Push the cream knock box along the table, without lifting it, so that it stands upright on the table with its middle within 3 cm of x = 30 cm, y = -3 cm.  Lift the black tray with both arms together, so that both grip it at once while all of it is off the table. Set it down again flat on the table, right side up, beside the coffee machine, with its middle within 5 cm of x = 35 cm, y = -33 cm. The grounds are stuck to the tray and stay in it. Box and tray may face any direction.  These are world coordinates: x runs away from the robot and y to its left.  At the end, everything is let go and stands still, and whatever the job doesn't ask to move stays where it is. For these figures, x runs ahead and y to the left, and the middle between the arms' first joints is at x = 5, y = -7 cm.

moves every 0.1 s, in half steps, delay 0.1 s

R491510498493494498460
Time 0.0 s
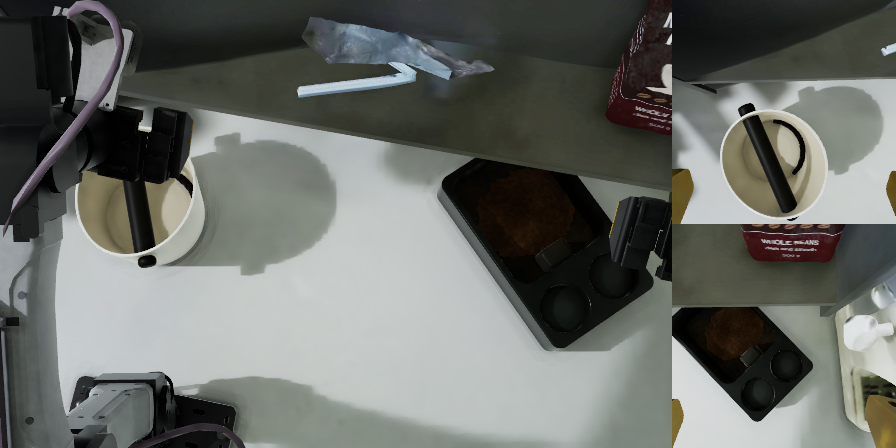C576 R580690297508588547598500482094 L448690324512588546598497479094

R483520498487486497460
R466540497480478495466
R450556499476472494483
R451552497478474494492
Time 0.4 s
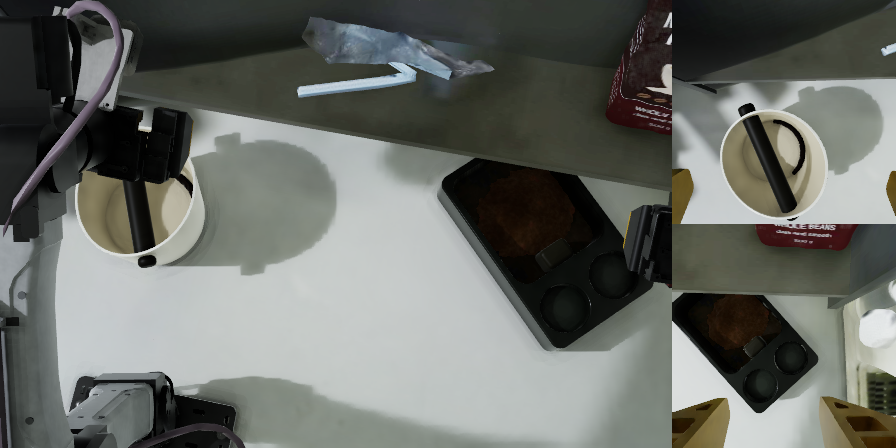C576 R576694297505591542599500489042 L448690324512588546598497479094

R455554496479478491500
R455560496481478491500
R453566496481476491500
R457566501483476490500
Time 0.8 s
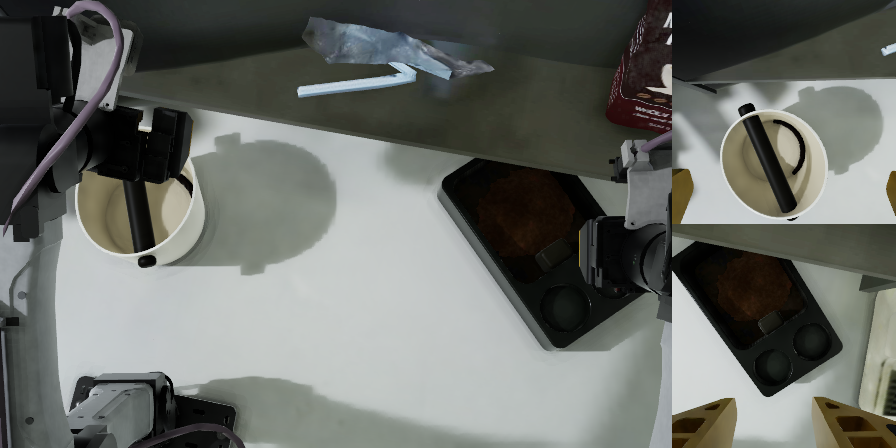C576 R568705296502596529600497503038 L448690324512588546598497479094

R459566503483476490500
R462568504483478492500
R464574506481476493500
R466576505479474493500
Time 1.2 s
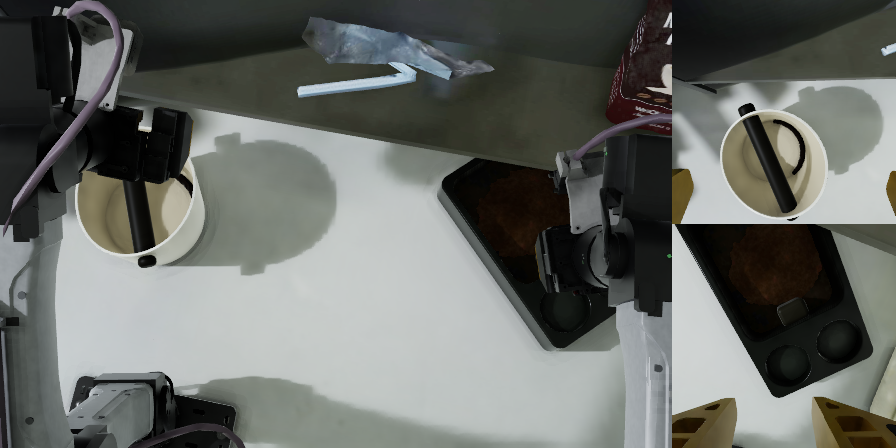C576 R560717295501598518599496516038 L448690324512588546598497479094

R471566506481474493500
R472568505479472493500
R472566505479470493500
R477558506482472495500
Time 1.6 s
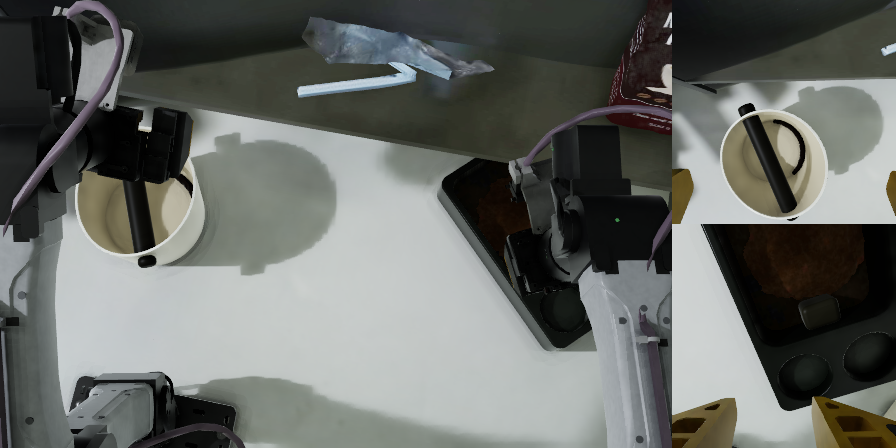C576 R555729295502600505596497529038 L448690324512588546598497479094

R481550505484474494500
R485544506488476495500
R487540504488476495500
R488536503488478495500
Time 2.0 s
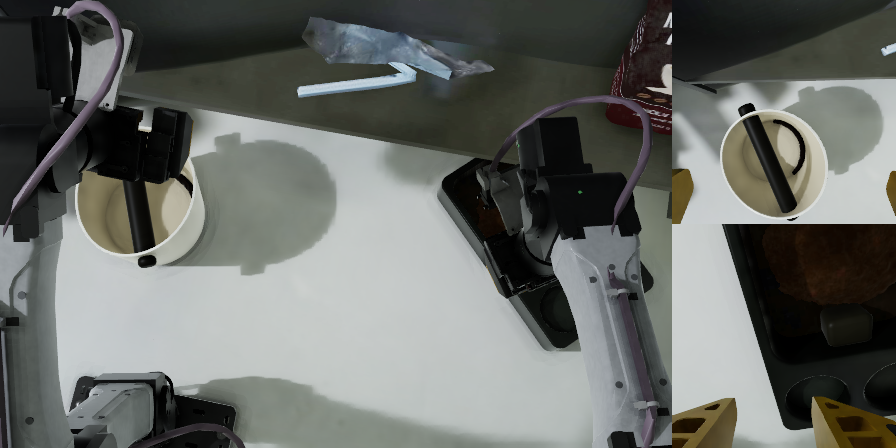C576 R552738295503600495592499540038 L448690324512588546598497479094

R491526505493482496500
R493522506495484497500
R495518505495486497500
R495520505495486497500
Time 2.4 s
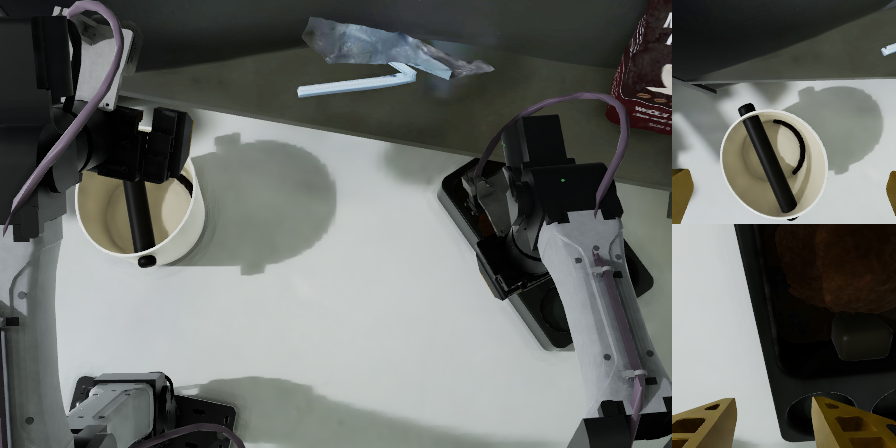C576 R552742295505599490589500546038 L448690324512588546598497479094

R493522504495486497500
R493520504495486497500
R495518504495488497500
R495512505498490499500
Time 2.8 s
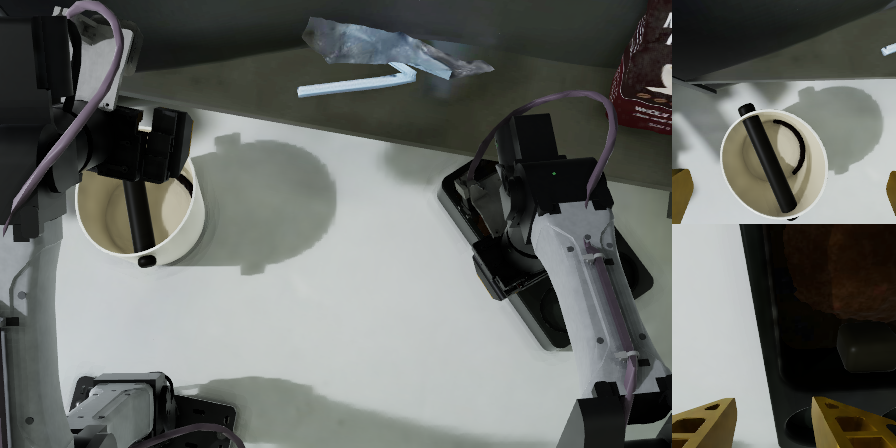C576 R551745295506599486587502550038 L448690324512588546598497479094

R495506505499492498500
R495504505502494499500
R495504505502494499500
R495504505
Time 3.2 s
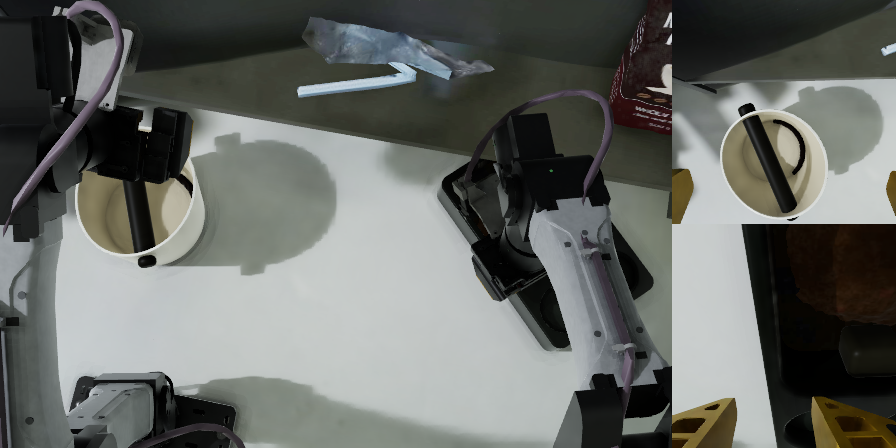C576 R551745295506599485586502551038 L448690324512588546598497479094

R497502503
hold
hold
hold
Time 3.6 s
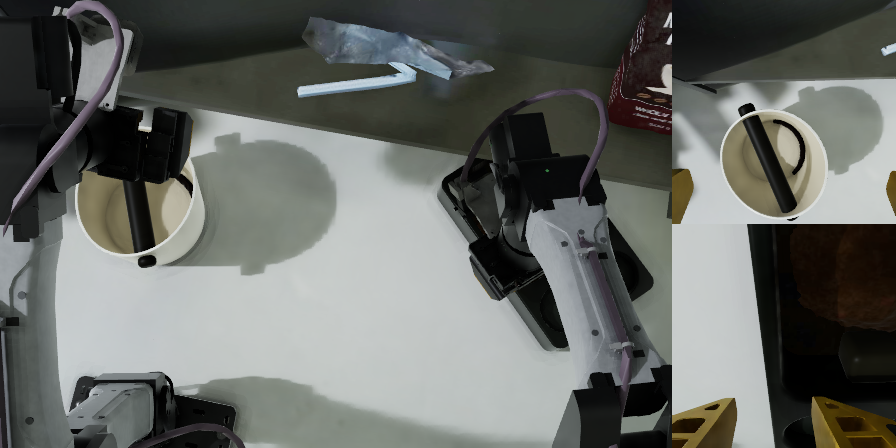C576 R551746295507599486585502553038 L448690324512588546598497479094

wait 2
R499516498500498500500
R499534496500496500500
R500542492
R500538492
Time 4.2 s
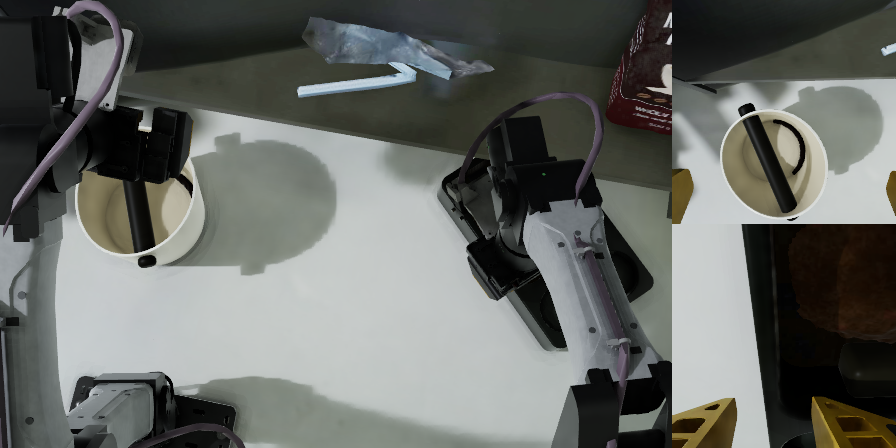C576 R551749296507599487584501554038 L448690324512588546598497479094

R500530494
R499518496
R501514496
R499514498
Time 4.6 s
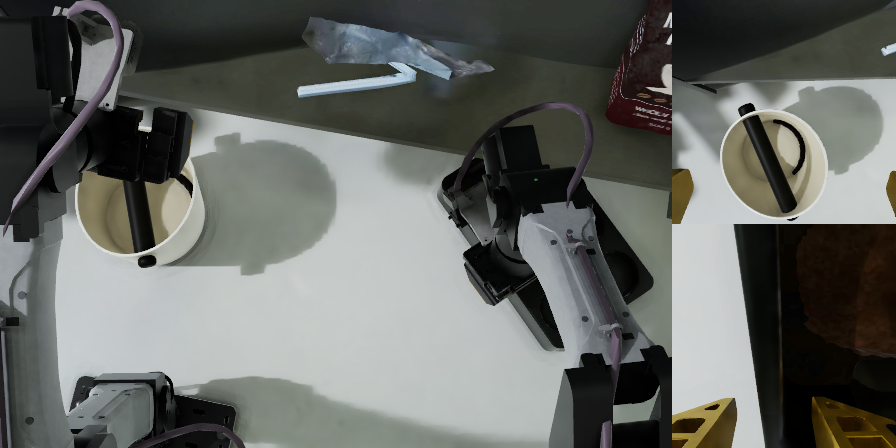C576 R551754295507599486584501554038 L448690324512588546598497479094

R501518496
R501518496
R501518496
R501514498
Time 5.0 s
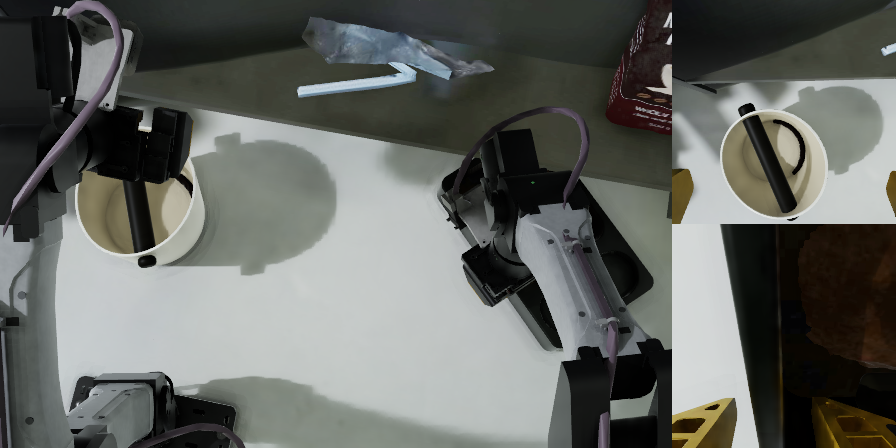C576 R550757295507599487584501555038 L448690324512588546598497479094

R501508496
R499504498
R499500498
hold
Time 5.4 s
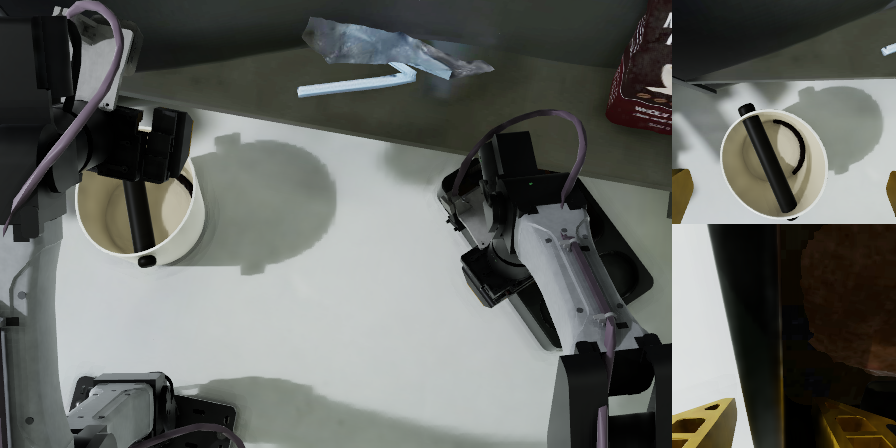C576 R550758295507599486584502555038 L448690324512588546598497479094

R499500498500500500462 L512508497496498501460
R499500498500500500462 L525516491492496500460
R500500500500500500488 L543530484485492500465
R499500498500500500491 L556540476481488499483
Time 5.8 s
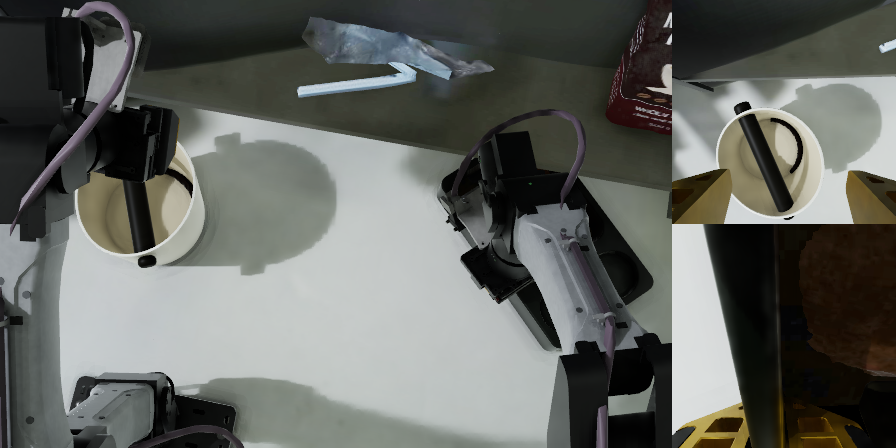C576 R551758295508599486584501555009 L450691323512589544598497479050

R499500498500500500491 L561546473477484500492
R499500498500500500491 L561548473475478501500
L543536482482480501500
L543538482480478501500
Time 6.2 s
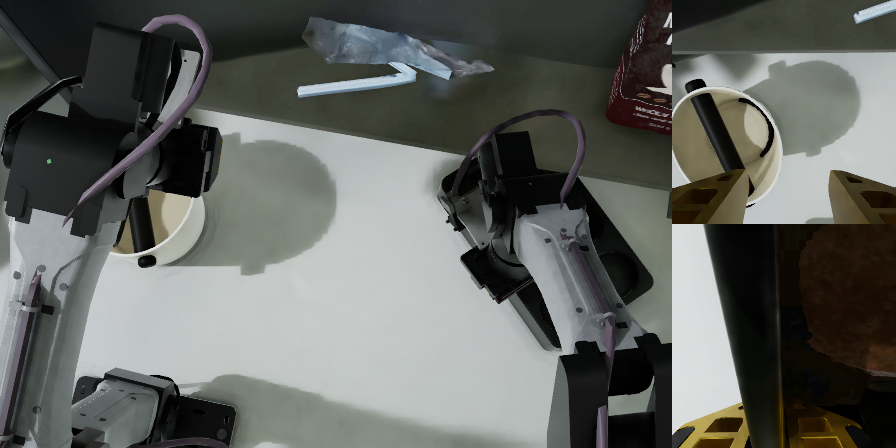C576 R551758295508599486584501555009 L462698319511594533598495482038

L550540478478478502500
L545536481480482501500
R502500491500494500491 L547538481480480501500
R503500487500488500491 L552540477478478502500
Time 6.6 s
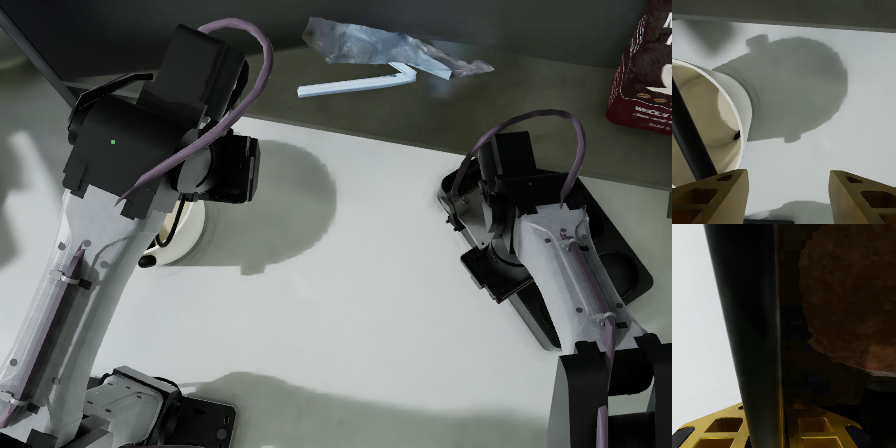C576 R551758295508599486584501555009 L470704316509597523599494489038

R505500486498486501491 L546536479480482501500
R507500479498478501491 L549540480480480501500
R509500473498468501491 L556542476478480502500
R510500475498470501492 L547536477480484501500
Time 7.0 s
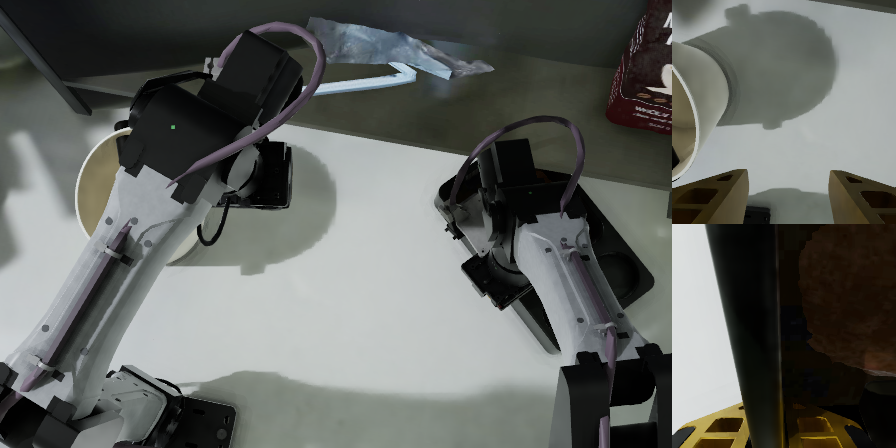C576 R551758293509599487580501560009 L478710313506599514600495496038

R512500476498464501491 L551538476480484501500
R514500475498458501491 L559540473479484500500
R513500478498462501491 L553534475481486499500
R515500479498460501491 L555538474481486499500
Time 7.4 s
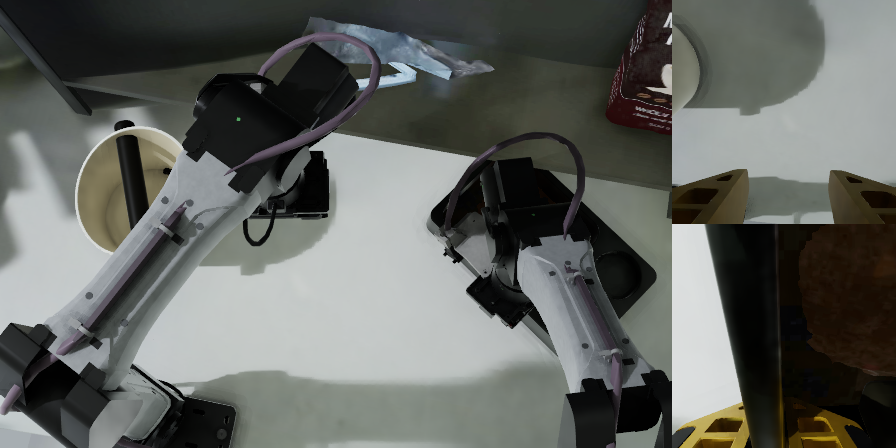C576 R552758288510599489570501571009 L486716310503600505600497502038

R517500479498456501491 L563540472481486499500
R516500481498462501491 L556534476485490498500
R520500482498460501491 L560538477485488498500
R522500482498458501491 L564538476487488497500
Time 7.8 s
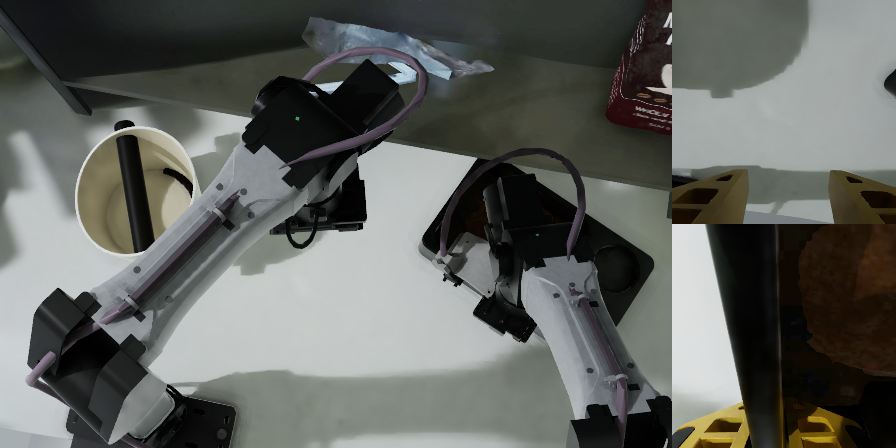C576 R554758285512599491556501583009 L495722306502600496600498507038

R519500485496462501491 L556534476487490499500
R521500486496460501491 L560536475487490499500
R525500485498458501491 L566538476487490499500
R520500484498462501491 L559532480489492499500
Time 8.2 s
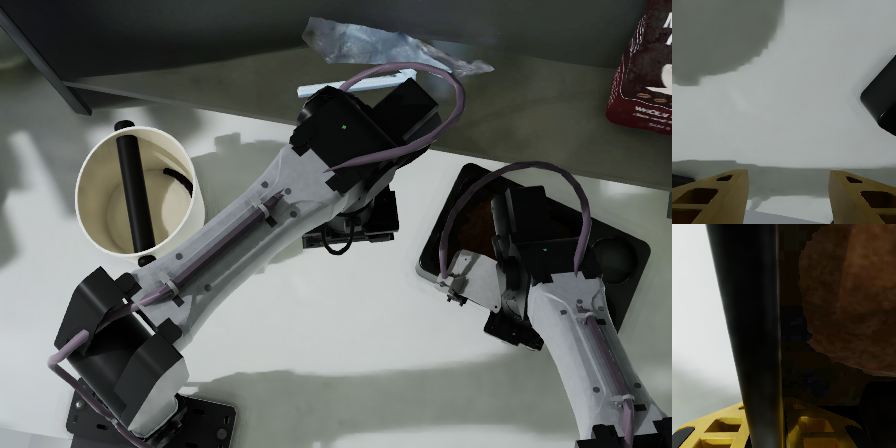C576 R556758283513599493541501591009 L503728303502600491599499510038

R521498486498460501491 L563532479491492498500
R524498489498458501491 L571528480493492496500
R521500492498462501491 L564522483495494495500
R523500494498460501491 L564526483493494496500
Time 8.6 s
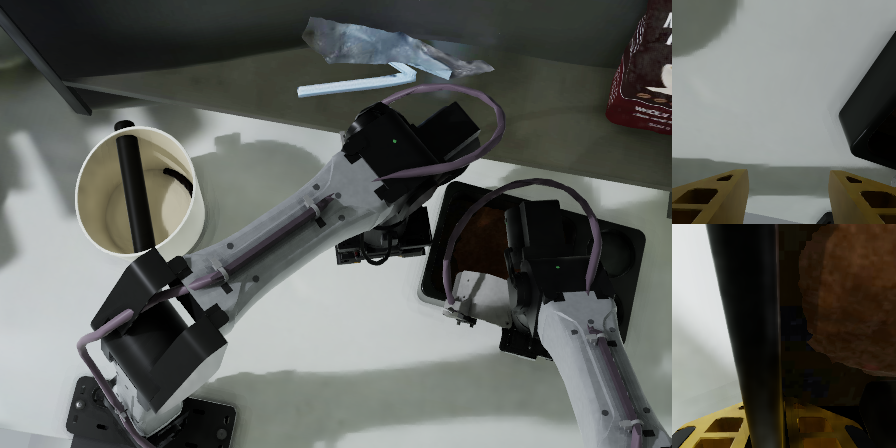C576 R559758280514599496525501597009 L511735299500599486599502512038

R523498494498458501491 L564522484495492495500
R521498494498462499491 L562520485495494495500
R520498497498464499491 L554518485493494496500
R518498497498466501491 L549516489495494495500
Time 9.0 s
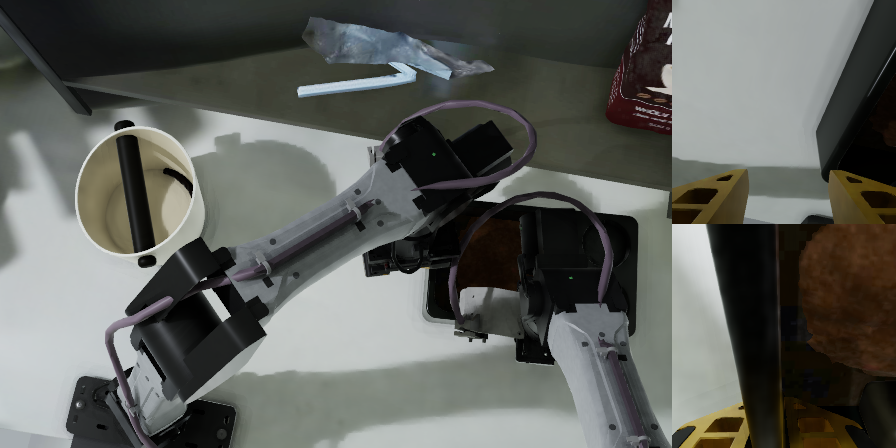C576 R561758280514599498509501600009 L519740297499598483599503514038

R518500497496470501491 L545514492496496495500
R514498498498472501491 L541510491496496495500
R510500497498478501491 L533504493496496495500
R509500495496482501491 L531504493496496495500
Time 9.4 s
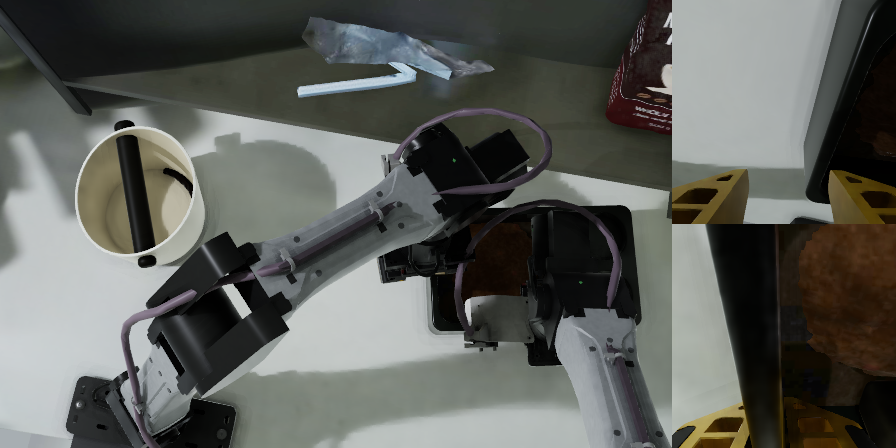C576 R563758280515599500497501600009 L523743296500598480599503515038

R510500497496484501491 L531504493496498495500
R510498497496484501491 L531508493
R510498497498484501491 L531508493495498497500
R508500498498484501491 L531508493495498497500
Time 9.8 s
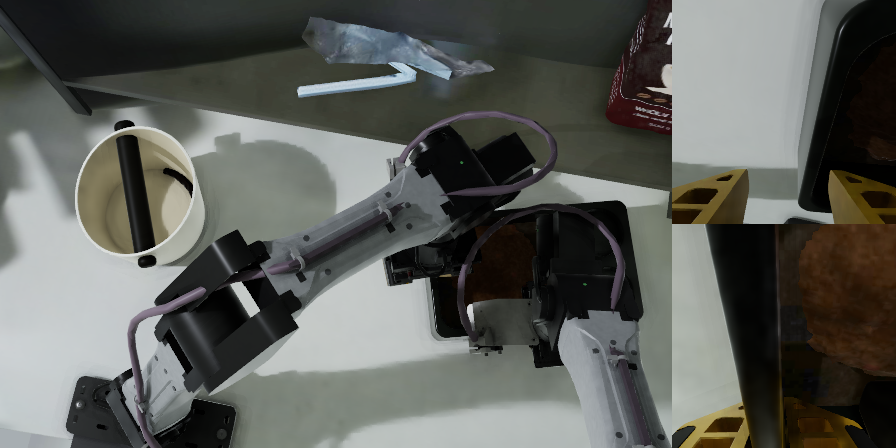C576 R564758280515599501491501600009 L525745295500598479599503516038

R507500496496486501491 L528504495496498495500
R505500496496490501491 L522500496
R505500495496492501491 L517496495
R503500495498494501491 L518496497
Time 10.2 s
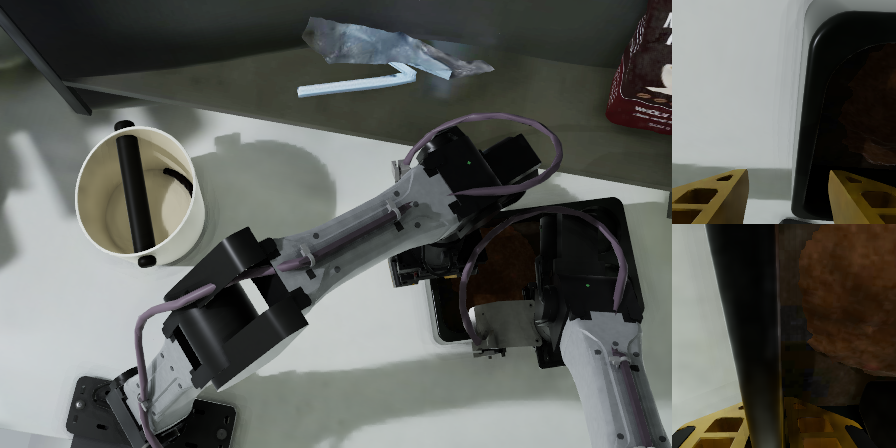C576 R565758280515599501487501599009 L526746295500597478599504517038

R503500495498494501491 L518496497
R503500497 L516496498
L514498498
L510498497
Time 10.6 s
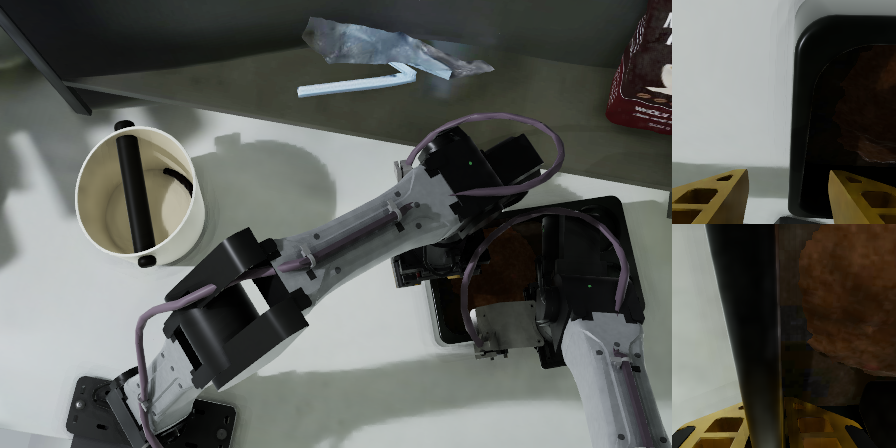C576 R565758280515599502485501599009 L527746294501597478599502517038

L506500498
hold
hold
hold
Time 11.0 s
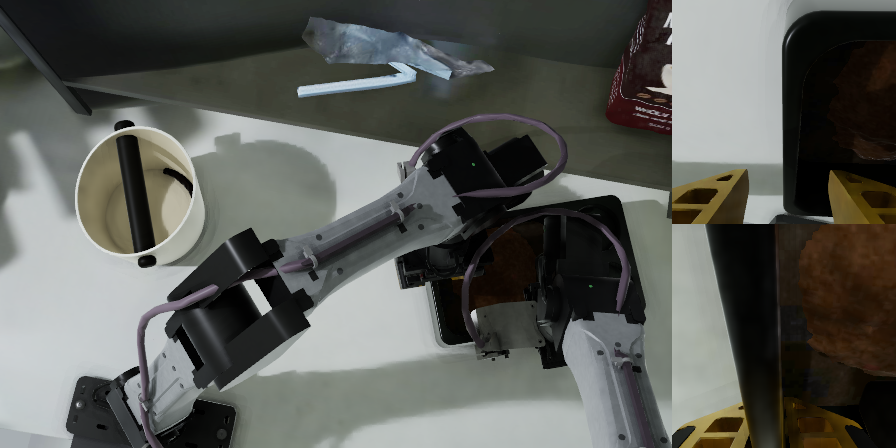C576 R566758280515599502484501599009 L528746294502597477599502517038

hold
L501516502500502500500
L502532501500506500500
L498530499499506502500
L488538493498504507500
L483540490498504507500
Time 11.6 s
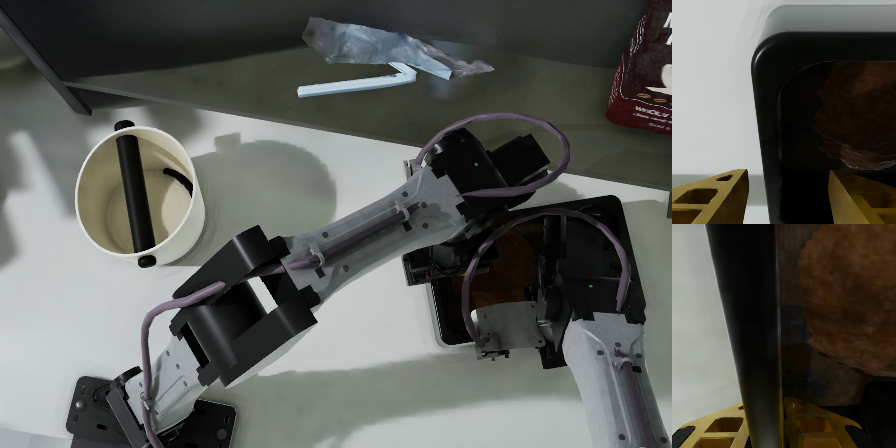C576 R566758280515599502484501599009 L531748296505598479599499517038

L481544491496504507500
L478534489496504507500
L481530491496504507500
L481528493498504507500
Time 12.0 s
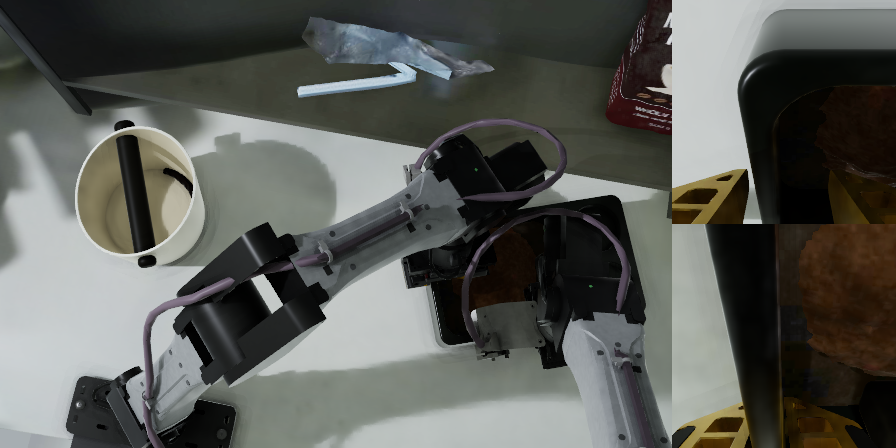C576 R566758280515599502484501599009 L531752295504598478599499517038

L483532492497504505500
L481534491498504507500
L478532489496504507500
L478528489496504507500
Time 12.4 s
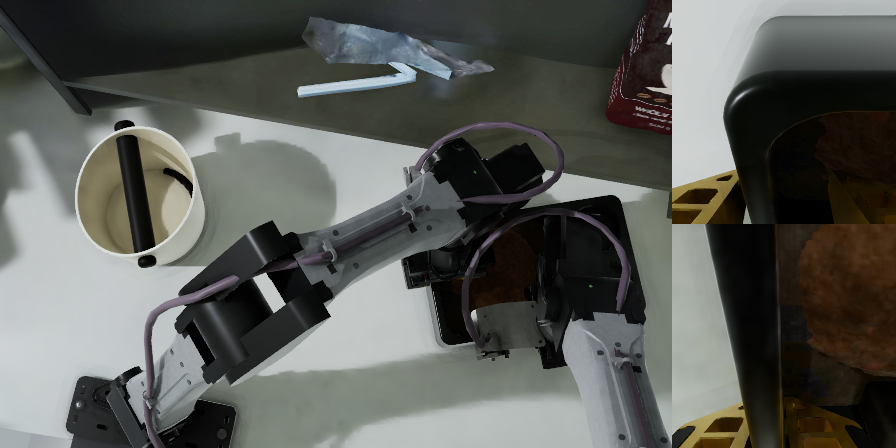C576 R566758280515599502484501599009 L531755296505598479599499517038

L481524491496504507500
L481518491498504507500
L481516493497504505500
L481514493497504505500
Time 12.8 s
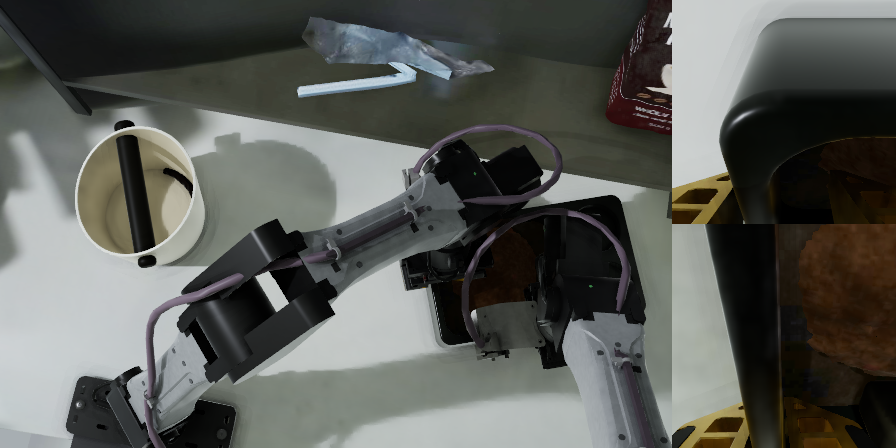C576 R566758280515599502484501599009 L531757295504598478599500517038

L481512491497504505500
L486508494
L491504496
hold
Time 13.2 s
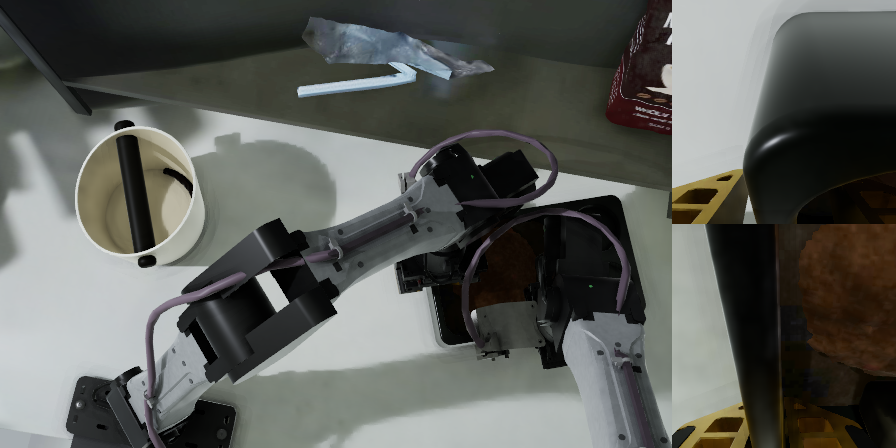C576 R566758280515599502484501599009 L529758294502597477599502515038

hold
L501496502
L501496502
L501496502
L501496502
L501496502
L501496502
L501496502
L501496502
L501496502502500499462
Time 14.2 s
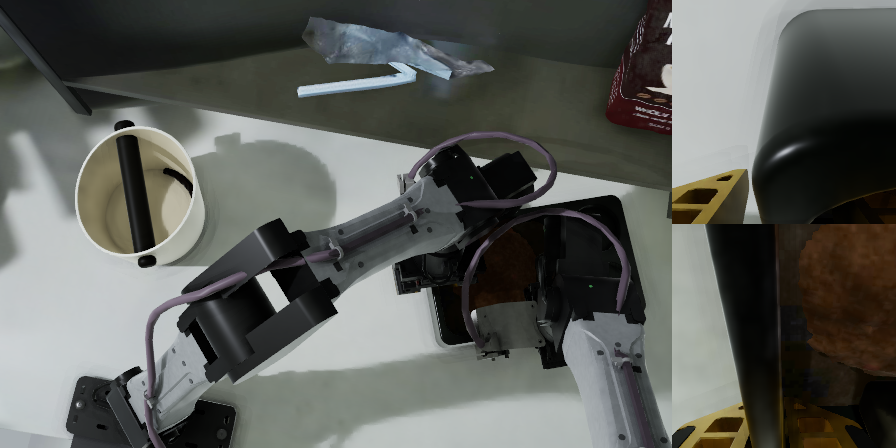C576 R566758280515599502484501599009 L528759294501597477599502515038

L501496502502500499462
L501496502500500500488
L500496500500500500491
L501498502500500500491
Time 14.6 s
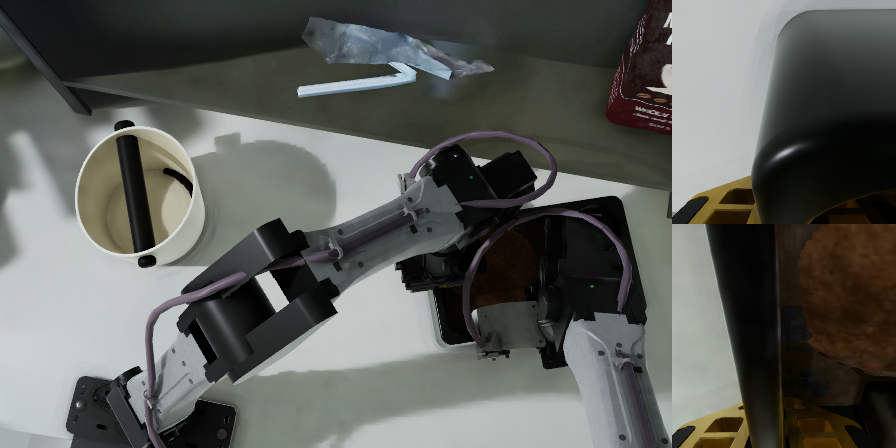C576 R566758280515599502485501599009 L529759294502597477599502515009

L502498501500500500491
R500492500 L501490502
R500486500 L502484501
R500472500 L502470501
R501460502 L503460503
R504454507 L506454507
R509450516507498496491 L510452514507498496491
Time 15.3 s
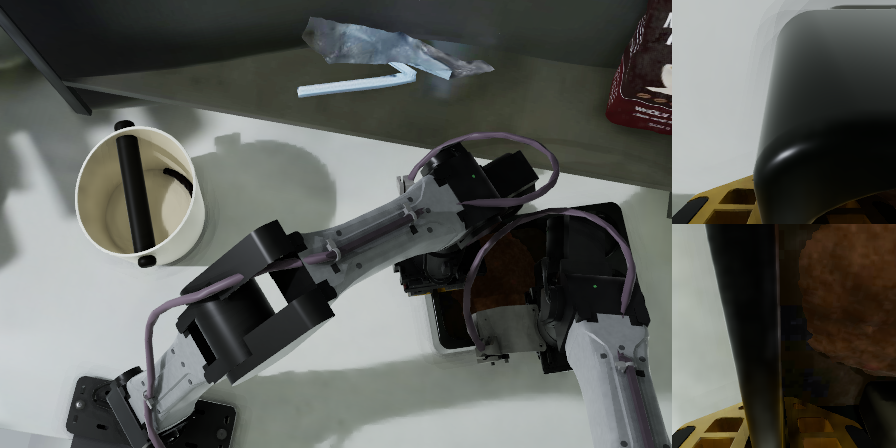C576 R564756278512599498486504599009 L528756292500596473599504514009

R510456522509498493491 L514460519511498493491
R514462529512498492491 L517468524512498492491
R514468529514498492491 L515474525512498492491
R514470529514498492491 L517474524512498492491
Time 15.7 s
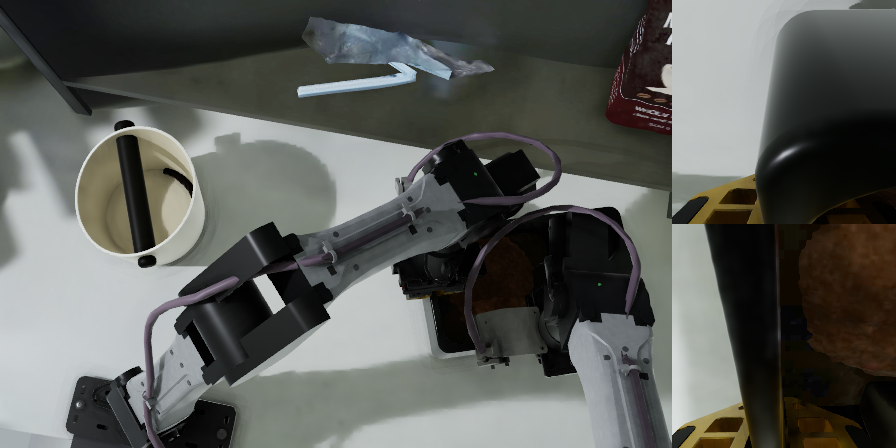C576 R564754276510599495486506599009 L527753291499596471599506514009

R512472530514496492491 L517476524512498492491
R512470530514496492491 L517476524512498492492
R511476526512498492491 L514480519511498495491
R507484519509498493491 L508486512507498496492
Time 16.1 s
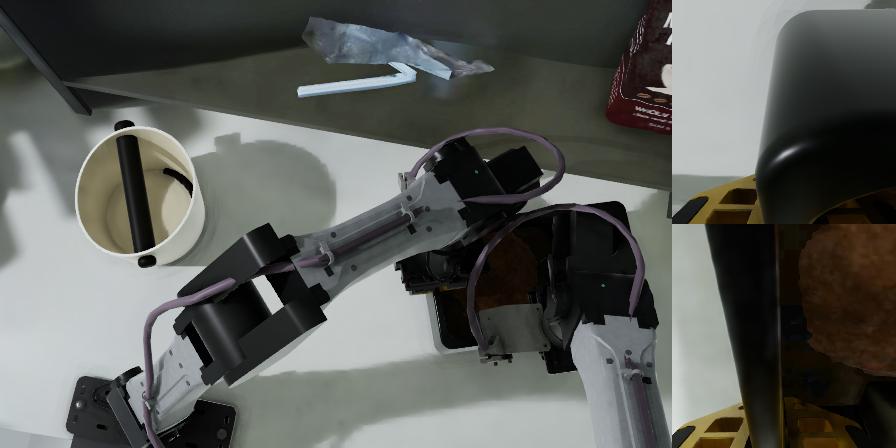C576 R565752278511599498486503599009 L528751292500597474599504514009

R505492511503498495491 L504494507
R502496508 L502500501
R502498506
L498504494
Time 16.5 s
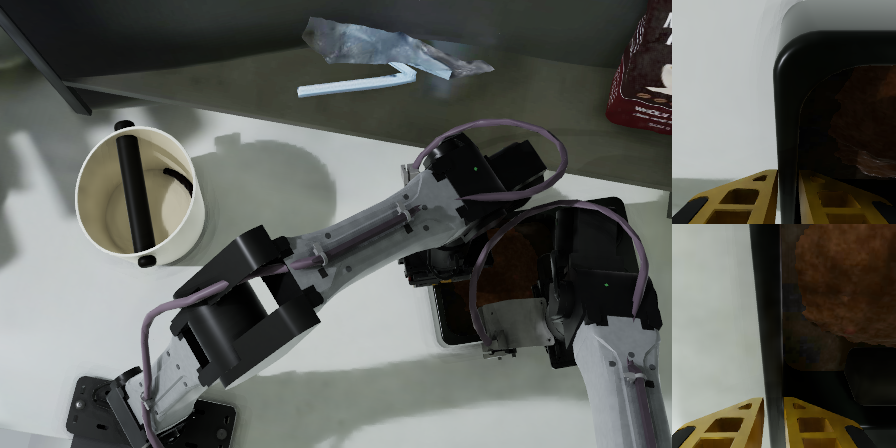C576 R566750280514599501484501599004 L529750295502598479599501515004

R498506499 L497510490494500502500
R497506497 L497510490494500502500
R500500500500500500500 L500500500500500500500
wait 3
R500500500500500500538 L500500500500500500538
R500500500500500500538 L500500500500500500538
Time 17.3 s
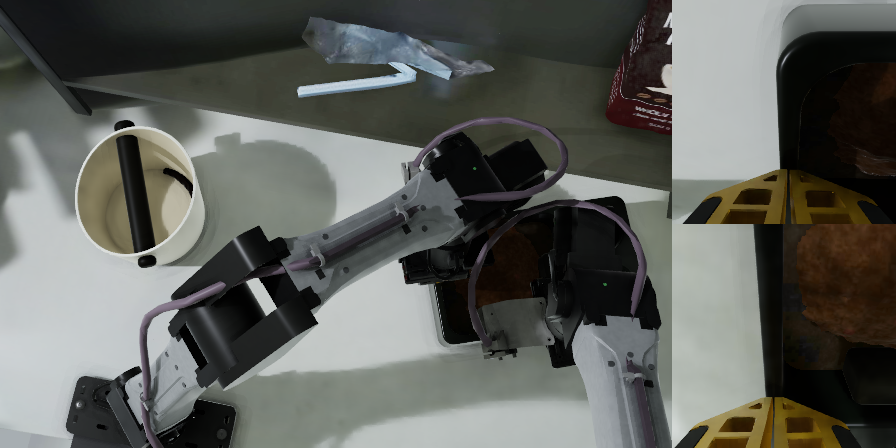C576 R566750280515599501483501599008 L529749295502598479599501515008

R500500500500500500521 L500500500500500500521
hold
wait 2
R500514500 L499514496
R500526500501502502500 L499526496498500501500
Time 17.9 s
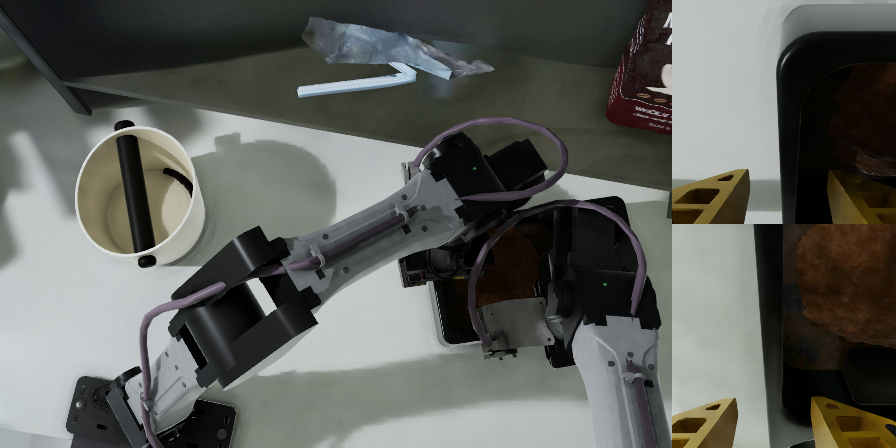C576 R566750280515599501483501599037 L529749295503598480599500515037

R499534496 L492536492495500504500
R497534482492502502500 L484534488494500508500
R496536478490502503500 L484536486492500508500
R497534482492502502500 L486538487492500508500
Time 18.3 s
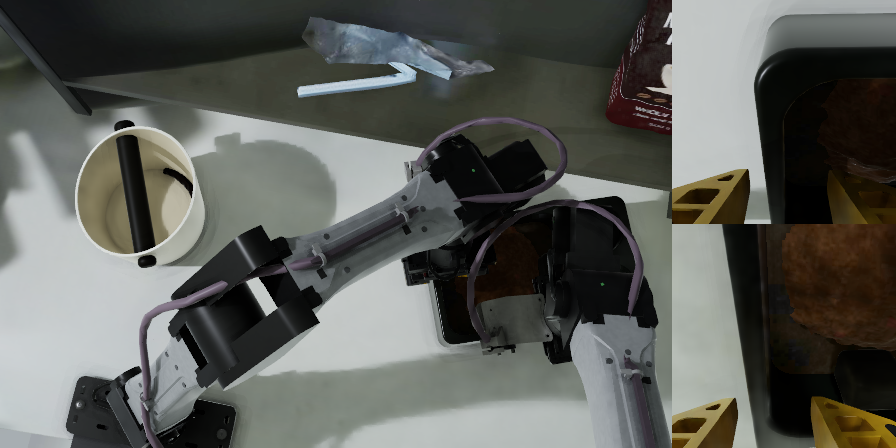C576 R566751282515599504483499599037 L531751296505598481599498515037

R497536482492502502500 L484542486492500508500
R497534482493502504500 L483546484490500509500
R497534482493502504500 L481548482491500511500
R497536480493504504500 L483548484491500511500
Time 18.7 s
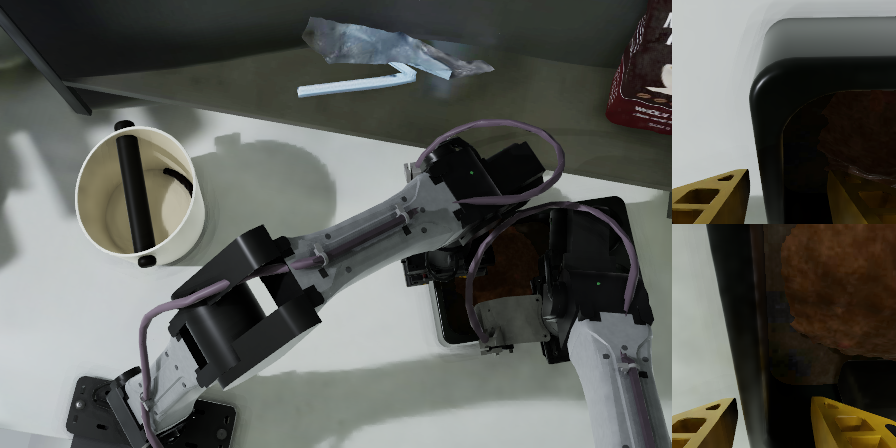C576 R566754282515599504483499599037 L531752296506598481599497515037

R497530480492504502500 L483546484491500511500
R499524480492504502500 L483542484491500511500
R499520482494502502500 L481540484489500511500
R497518482495502504500 L481540484489500511500
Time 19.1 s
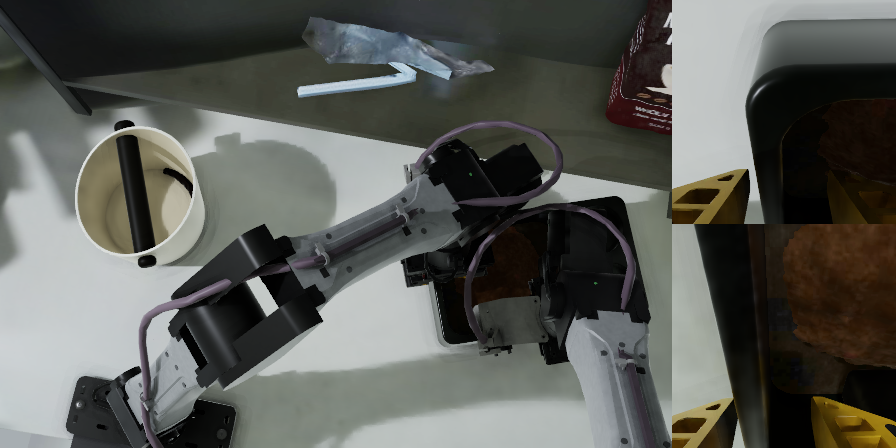C576 R566756282515599503483499599037 L531753296506598482599496515037

R497518482493502504500 L483540484489500511500
R497518482495502504500 L483538484491500511500
R498514486494502502500 L484530486492500508500
R500508492 L492516492495500505500
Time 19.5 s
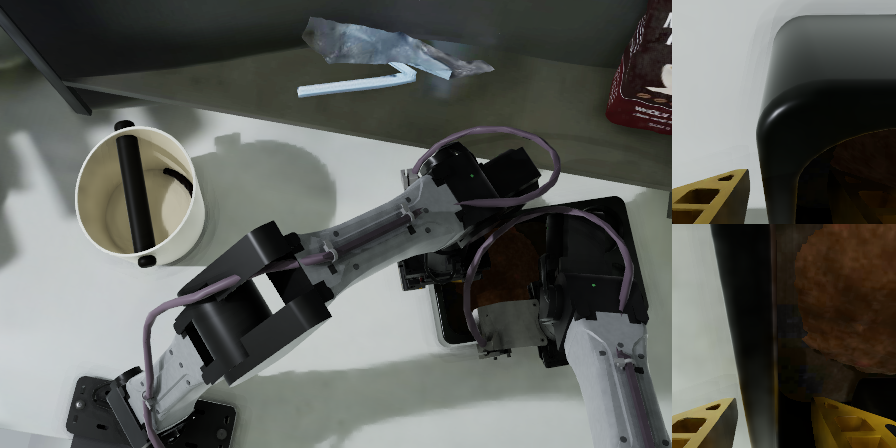C576 R566757280515599501483501599037 L529757295503598479599500515037

R499504496 L499506496
hold
hold
hold
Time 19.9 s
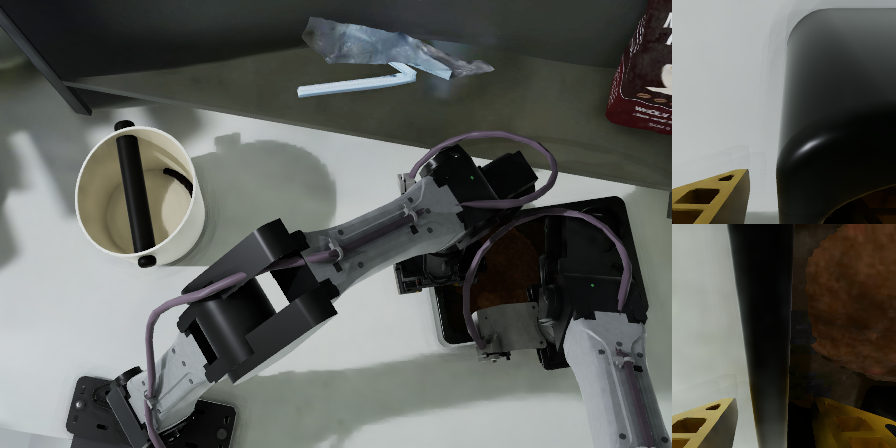C576 R566758280515599500483502599037 L529759294501597477599502515037

hold
R500500500501502502462 L501498502500500500463
R500500500500502500462 L501498502500500500463
R500500500500500500488 L501498502502500499488
R501500498500500500491 L499498502502500499491
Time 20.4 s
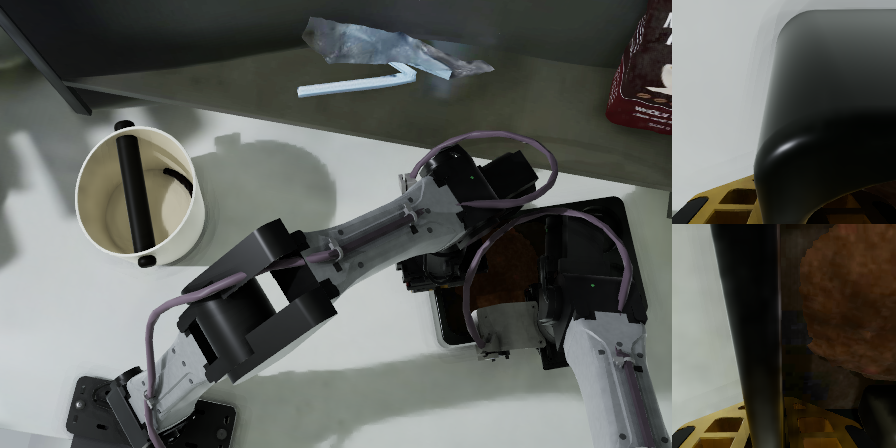C576 R565758280514599501484501599009 L529758294502597477599501515009

R501500498500500500491 L499498502502500501491
R499500498500500500491 L499498502502500499491
R499494498 L499492502
R499488498 L500486500
R501476502 L501474502
R501464502 L501462502
R501452504 L501452502
R505444509 L504446507
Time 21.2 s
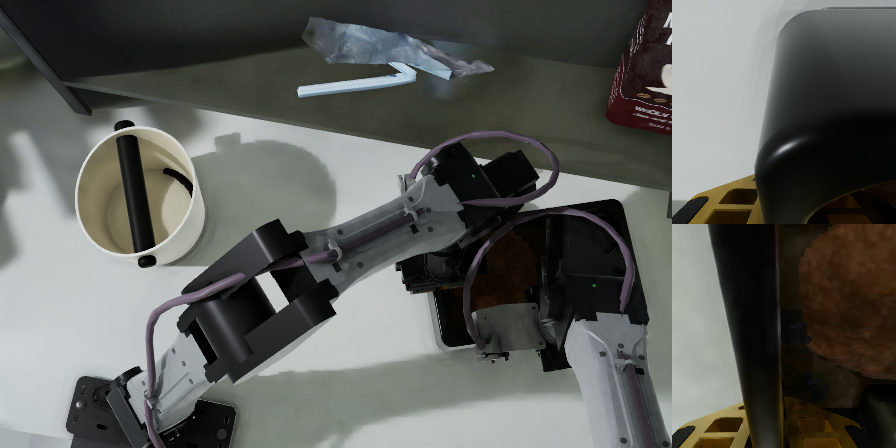C576 R565757279512599499485503599009 L528757293501597474599503515009

R507452517507498496491 L508454514509500495491
R509460525511498495491 L512462520513500494491
R511466526512498492491 L512468522512500492491
R511468526512498492491 L510470522512498492491
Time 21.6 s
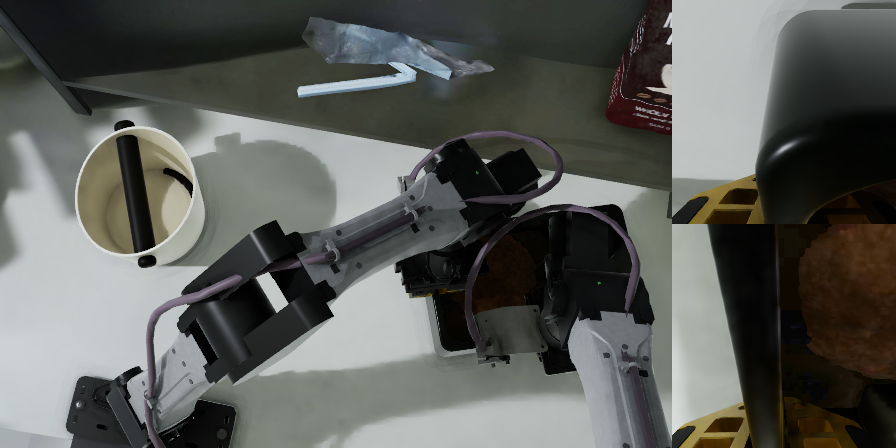C576 R564754277510599496485506599009 L528754291499596471599505514009

R511468524512498492491 L510470522512500492491
R511468524512498492491 L512470520512500492491
R511472524511498495491 L509474518513500494491
R507480519509498495491 L506480513509498495491
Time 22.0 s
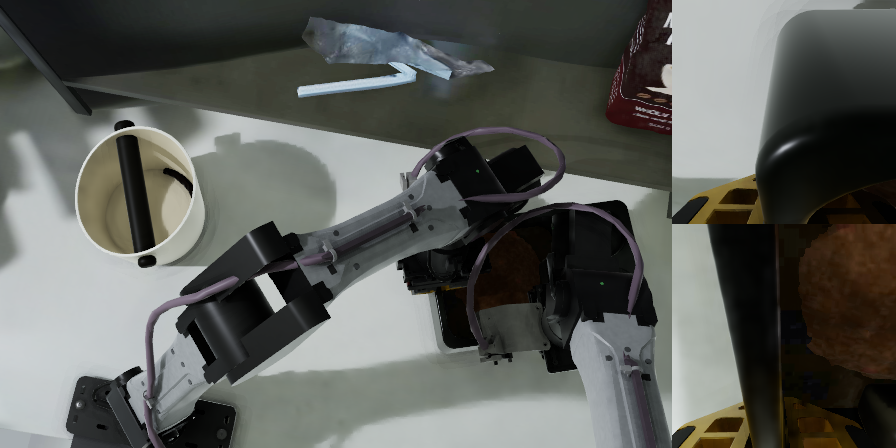C576 R565752278512599498486504599009 L529752293501596474599503514009

R503490510 L502490506
R501496504
hold
hold
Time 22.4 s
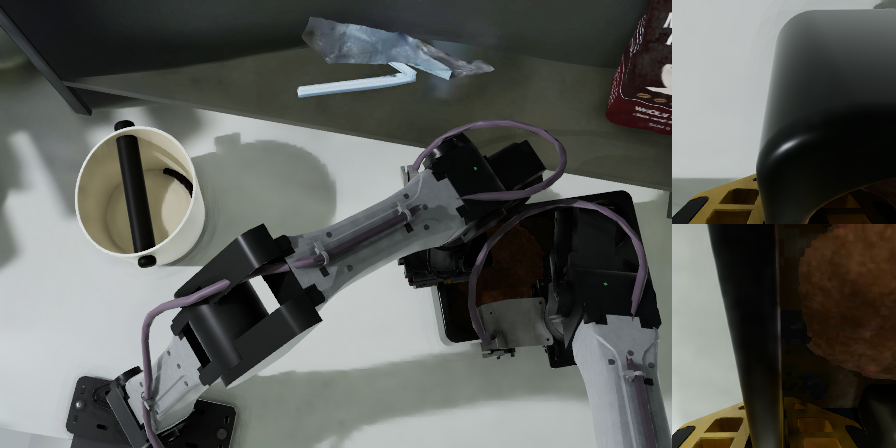C576 R565751280513599501485501599009 L529750294502597477599501515009

R522498498499504498491 L521500500500504500492
R540500493499508498491 L542500503500510500492
R537502492499506498491 L544504502500510500492
R535522482496506499491 L542526493496510501492
R528534482494506500491 L535538492494508502492
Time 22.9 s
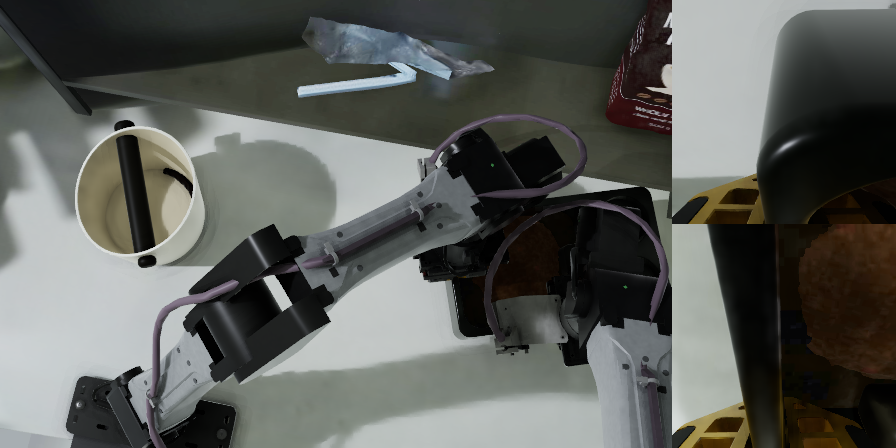C576 R570749281514599503487498599009 L534748296502598479599500513009

R526542480492506500491 L533544491494508502492
R518546476490504503491 L525548487491508505492
R514546475488504503491 L519546486491508505492
R508544477488504503491 L513546486491506505492
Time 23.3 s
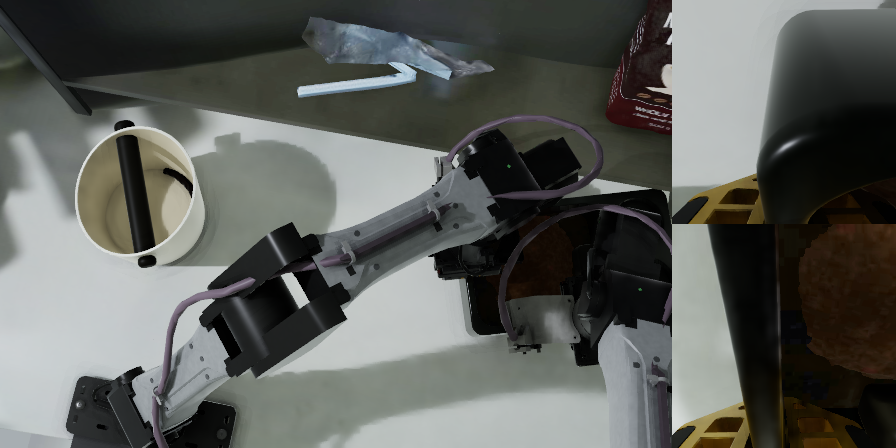C576 R574751281514599504489497599009 L538750297503598480599499511009

R502544479490502503491 L506546486491504505492
R500546477490502503491 L504548484491504505492
R499548475490502503491 L502550483491504505492
R497548474488502503491 L499550480489504505492
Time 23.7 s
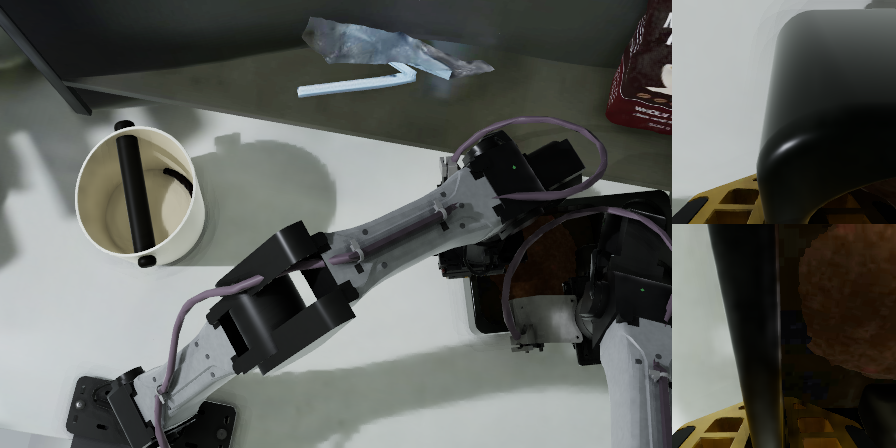C576 R575753282515599505490496599009 L539753298503598482600499510009

R496542470487502504491 L497546476487504506492
R496538470487502504491 L497540474487504506492
R496534470487502504491 L497538476487504506491
R496534470487502504491 L496538476487504506492
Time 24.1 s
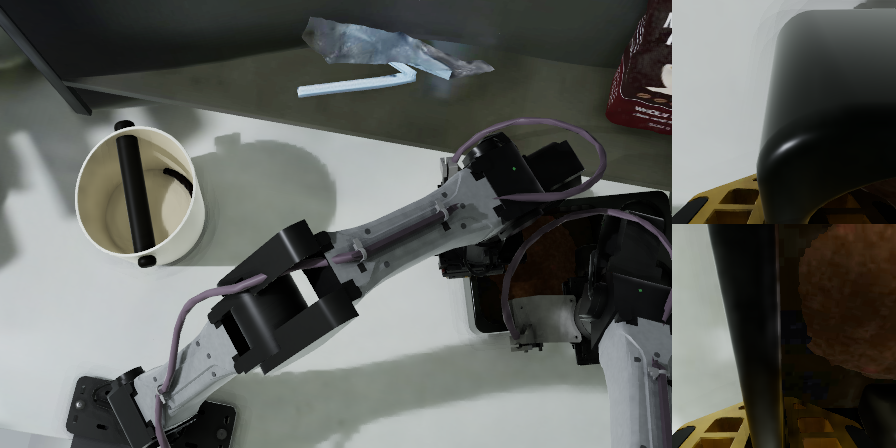C576 R575754282515599505490496599009 L540754298503598482600499510009

R496534470487502504491 L497536476487504506492
R496534470487502504491 L497536476487504506491
R497526474488502503491 L496530478489502505492
R500514485494500502491 L497518488495502504491
R501504496 L499508496
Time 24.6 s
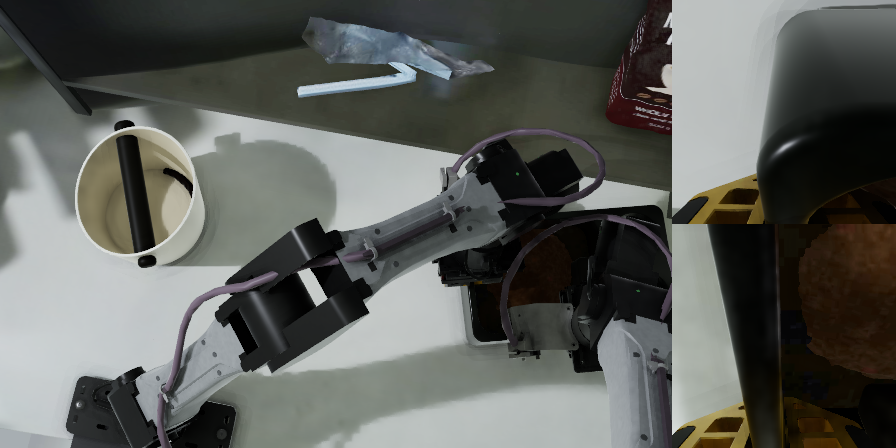C576 R575758279513599500492501600009 L539758295501597477600501508009

R499504496 L498506499
R499504496 L498506499
R499504496 L497504497
R499504496 L497504497
R499502496 L498504499
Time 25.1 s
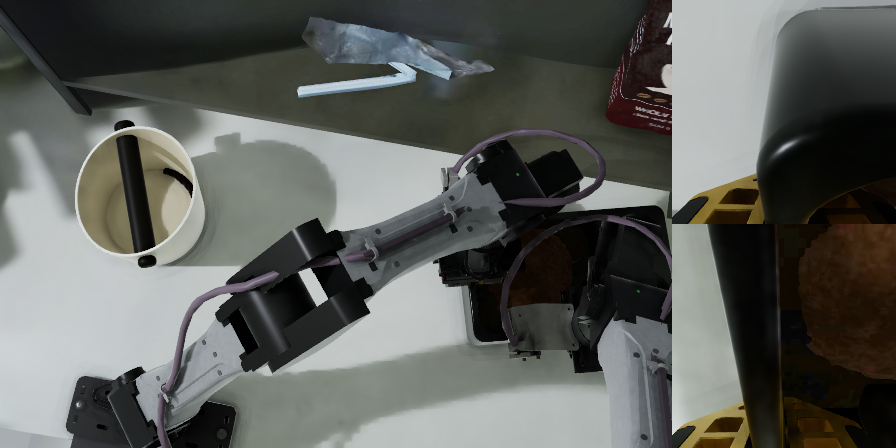C576 R575758279514599500492501600009 L540758295501597477600501508009

R497502497 L498504499
R497502497
R497502497 L498504499
R497502497
R497502497
R497502497
R498502499
R498502499
R498502499
R496502499498500501529 L496502501501500502529
R496502499498500501529 L496502501500500500529
R499498504502502499520 L499498502500500500520
R501492512504504499500 L503492503
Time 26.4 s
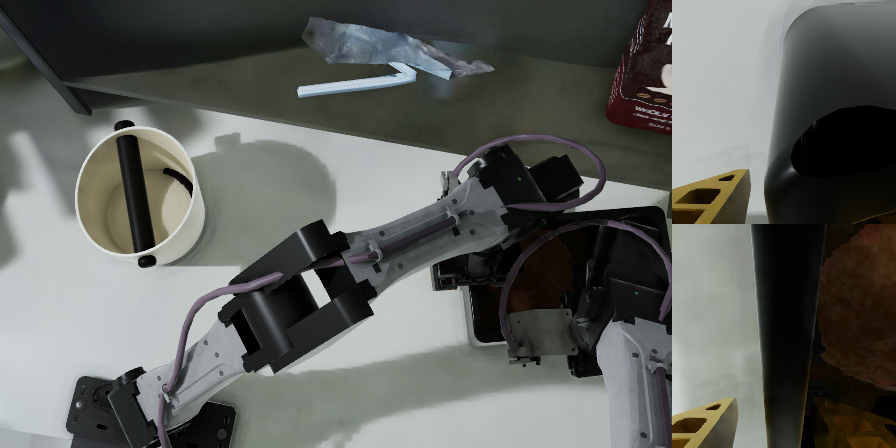C576 R575759277513599498490503599037 L539760294499597477600503507036

R501492512504504499500 L505490505
R501492512504504499500 L505490505
R501486512504504499500 L505484505
R501478512 L505478505
R501466512 L508464506
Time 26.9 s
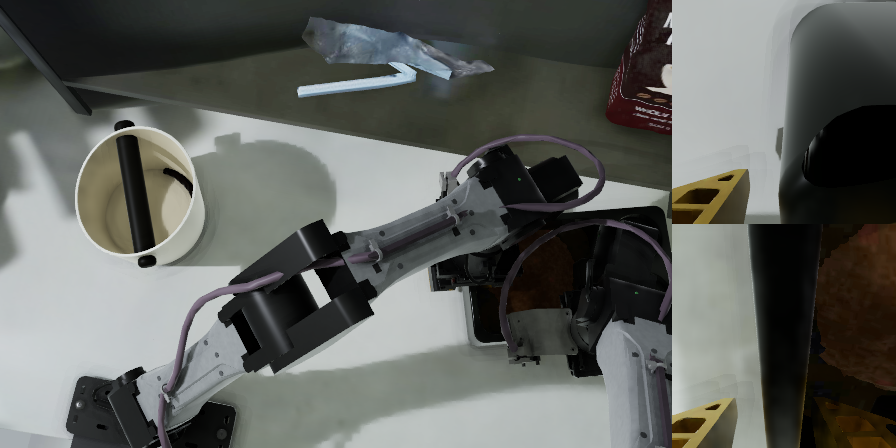C576 R575759277513599498490503599037 L539759294498597477600504507037

R501456512506502498500 L510452508500498494500
R504444513508502498500 L513440509502498493500
R504434515510502497500 L513434509502500491500
R505426517510502497500 L505424509506486484500
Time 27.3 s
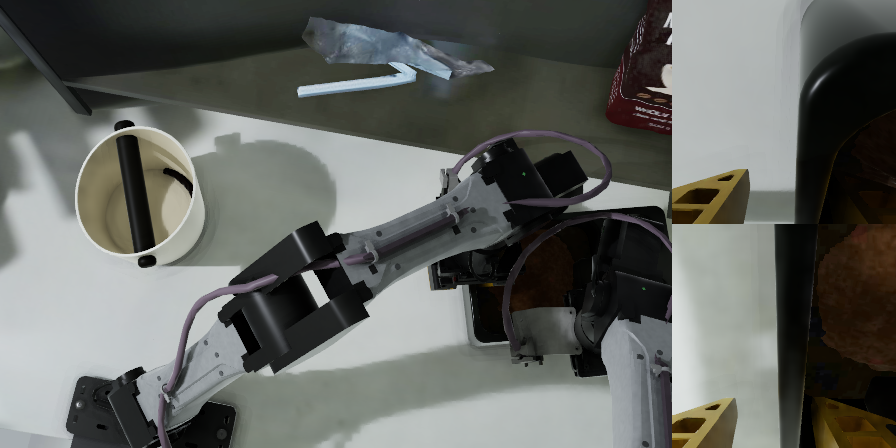C576 R574754276513599496491505599037 L538754294496597476600505507037

R505422517510502497500 L496418509508472477500
R503420518510500497500 L474406511510458475500
R502418516510500497500 L456400514509450473500
R502418514510500497500 L436410516507446473500
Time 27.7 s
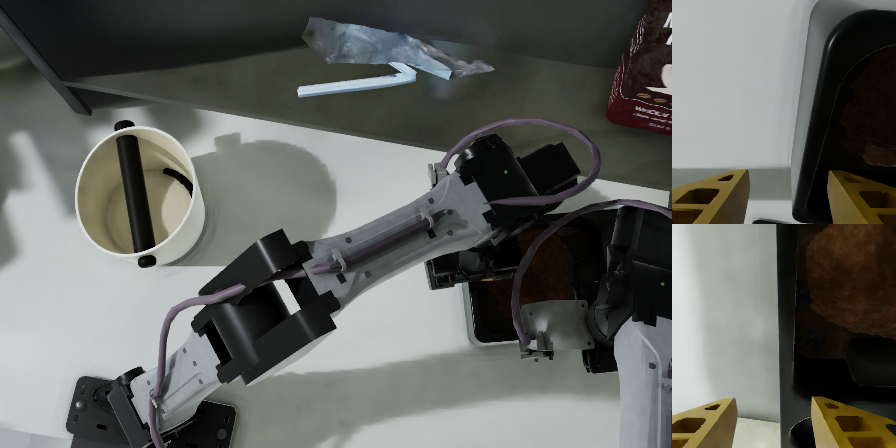C576 R575743277513599496491505599037 L536745295506598481598497518037

R504420513510502497500 L421422513504446476500
R503444512510502497500 L416432513503450481500
R503466512510502497500 L420440512503454482500
R502482506506502500500 L432450510503462482500
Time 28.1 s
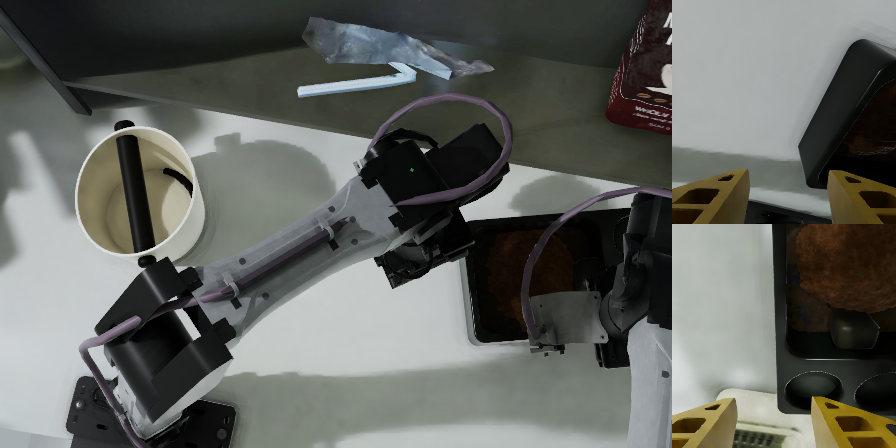C576 R575733278513599498491503600037 L523735297520597489590486542037

R501484504 L430456511502464485500
R501484504 L427458512502464485500
R501484504 L424460511504464484500
R501488504 L424460511504466484500
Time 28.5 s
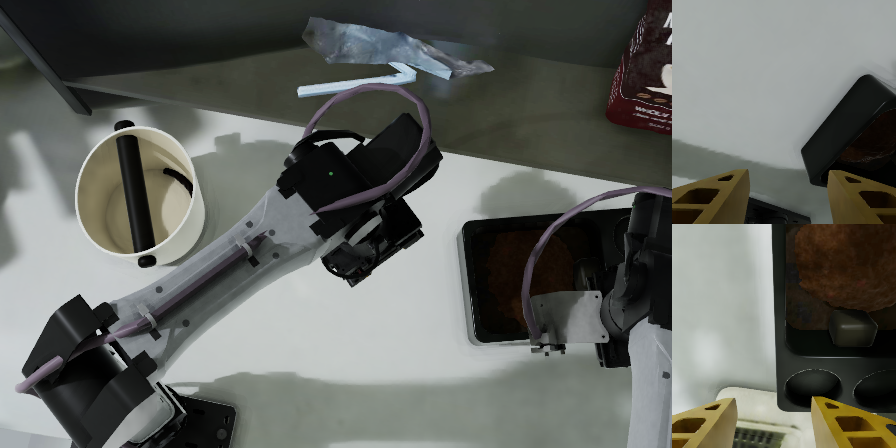C576 R575732278513599498491503600037 L510729299526596495579481558037

R501492502 L422462509504466484500
L420466510503466487500
L445476503501478489500
L446478500499478490500
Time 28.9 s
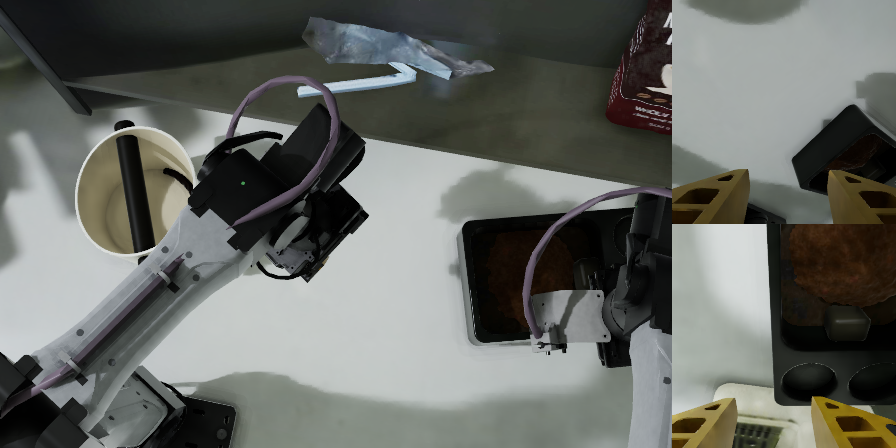C576 R575731279514599500491501600037 L498724301532595504566475570037

L435482499497476490500
L420476503501470487500
L444478501501480489500
L446480498501482489500
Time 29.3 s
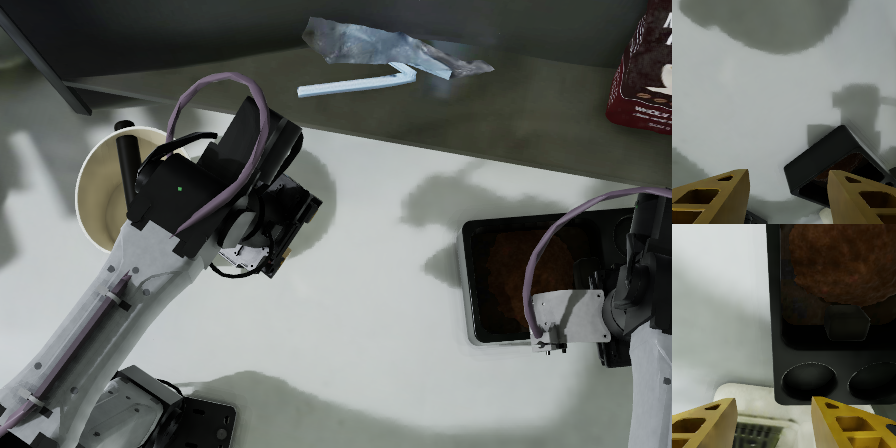C576 R575731279514599500491501600037 L486722303534594508554474580037

L437484499499480488500
L421482501501476487500
L448484498503486489500
L449486497501488489500
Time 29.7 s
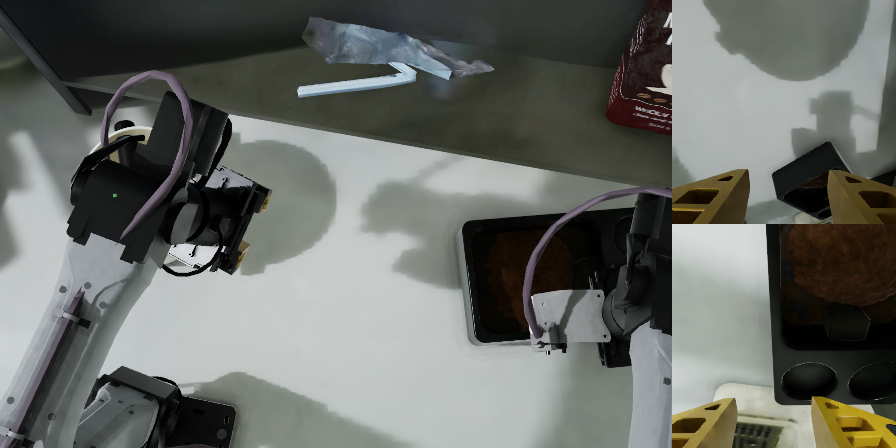C576 R575731279514599500491501600037 L475720304535593512540473587037

L439490496499484488500
L423488500501478487500
L452488499505488488500
L453490496503490489500
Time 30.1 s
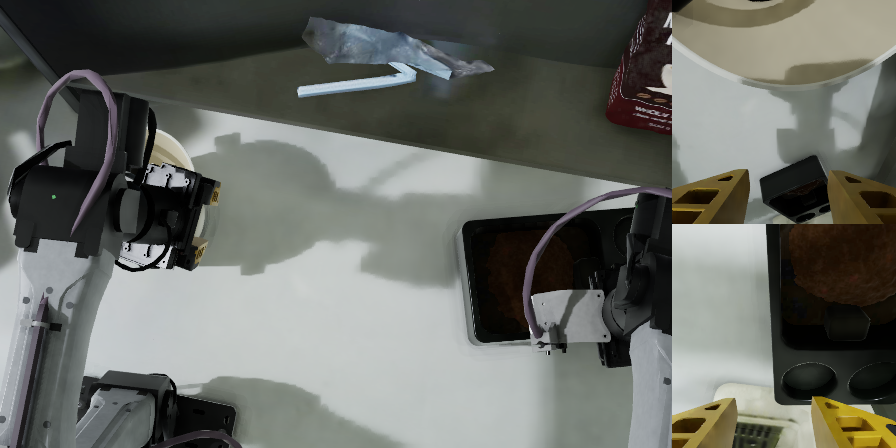C576 R575731279514599500491501600037 L463719305536592515527474593037

L443494497500488485500
L427494499500482485500
L454494504503492489500
L454494506505492488500
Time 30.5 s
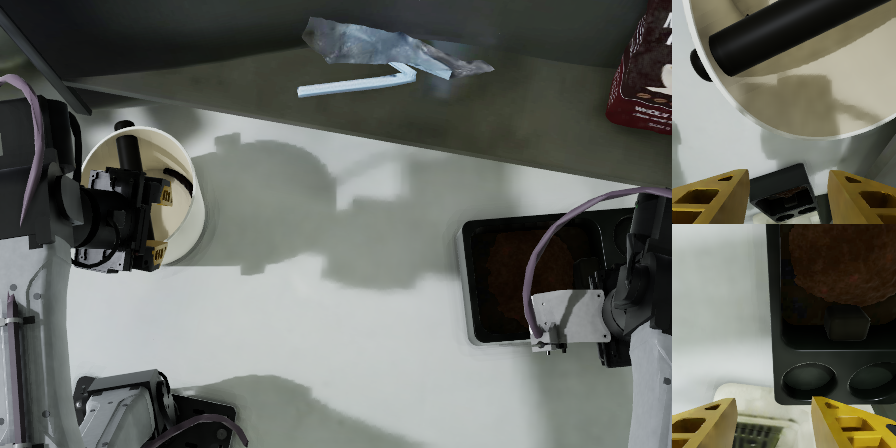C576 R575731279514599500491501600037 L451719304538591516513477597037

L444496507503488487500
L426496510502480485500
L452490513506490490500
L452494513508490490500
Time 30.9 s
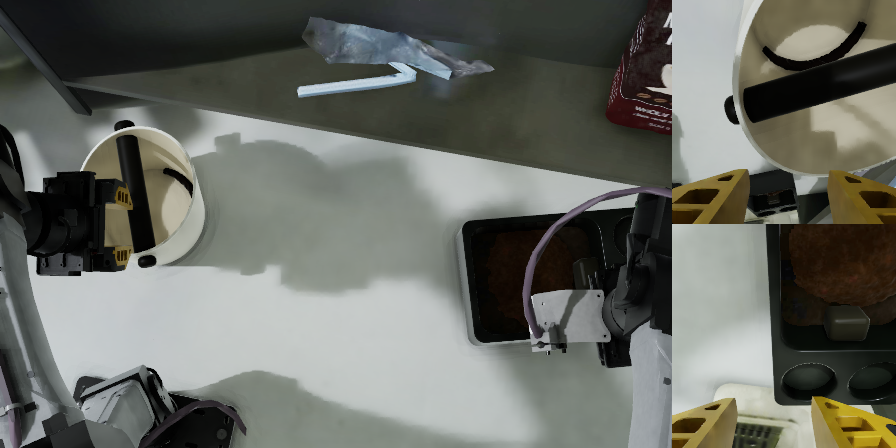C576 R575731279514599500491501600037 L441721304542590515500483599037

L441498512505486488500
L428506511502482485500
L429516513502482483500
L430522515502480483500
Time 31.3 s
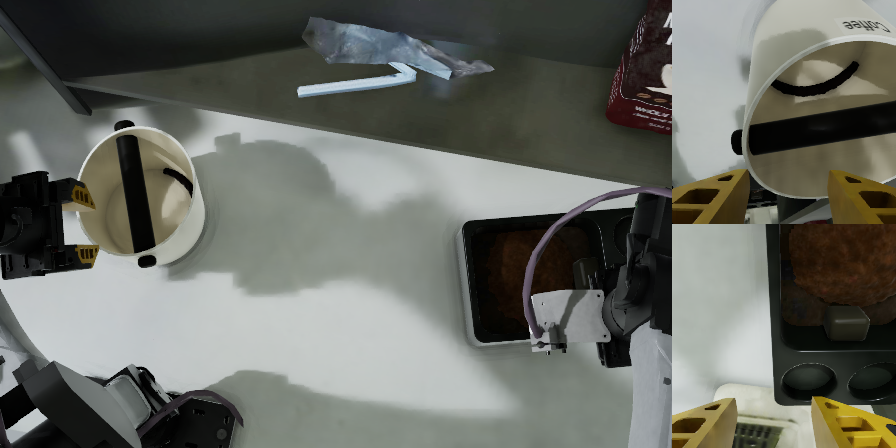C576 R575731279514599500491501600037 L430724304546587516488488599037

L440522515502482485500
L449528518502480485500
L458530520505482486500
L466530520504482484500
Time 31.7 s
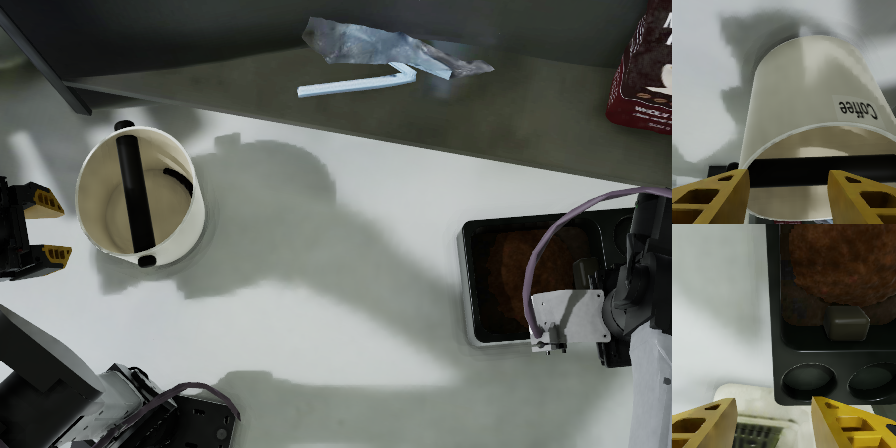C576 R575731279514599500491501600037 L421731305553583517476496597037

L475524515503484487500
L487522514503486489500
L495520512504488491500
L500518508503486489500
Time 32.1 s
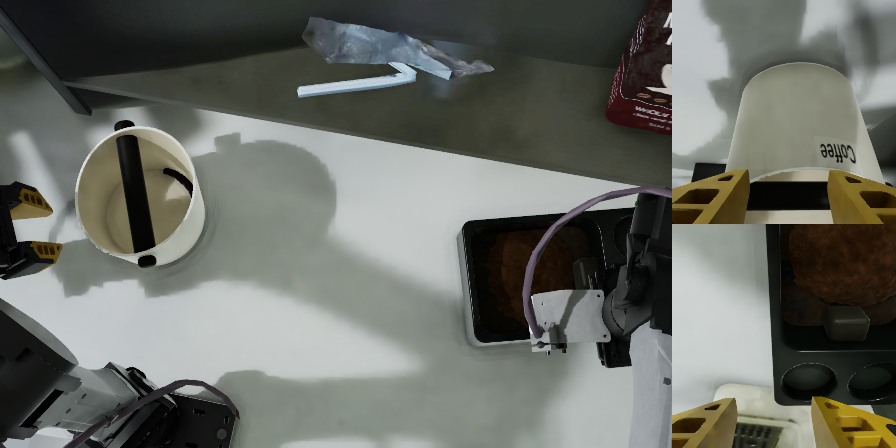C576 R575731279514599500491501600037 L417736307556581519470498596037

L504518505501486489500
L504516505501486489500
L504514505501488489500
L504514505501488489500
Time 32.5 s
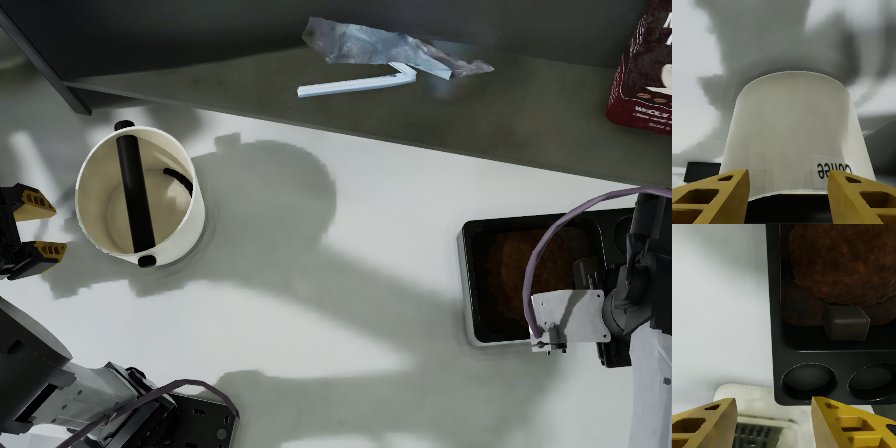C576 R575731279514599500491501600037 L417740307558579520467500594037

L502512506502488491500
L501508504502490493500
L501502504502492493500
L501500504503492495500
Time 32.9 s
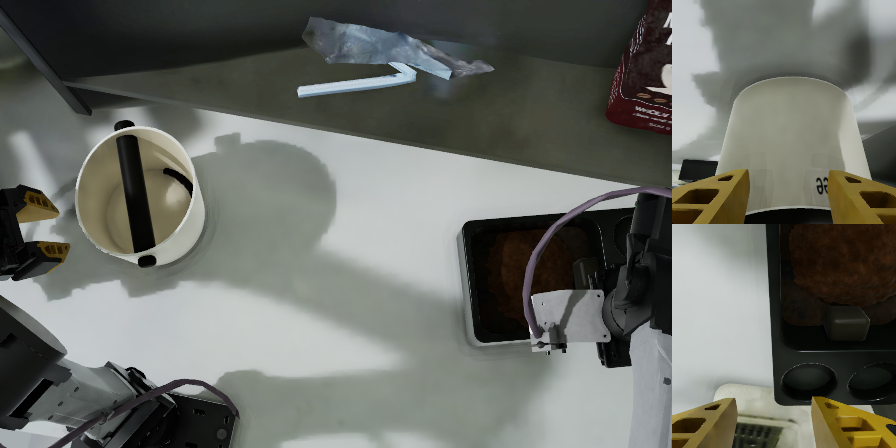C576 R575731279514599500491501600037 L418742307559578521465501594037

L501498504503492495500
L501498502503492495500
L501498502503492495500
L501498502501494498500
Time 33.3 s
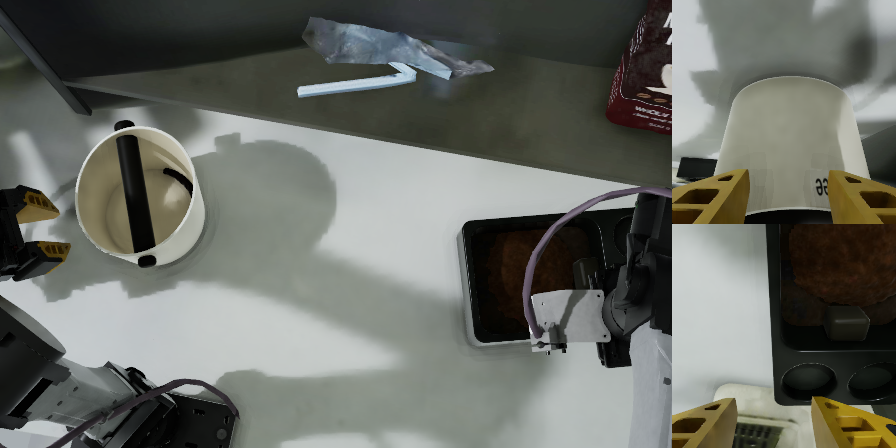C576 R575731279514599500491501600037 L418742307560577522464502593037

hold
hold
hold
hold
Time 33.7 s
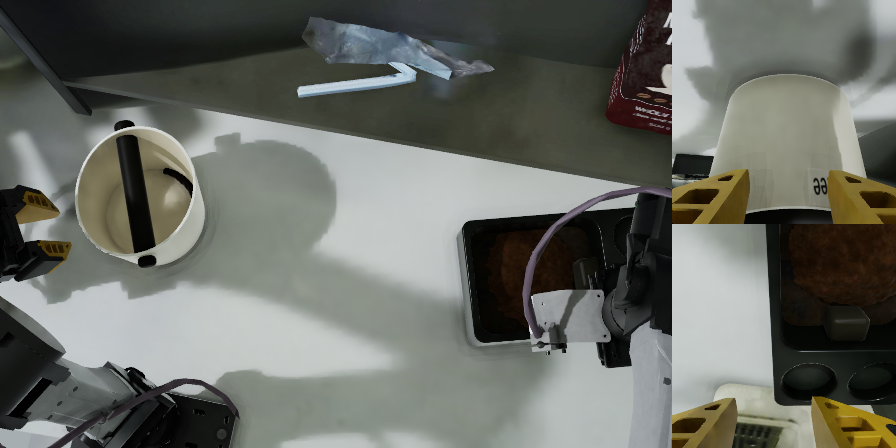C576 R575731279514599500491501600037 L418742308561576523462502592037

hold
L509510504501500502540
L519520507501500502540
L529526509500502500533
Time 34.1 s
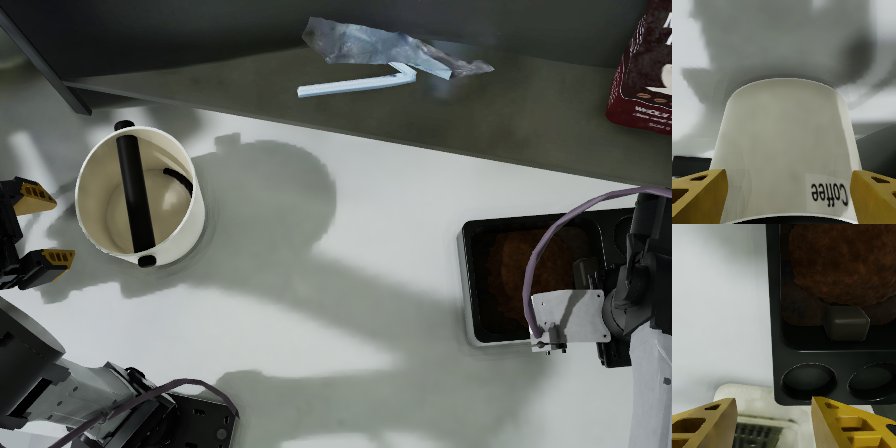C576 R575731279514599500491501600037 L418744308560576524461502592068

L539524512500502500516
L544522515500502500507
L548518516
L548512518
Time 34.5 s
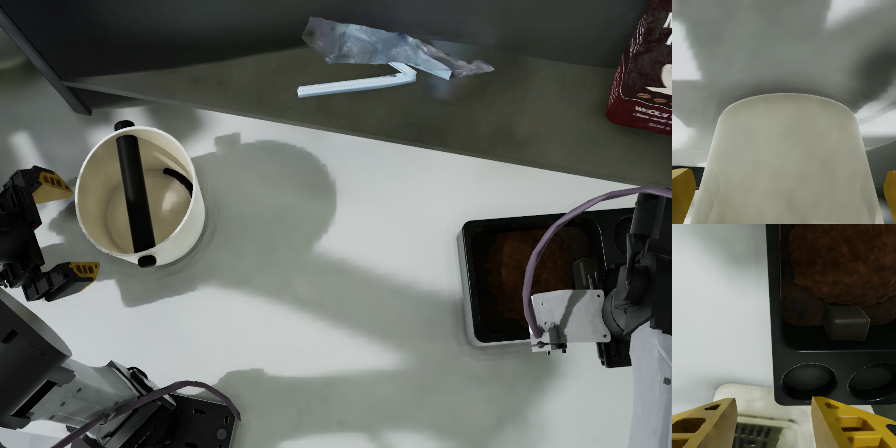C576 R575731279514599500491501600037 L423749309559577524461501592092

L548506518
L551500519499510498500
L552496523499520498500
L563494524499528498500
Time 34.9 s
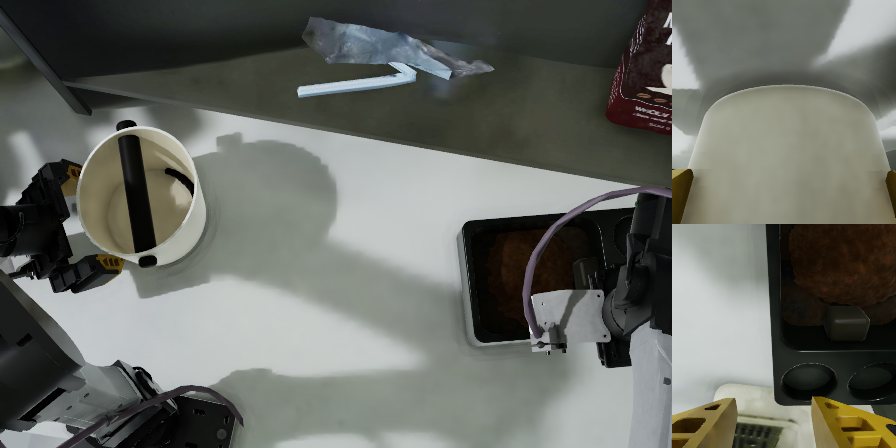C576 R575731279514599500491501600037 L430752312560577522464501593092

L570494527499534498500
L575494525502534499500
L577494522502534499500
L579494516502530499500
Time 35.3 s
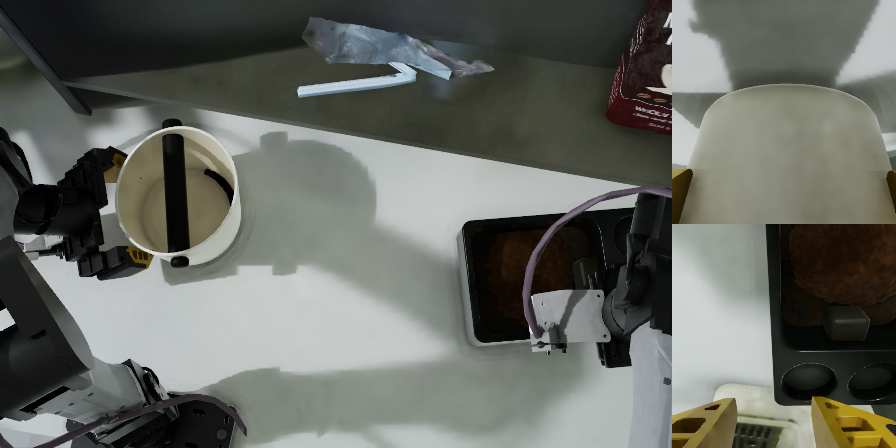C576 R575731279514599500491501600037 L441752314563577510481502598092

L578494514502528499500
L579494507502522499500
L581492501501520498500
L585492491499516498500
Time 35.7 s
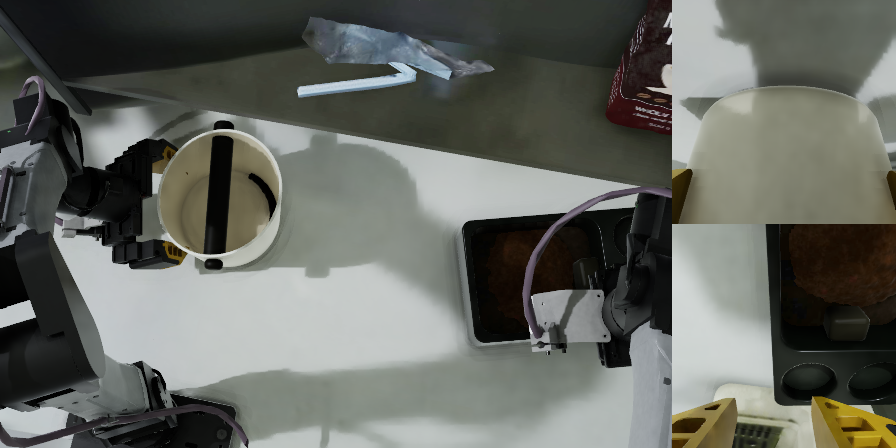C576 R575731279514599500491501600037 L453752316564577501496501600092

L586492482499514498500
L585490477497512497500
L584490475497510497500
L583492471497508497500
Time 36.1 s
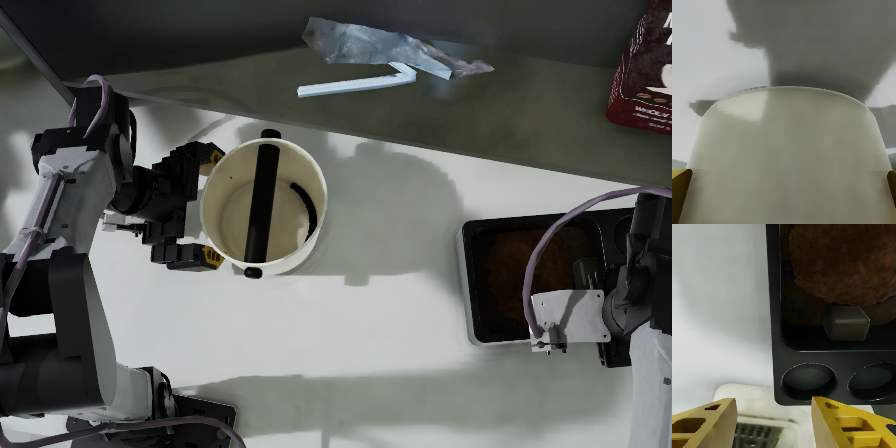C576 R575731279514599500491501600037 L466752314563577496506500600092

L581492469495506497500
L557492474493502498500
L547492477493502498500
L544492480
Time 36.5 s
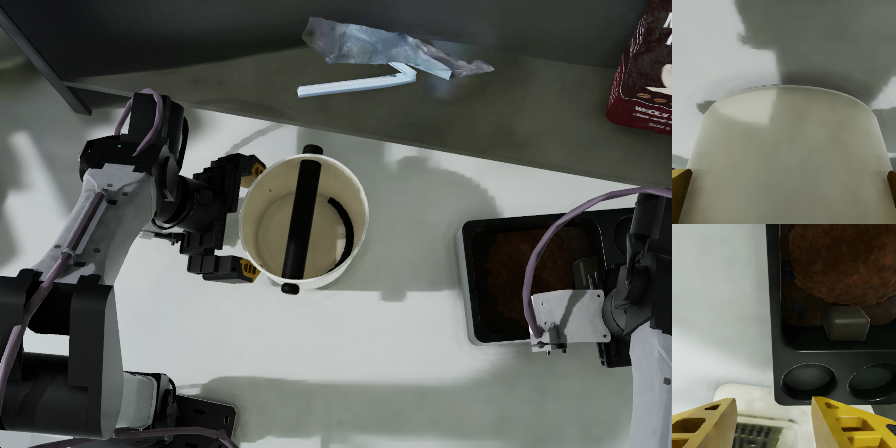C576 R575731279514599500491501600037 L477752310563577493509502600092

L546492479
L538494481498502499500
L533492485
L529494486499504498500
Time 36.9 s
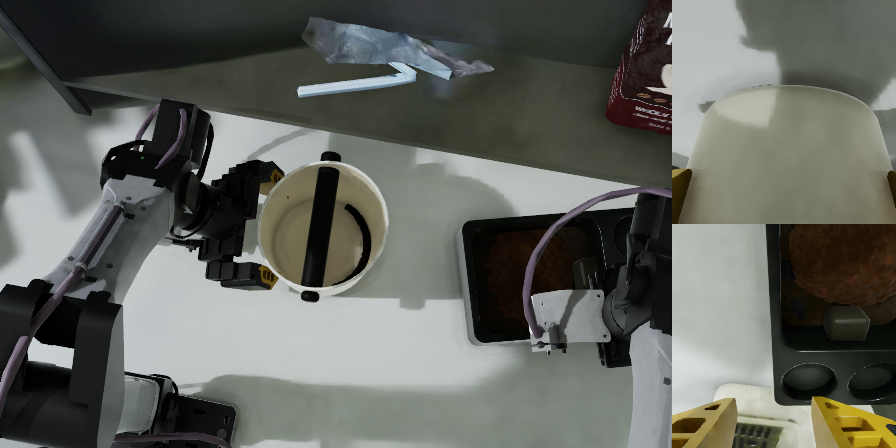C576 R575731279514599500491501600037 L482752308563577492510502599092

L527494486
L525494485
L525494485
L525494485
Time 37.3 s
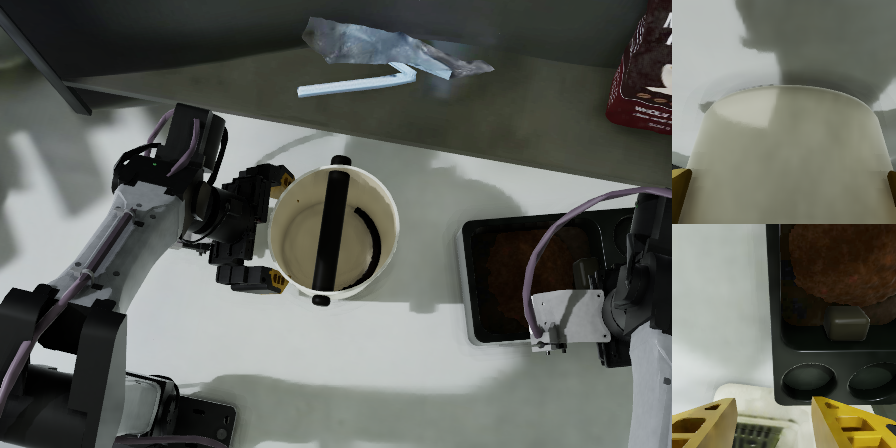C576 R575731279514599500491501600037 L485752306564577492510502599092

L522494488
L516494489
L512494492
L511494493
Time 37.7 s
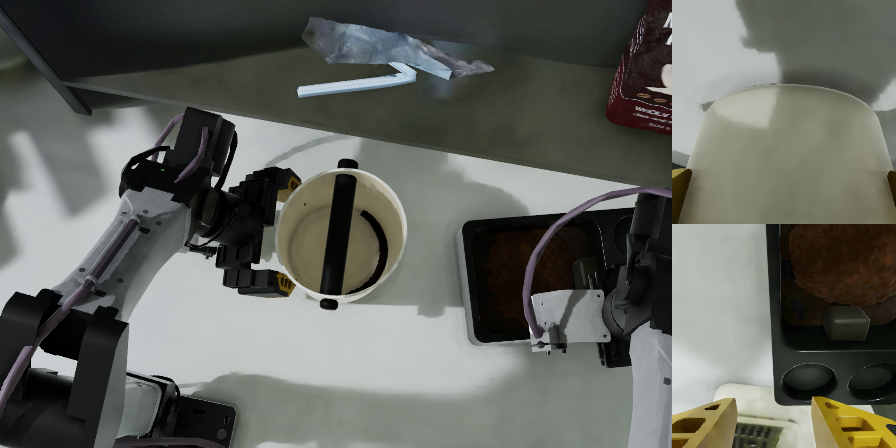C576 R575731279514599500491501600037 L487752306564577491510503599092

L509494493
L509494493
L507496496
L505496496
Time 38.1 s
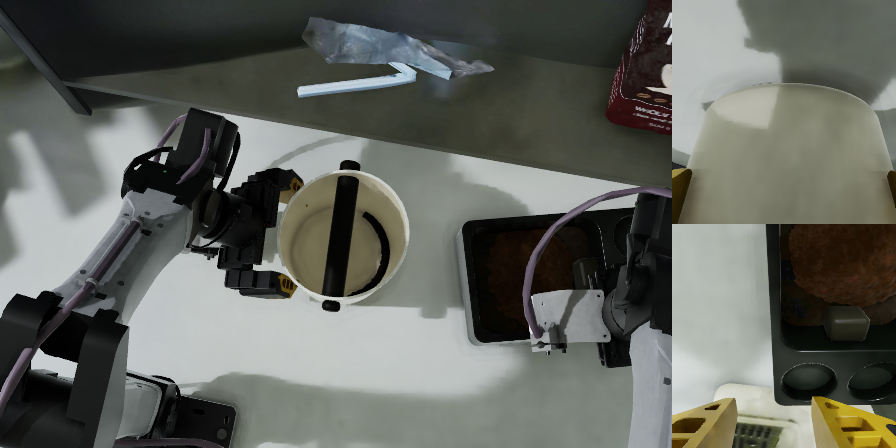C576 R575731279514599500491501600037 L488751305564577491511503599092

L503498497
hold
hold
hold
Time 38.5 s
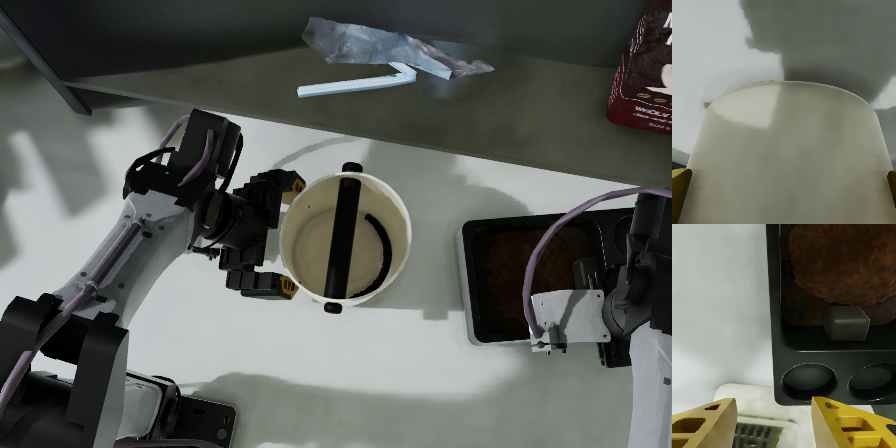C576 R575731279514599500491501600037 L488751305564577491511502599092

L486500502
L470500504
L451490509
L436480516
L436456524508504500500
L443434534516506498500
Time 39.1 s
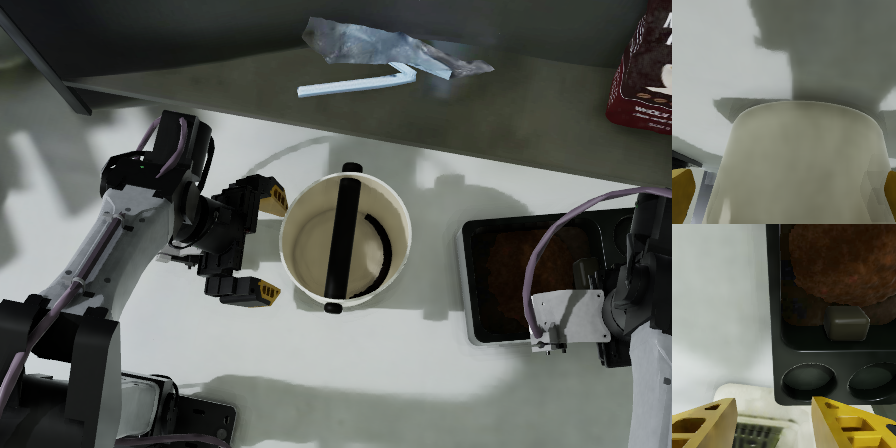C576 R575731279514599500491501600037 L481750302564576487510509599092

L454422537518506499500
L463418533518506499500
L477444529516504500500
L484470525515504500500
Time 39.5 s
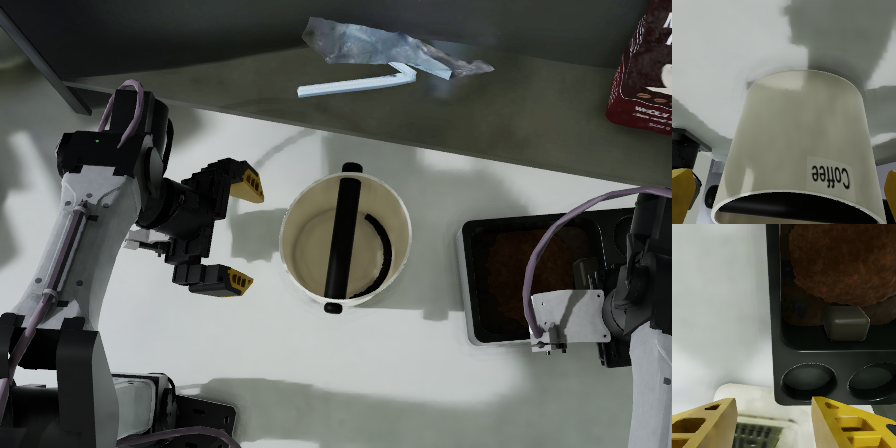C576 R575731279514599500491501600037 L475739304564575487512507599092

L488488518509502502500
L488492518507500502500
L488492518507498502500
L488492518507498502500
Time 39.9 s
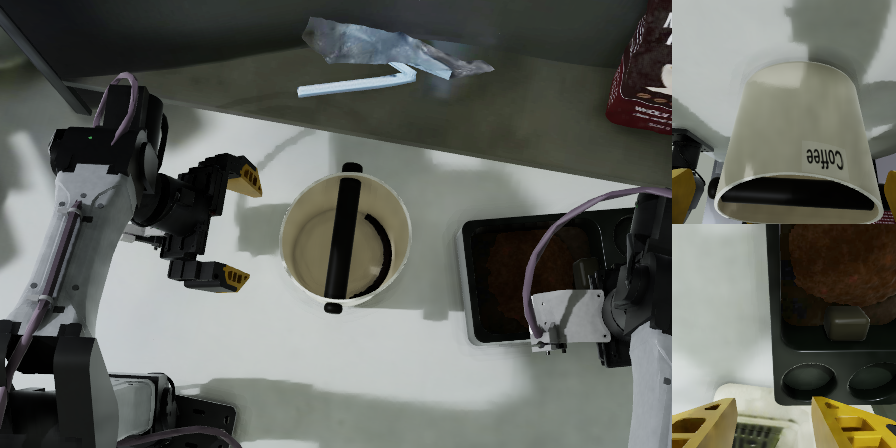C576 R575731279514599500491501600037 L474737305565576488513504599092

L489494513
L494498508
L495502504
L496502501
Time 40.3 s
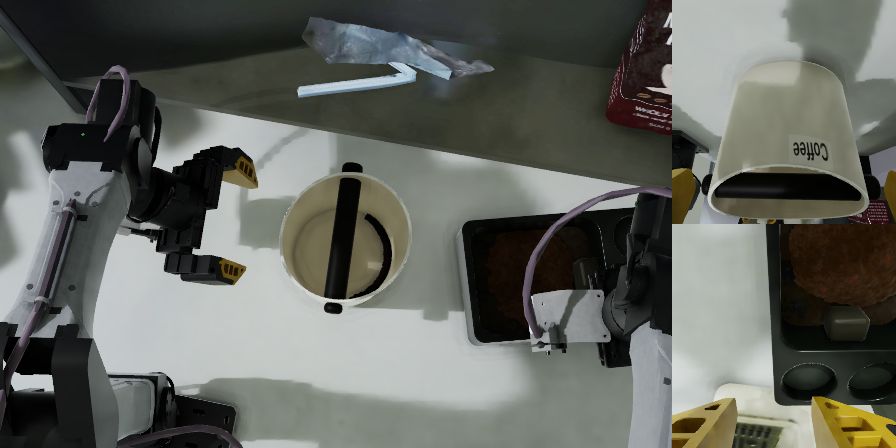C576 R575731279514599500491501600037 L473736307565576491513501599092

hold
hold
hold
hold
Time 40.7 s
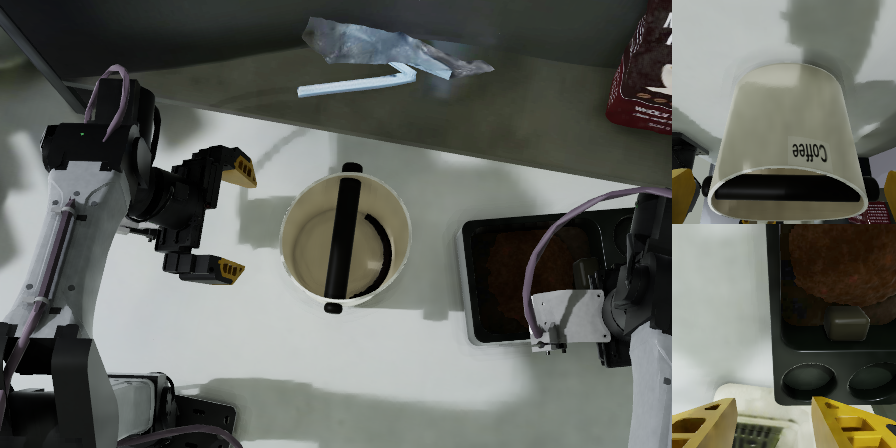C576 R575731279514599500491501600037 L473736307564576491513501599092

hold
hold
hold
hold
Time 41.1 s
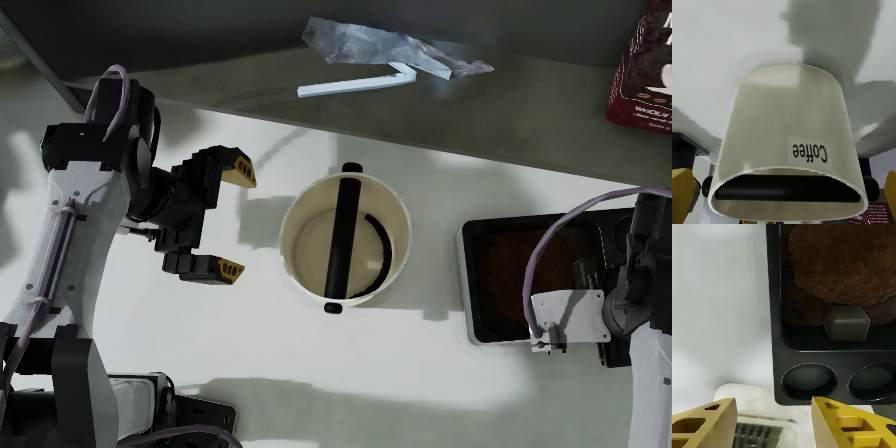C576 R575731279514599500491501600037 L473736307564576491513501599092

hold
hold
hold
hold
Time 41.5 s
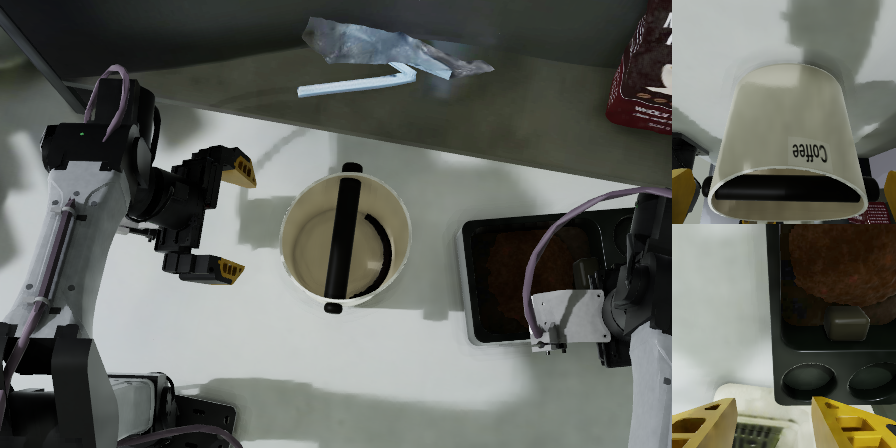C576 R575731279514599500491501600037 L473736307564576491513501599092

hold
hold
hold
hold
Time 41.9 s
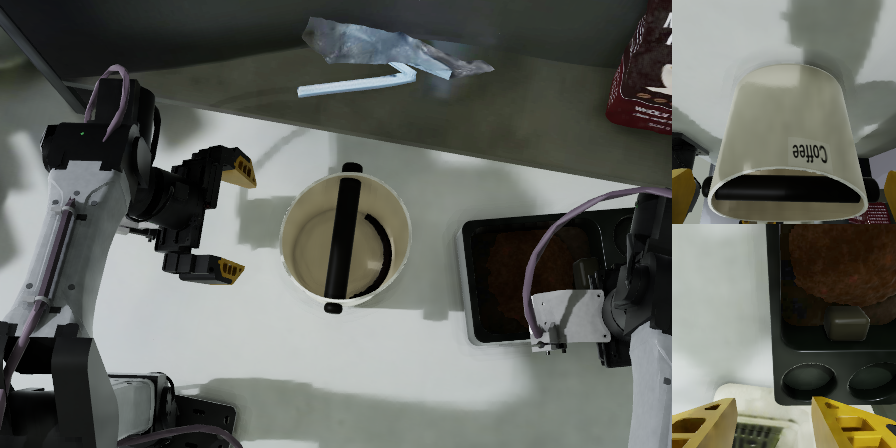C576 R575731279514599500491501600037 L473736307564576491513501599092

done
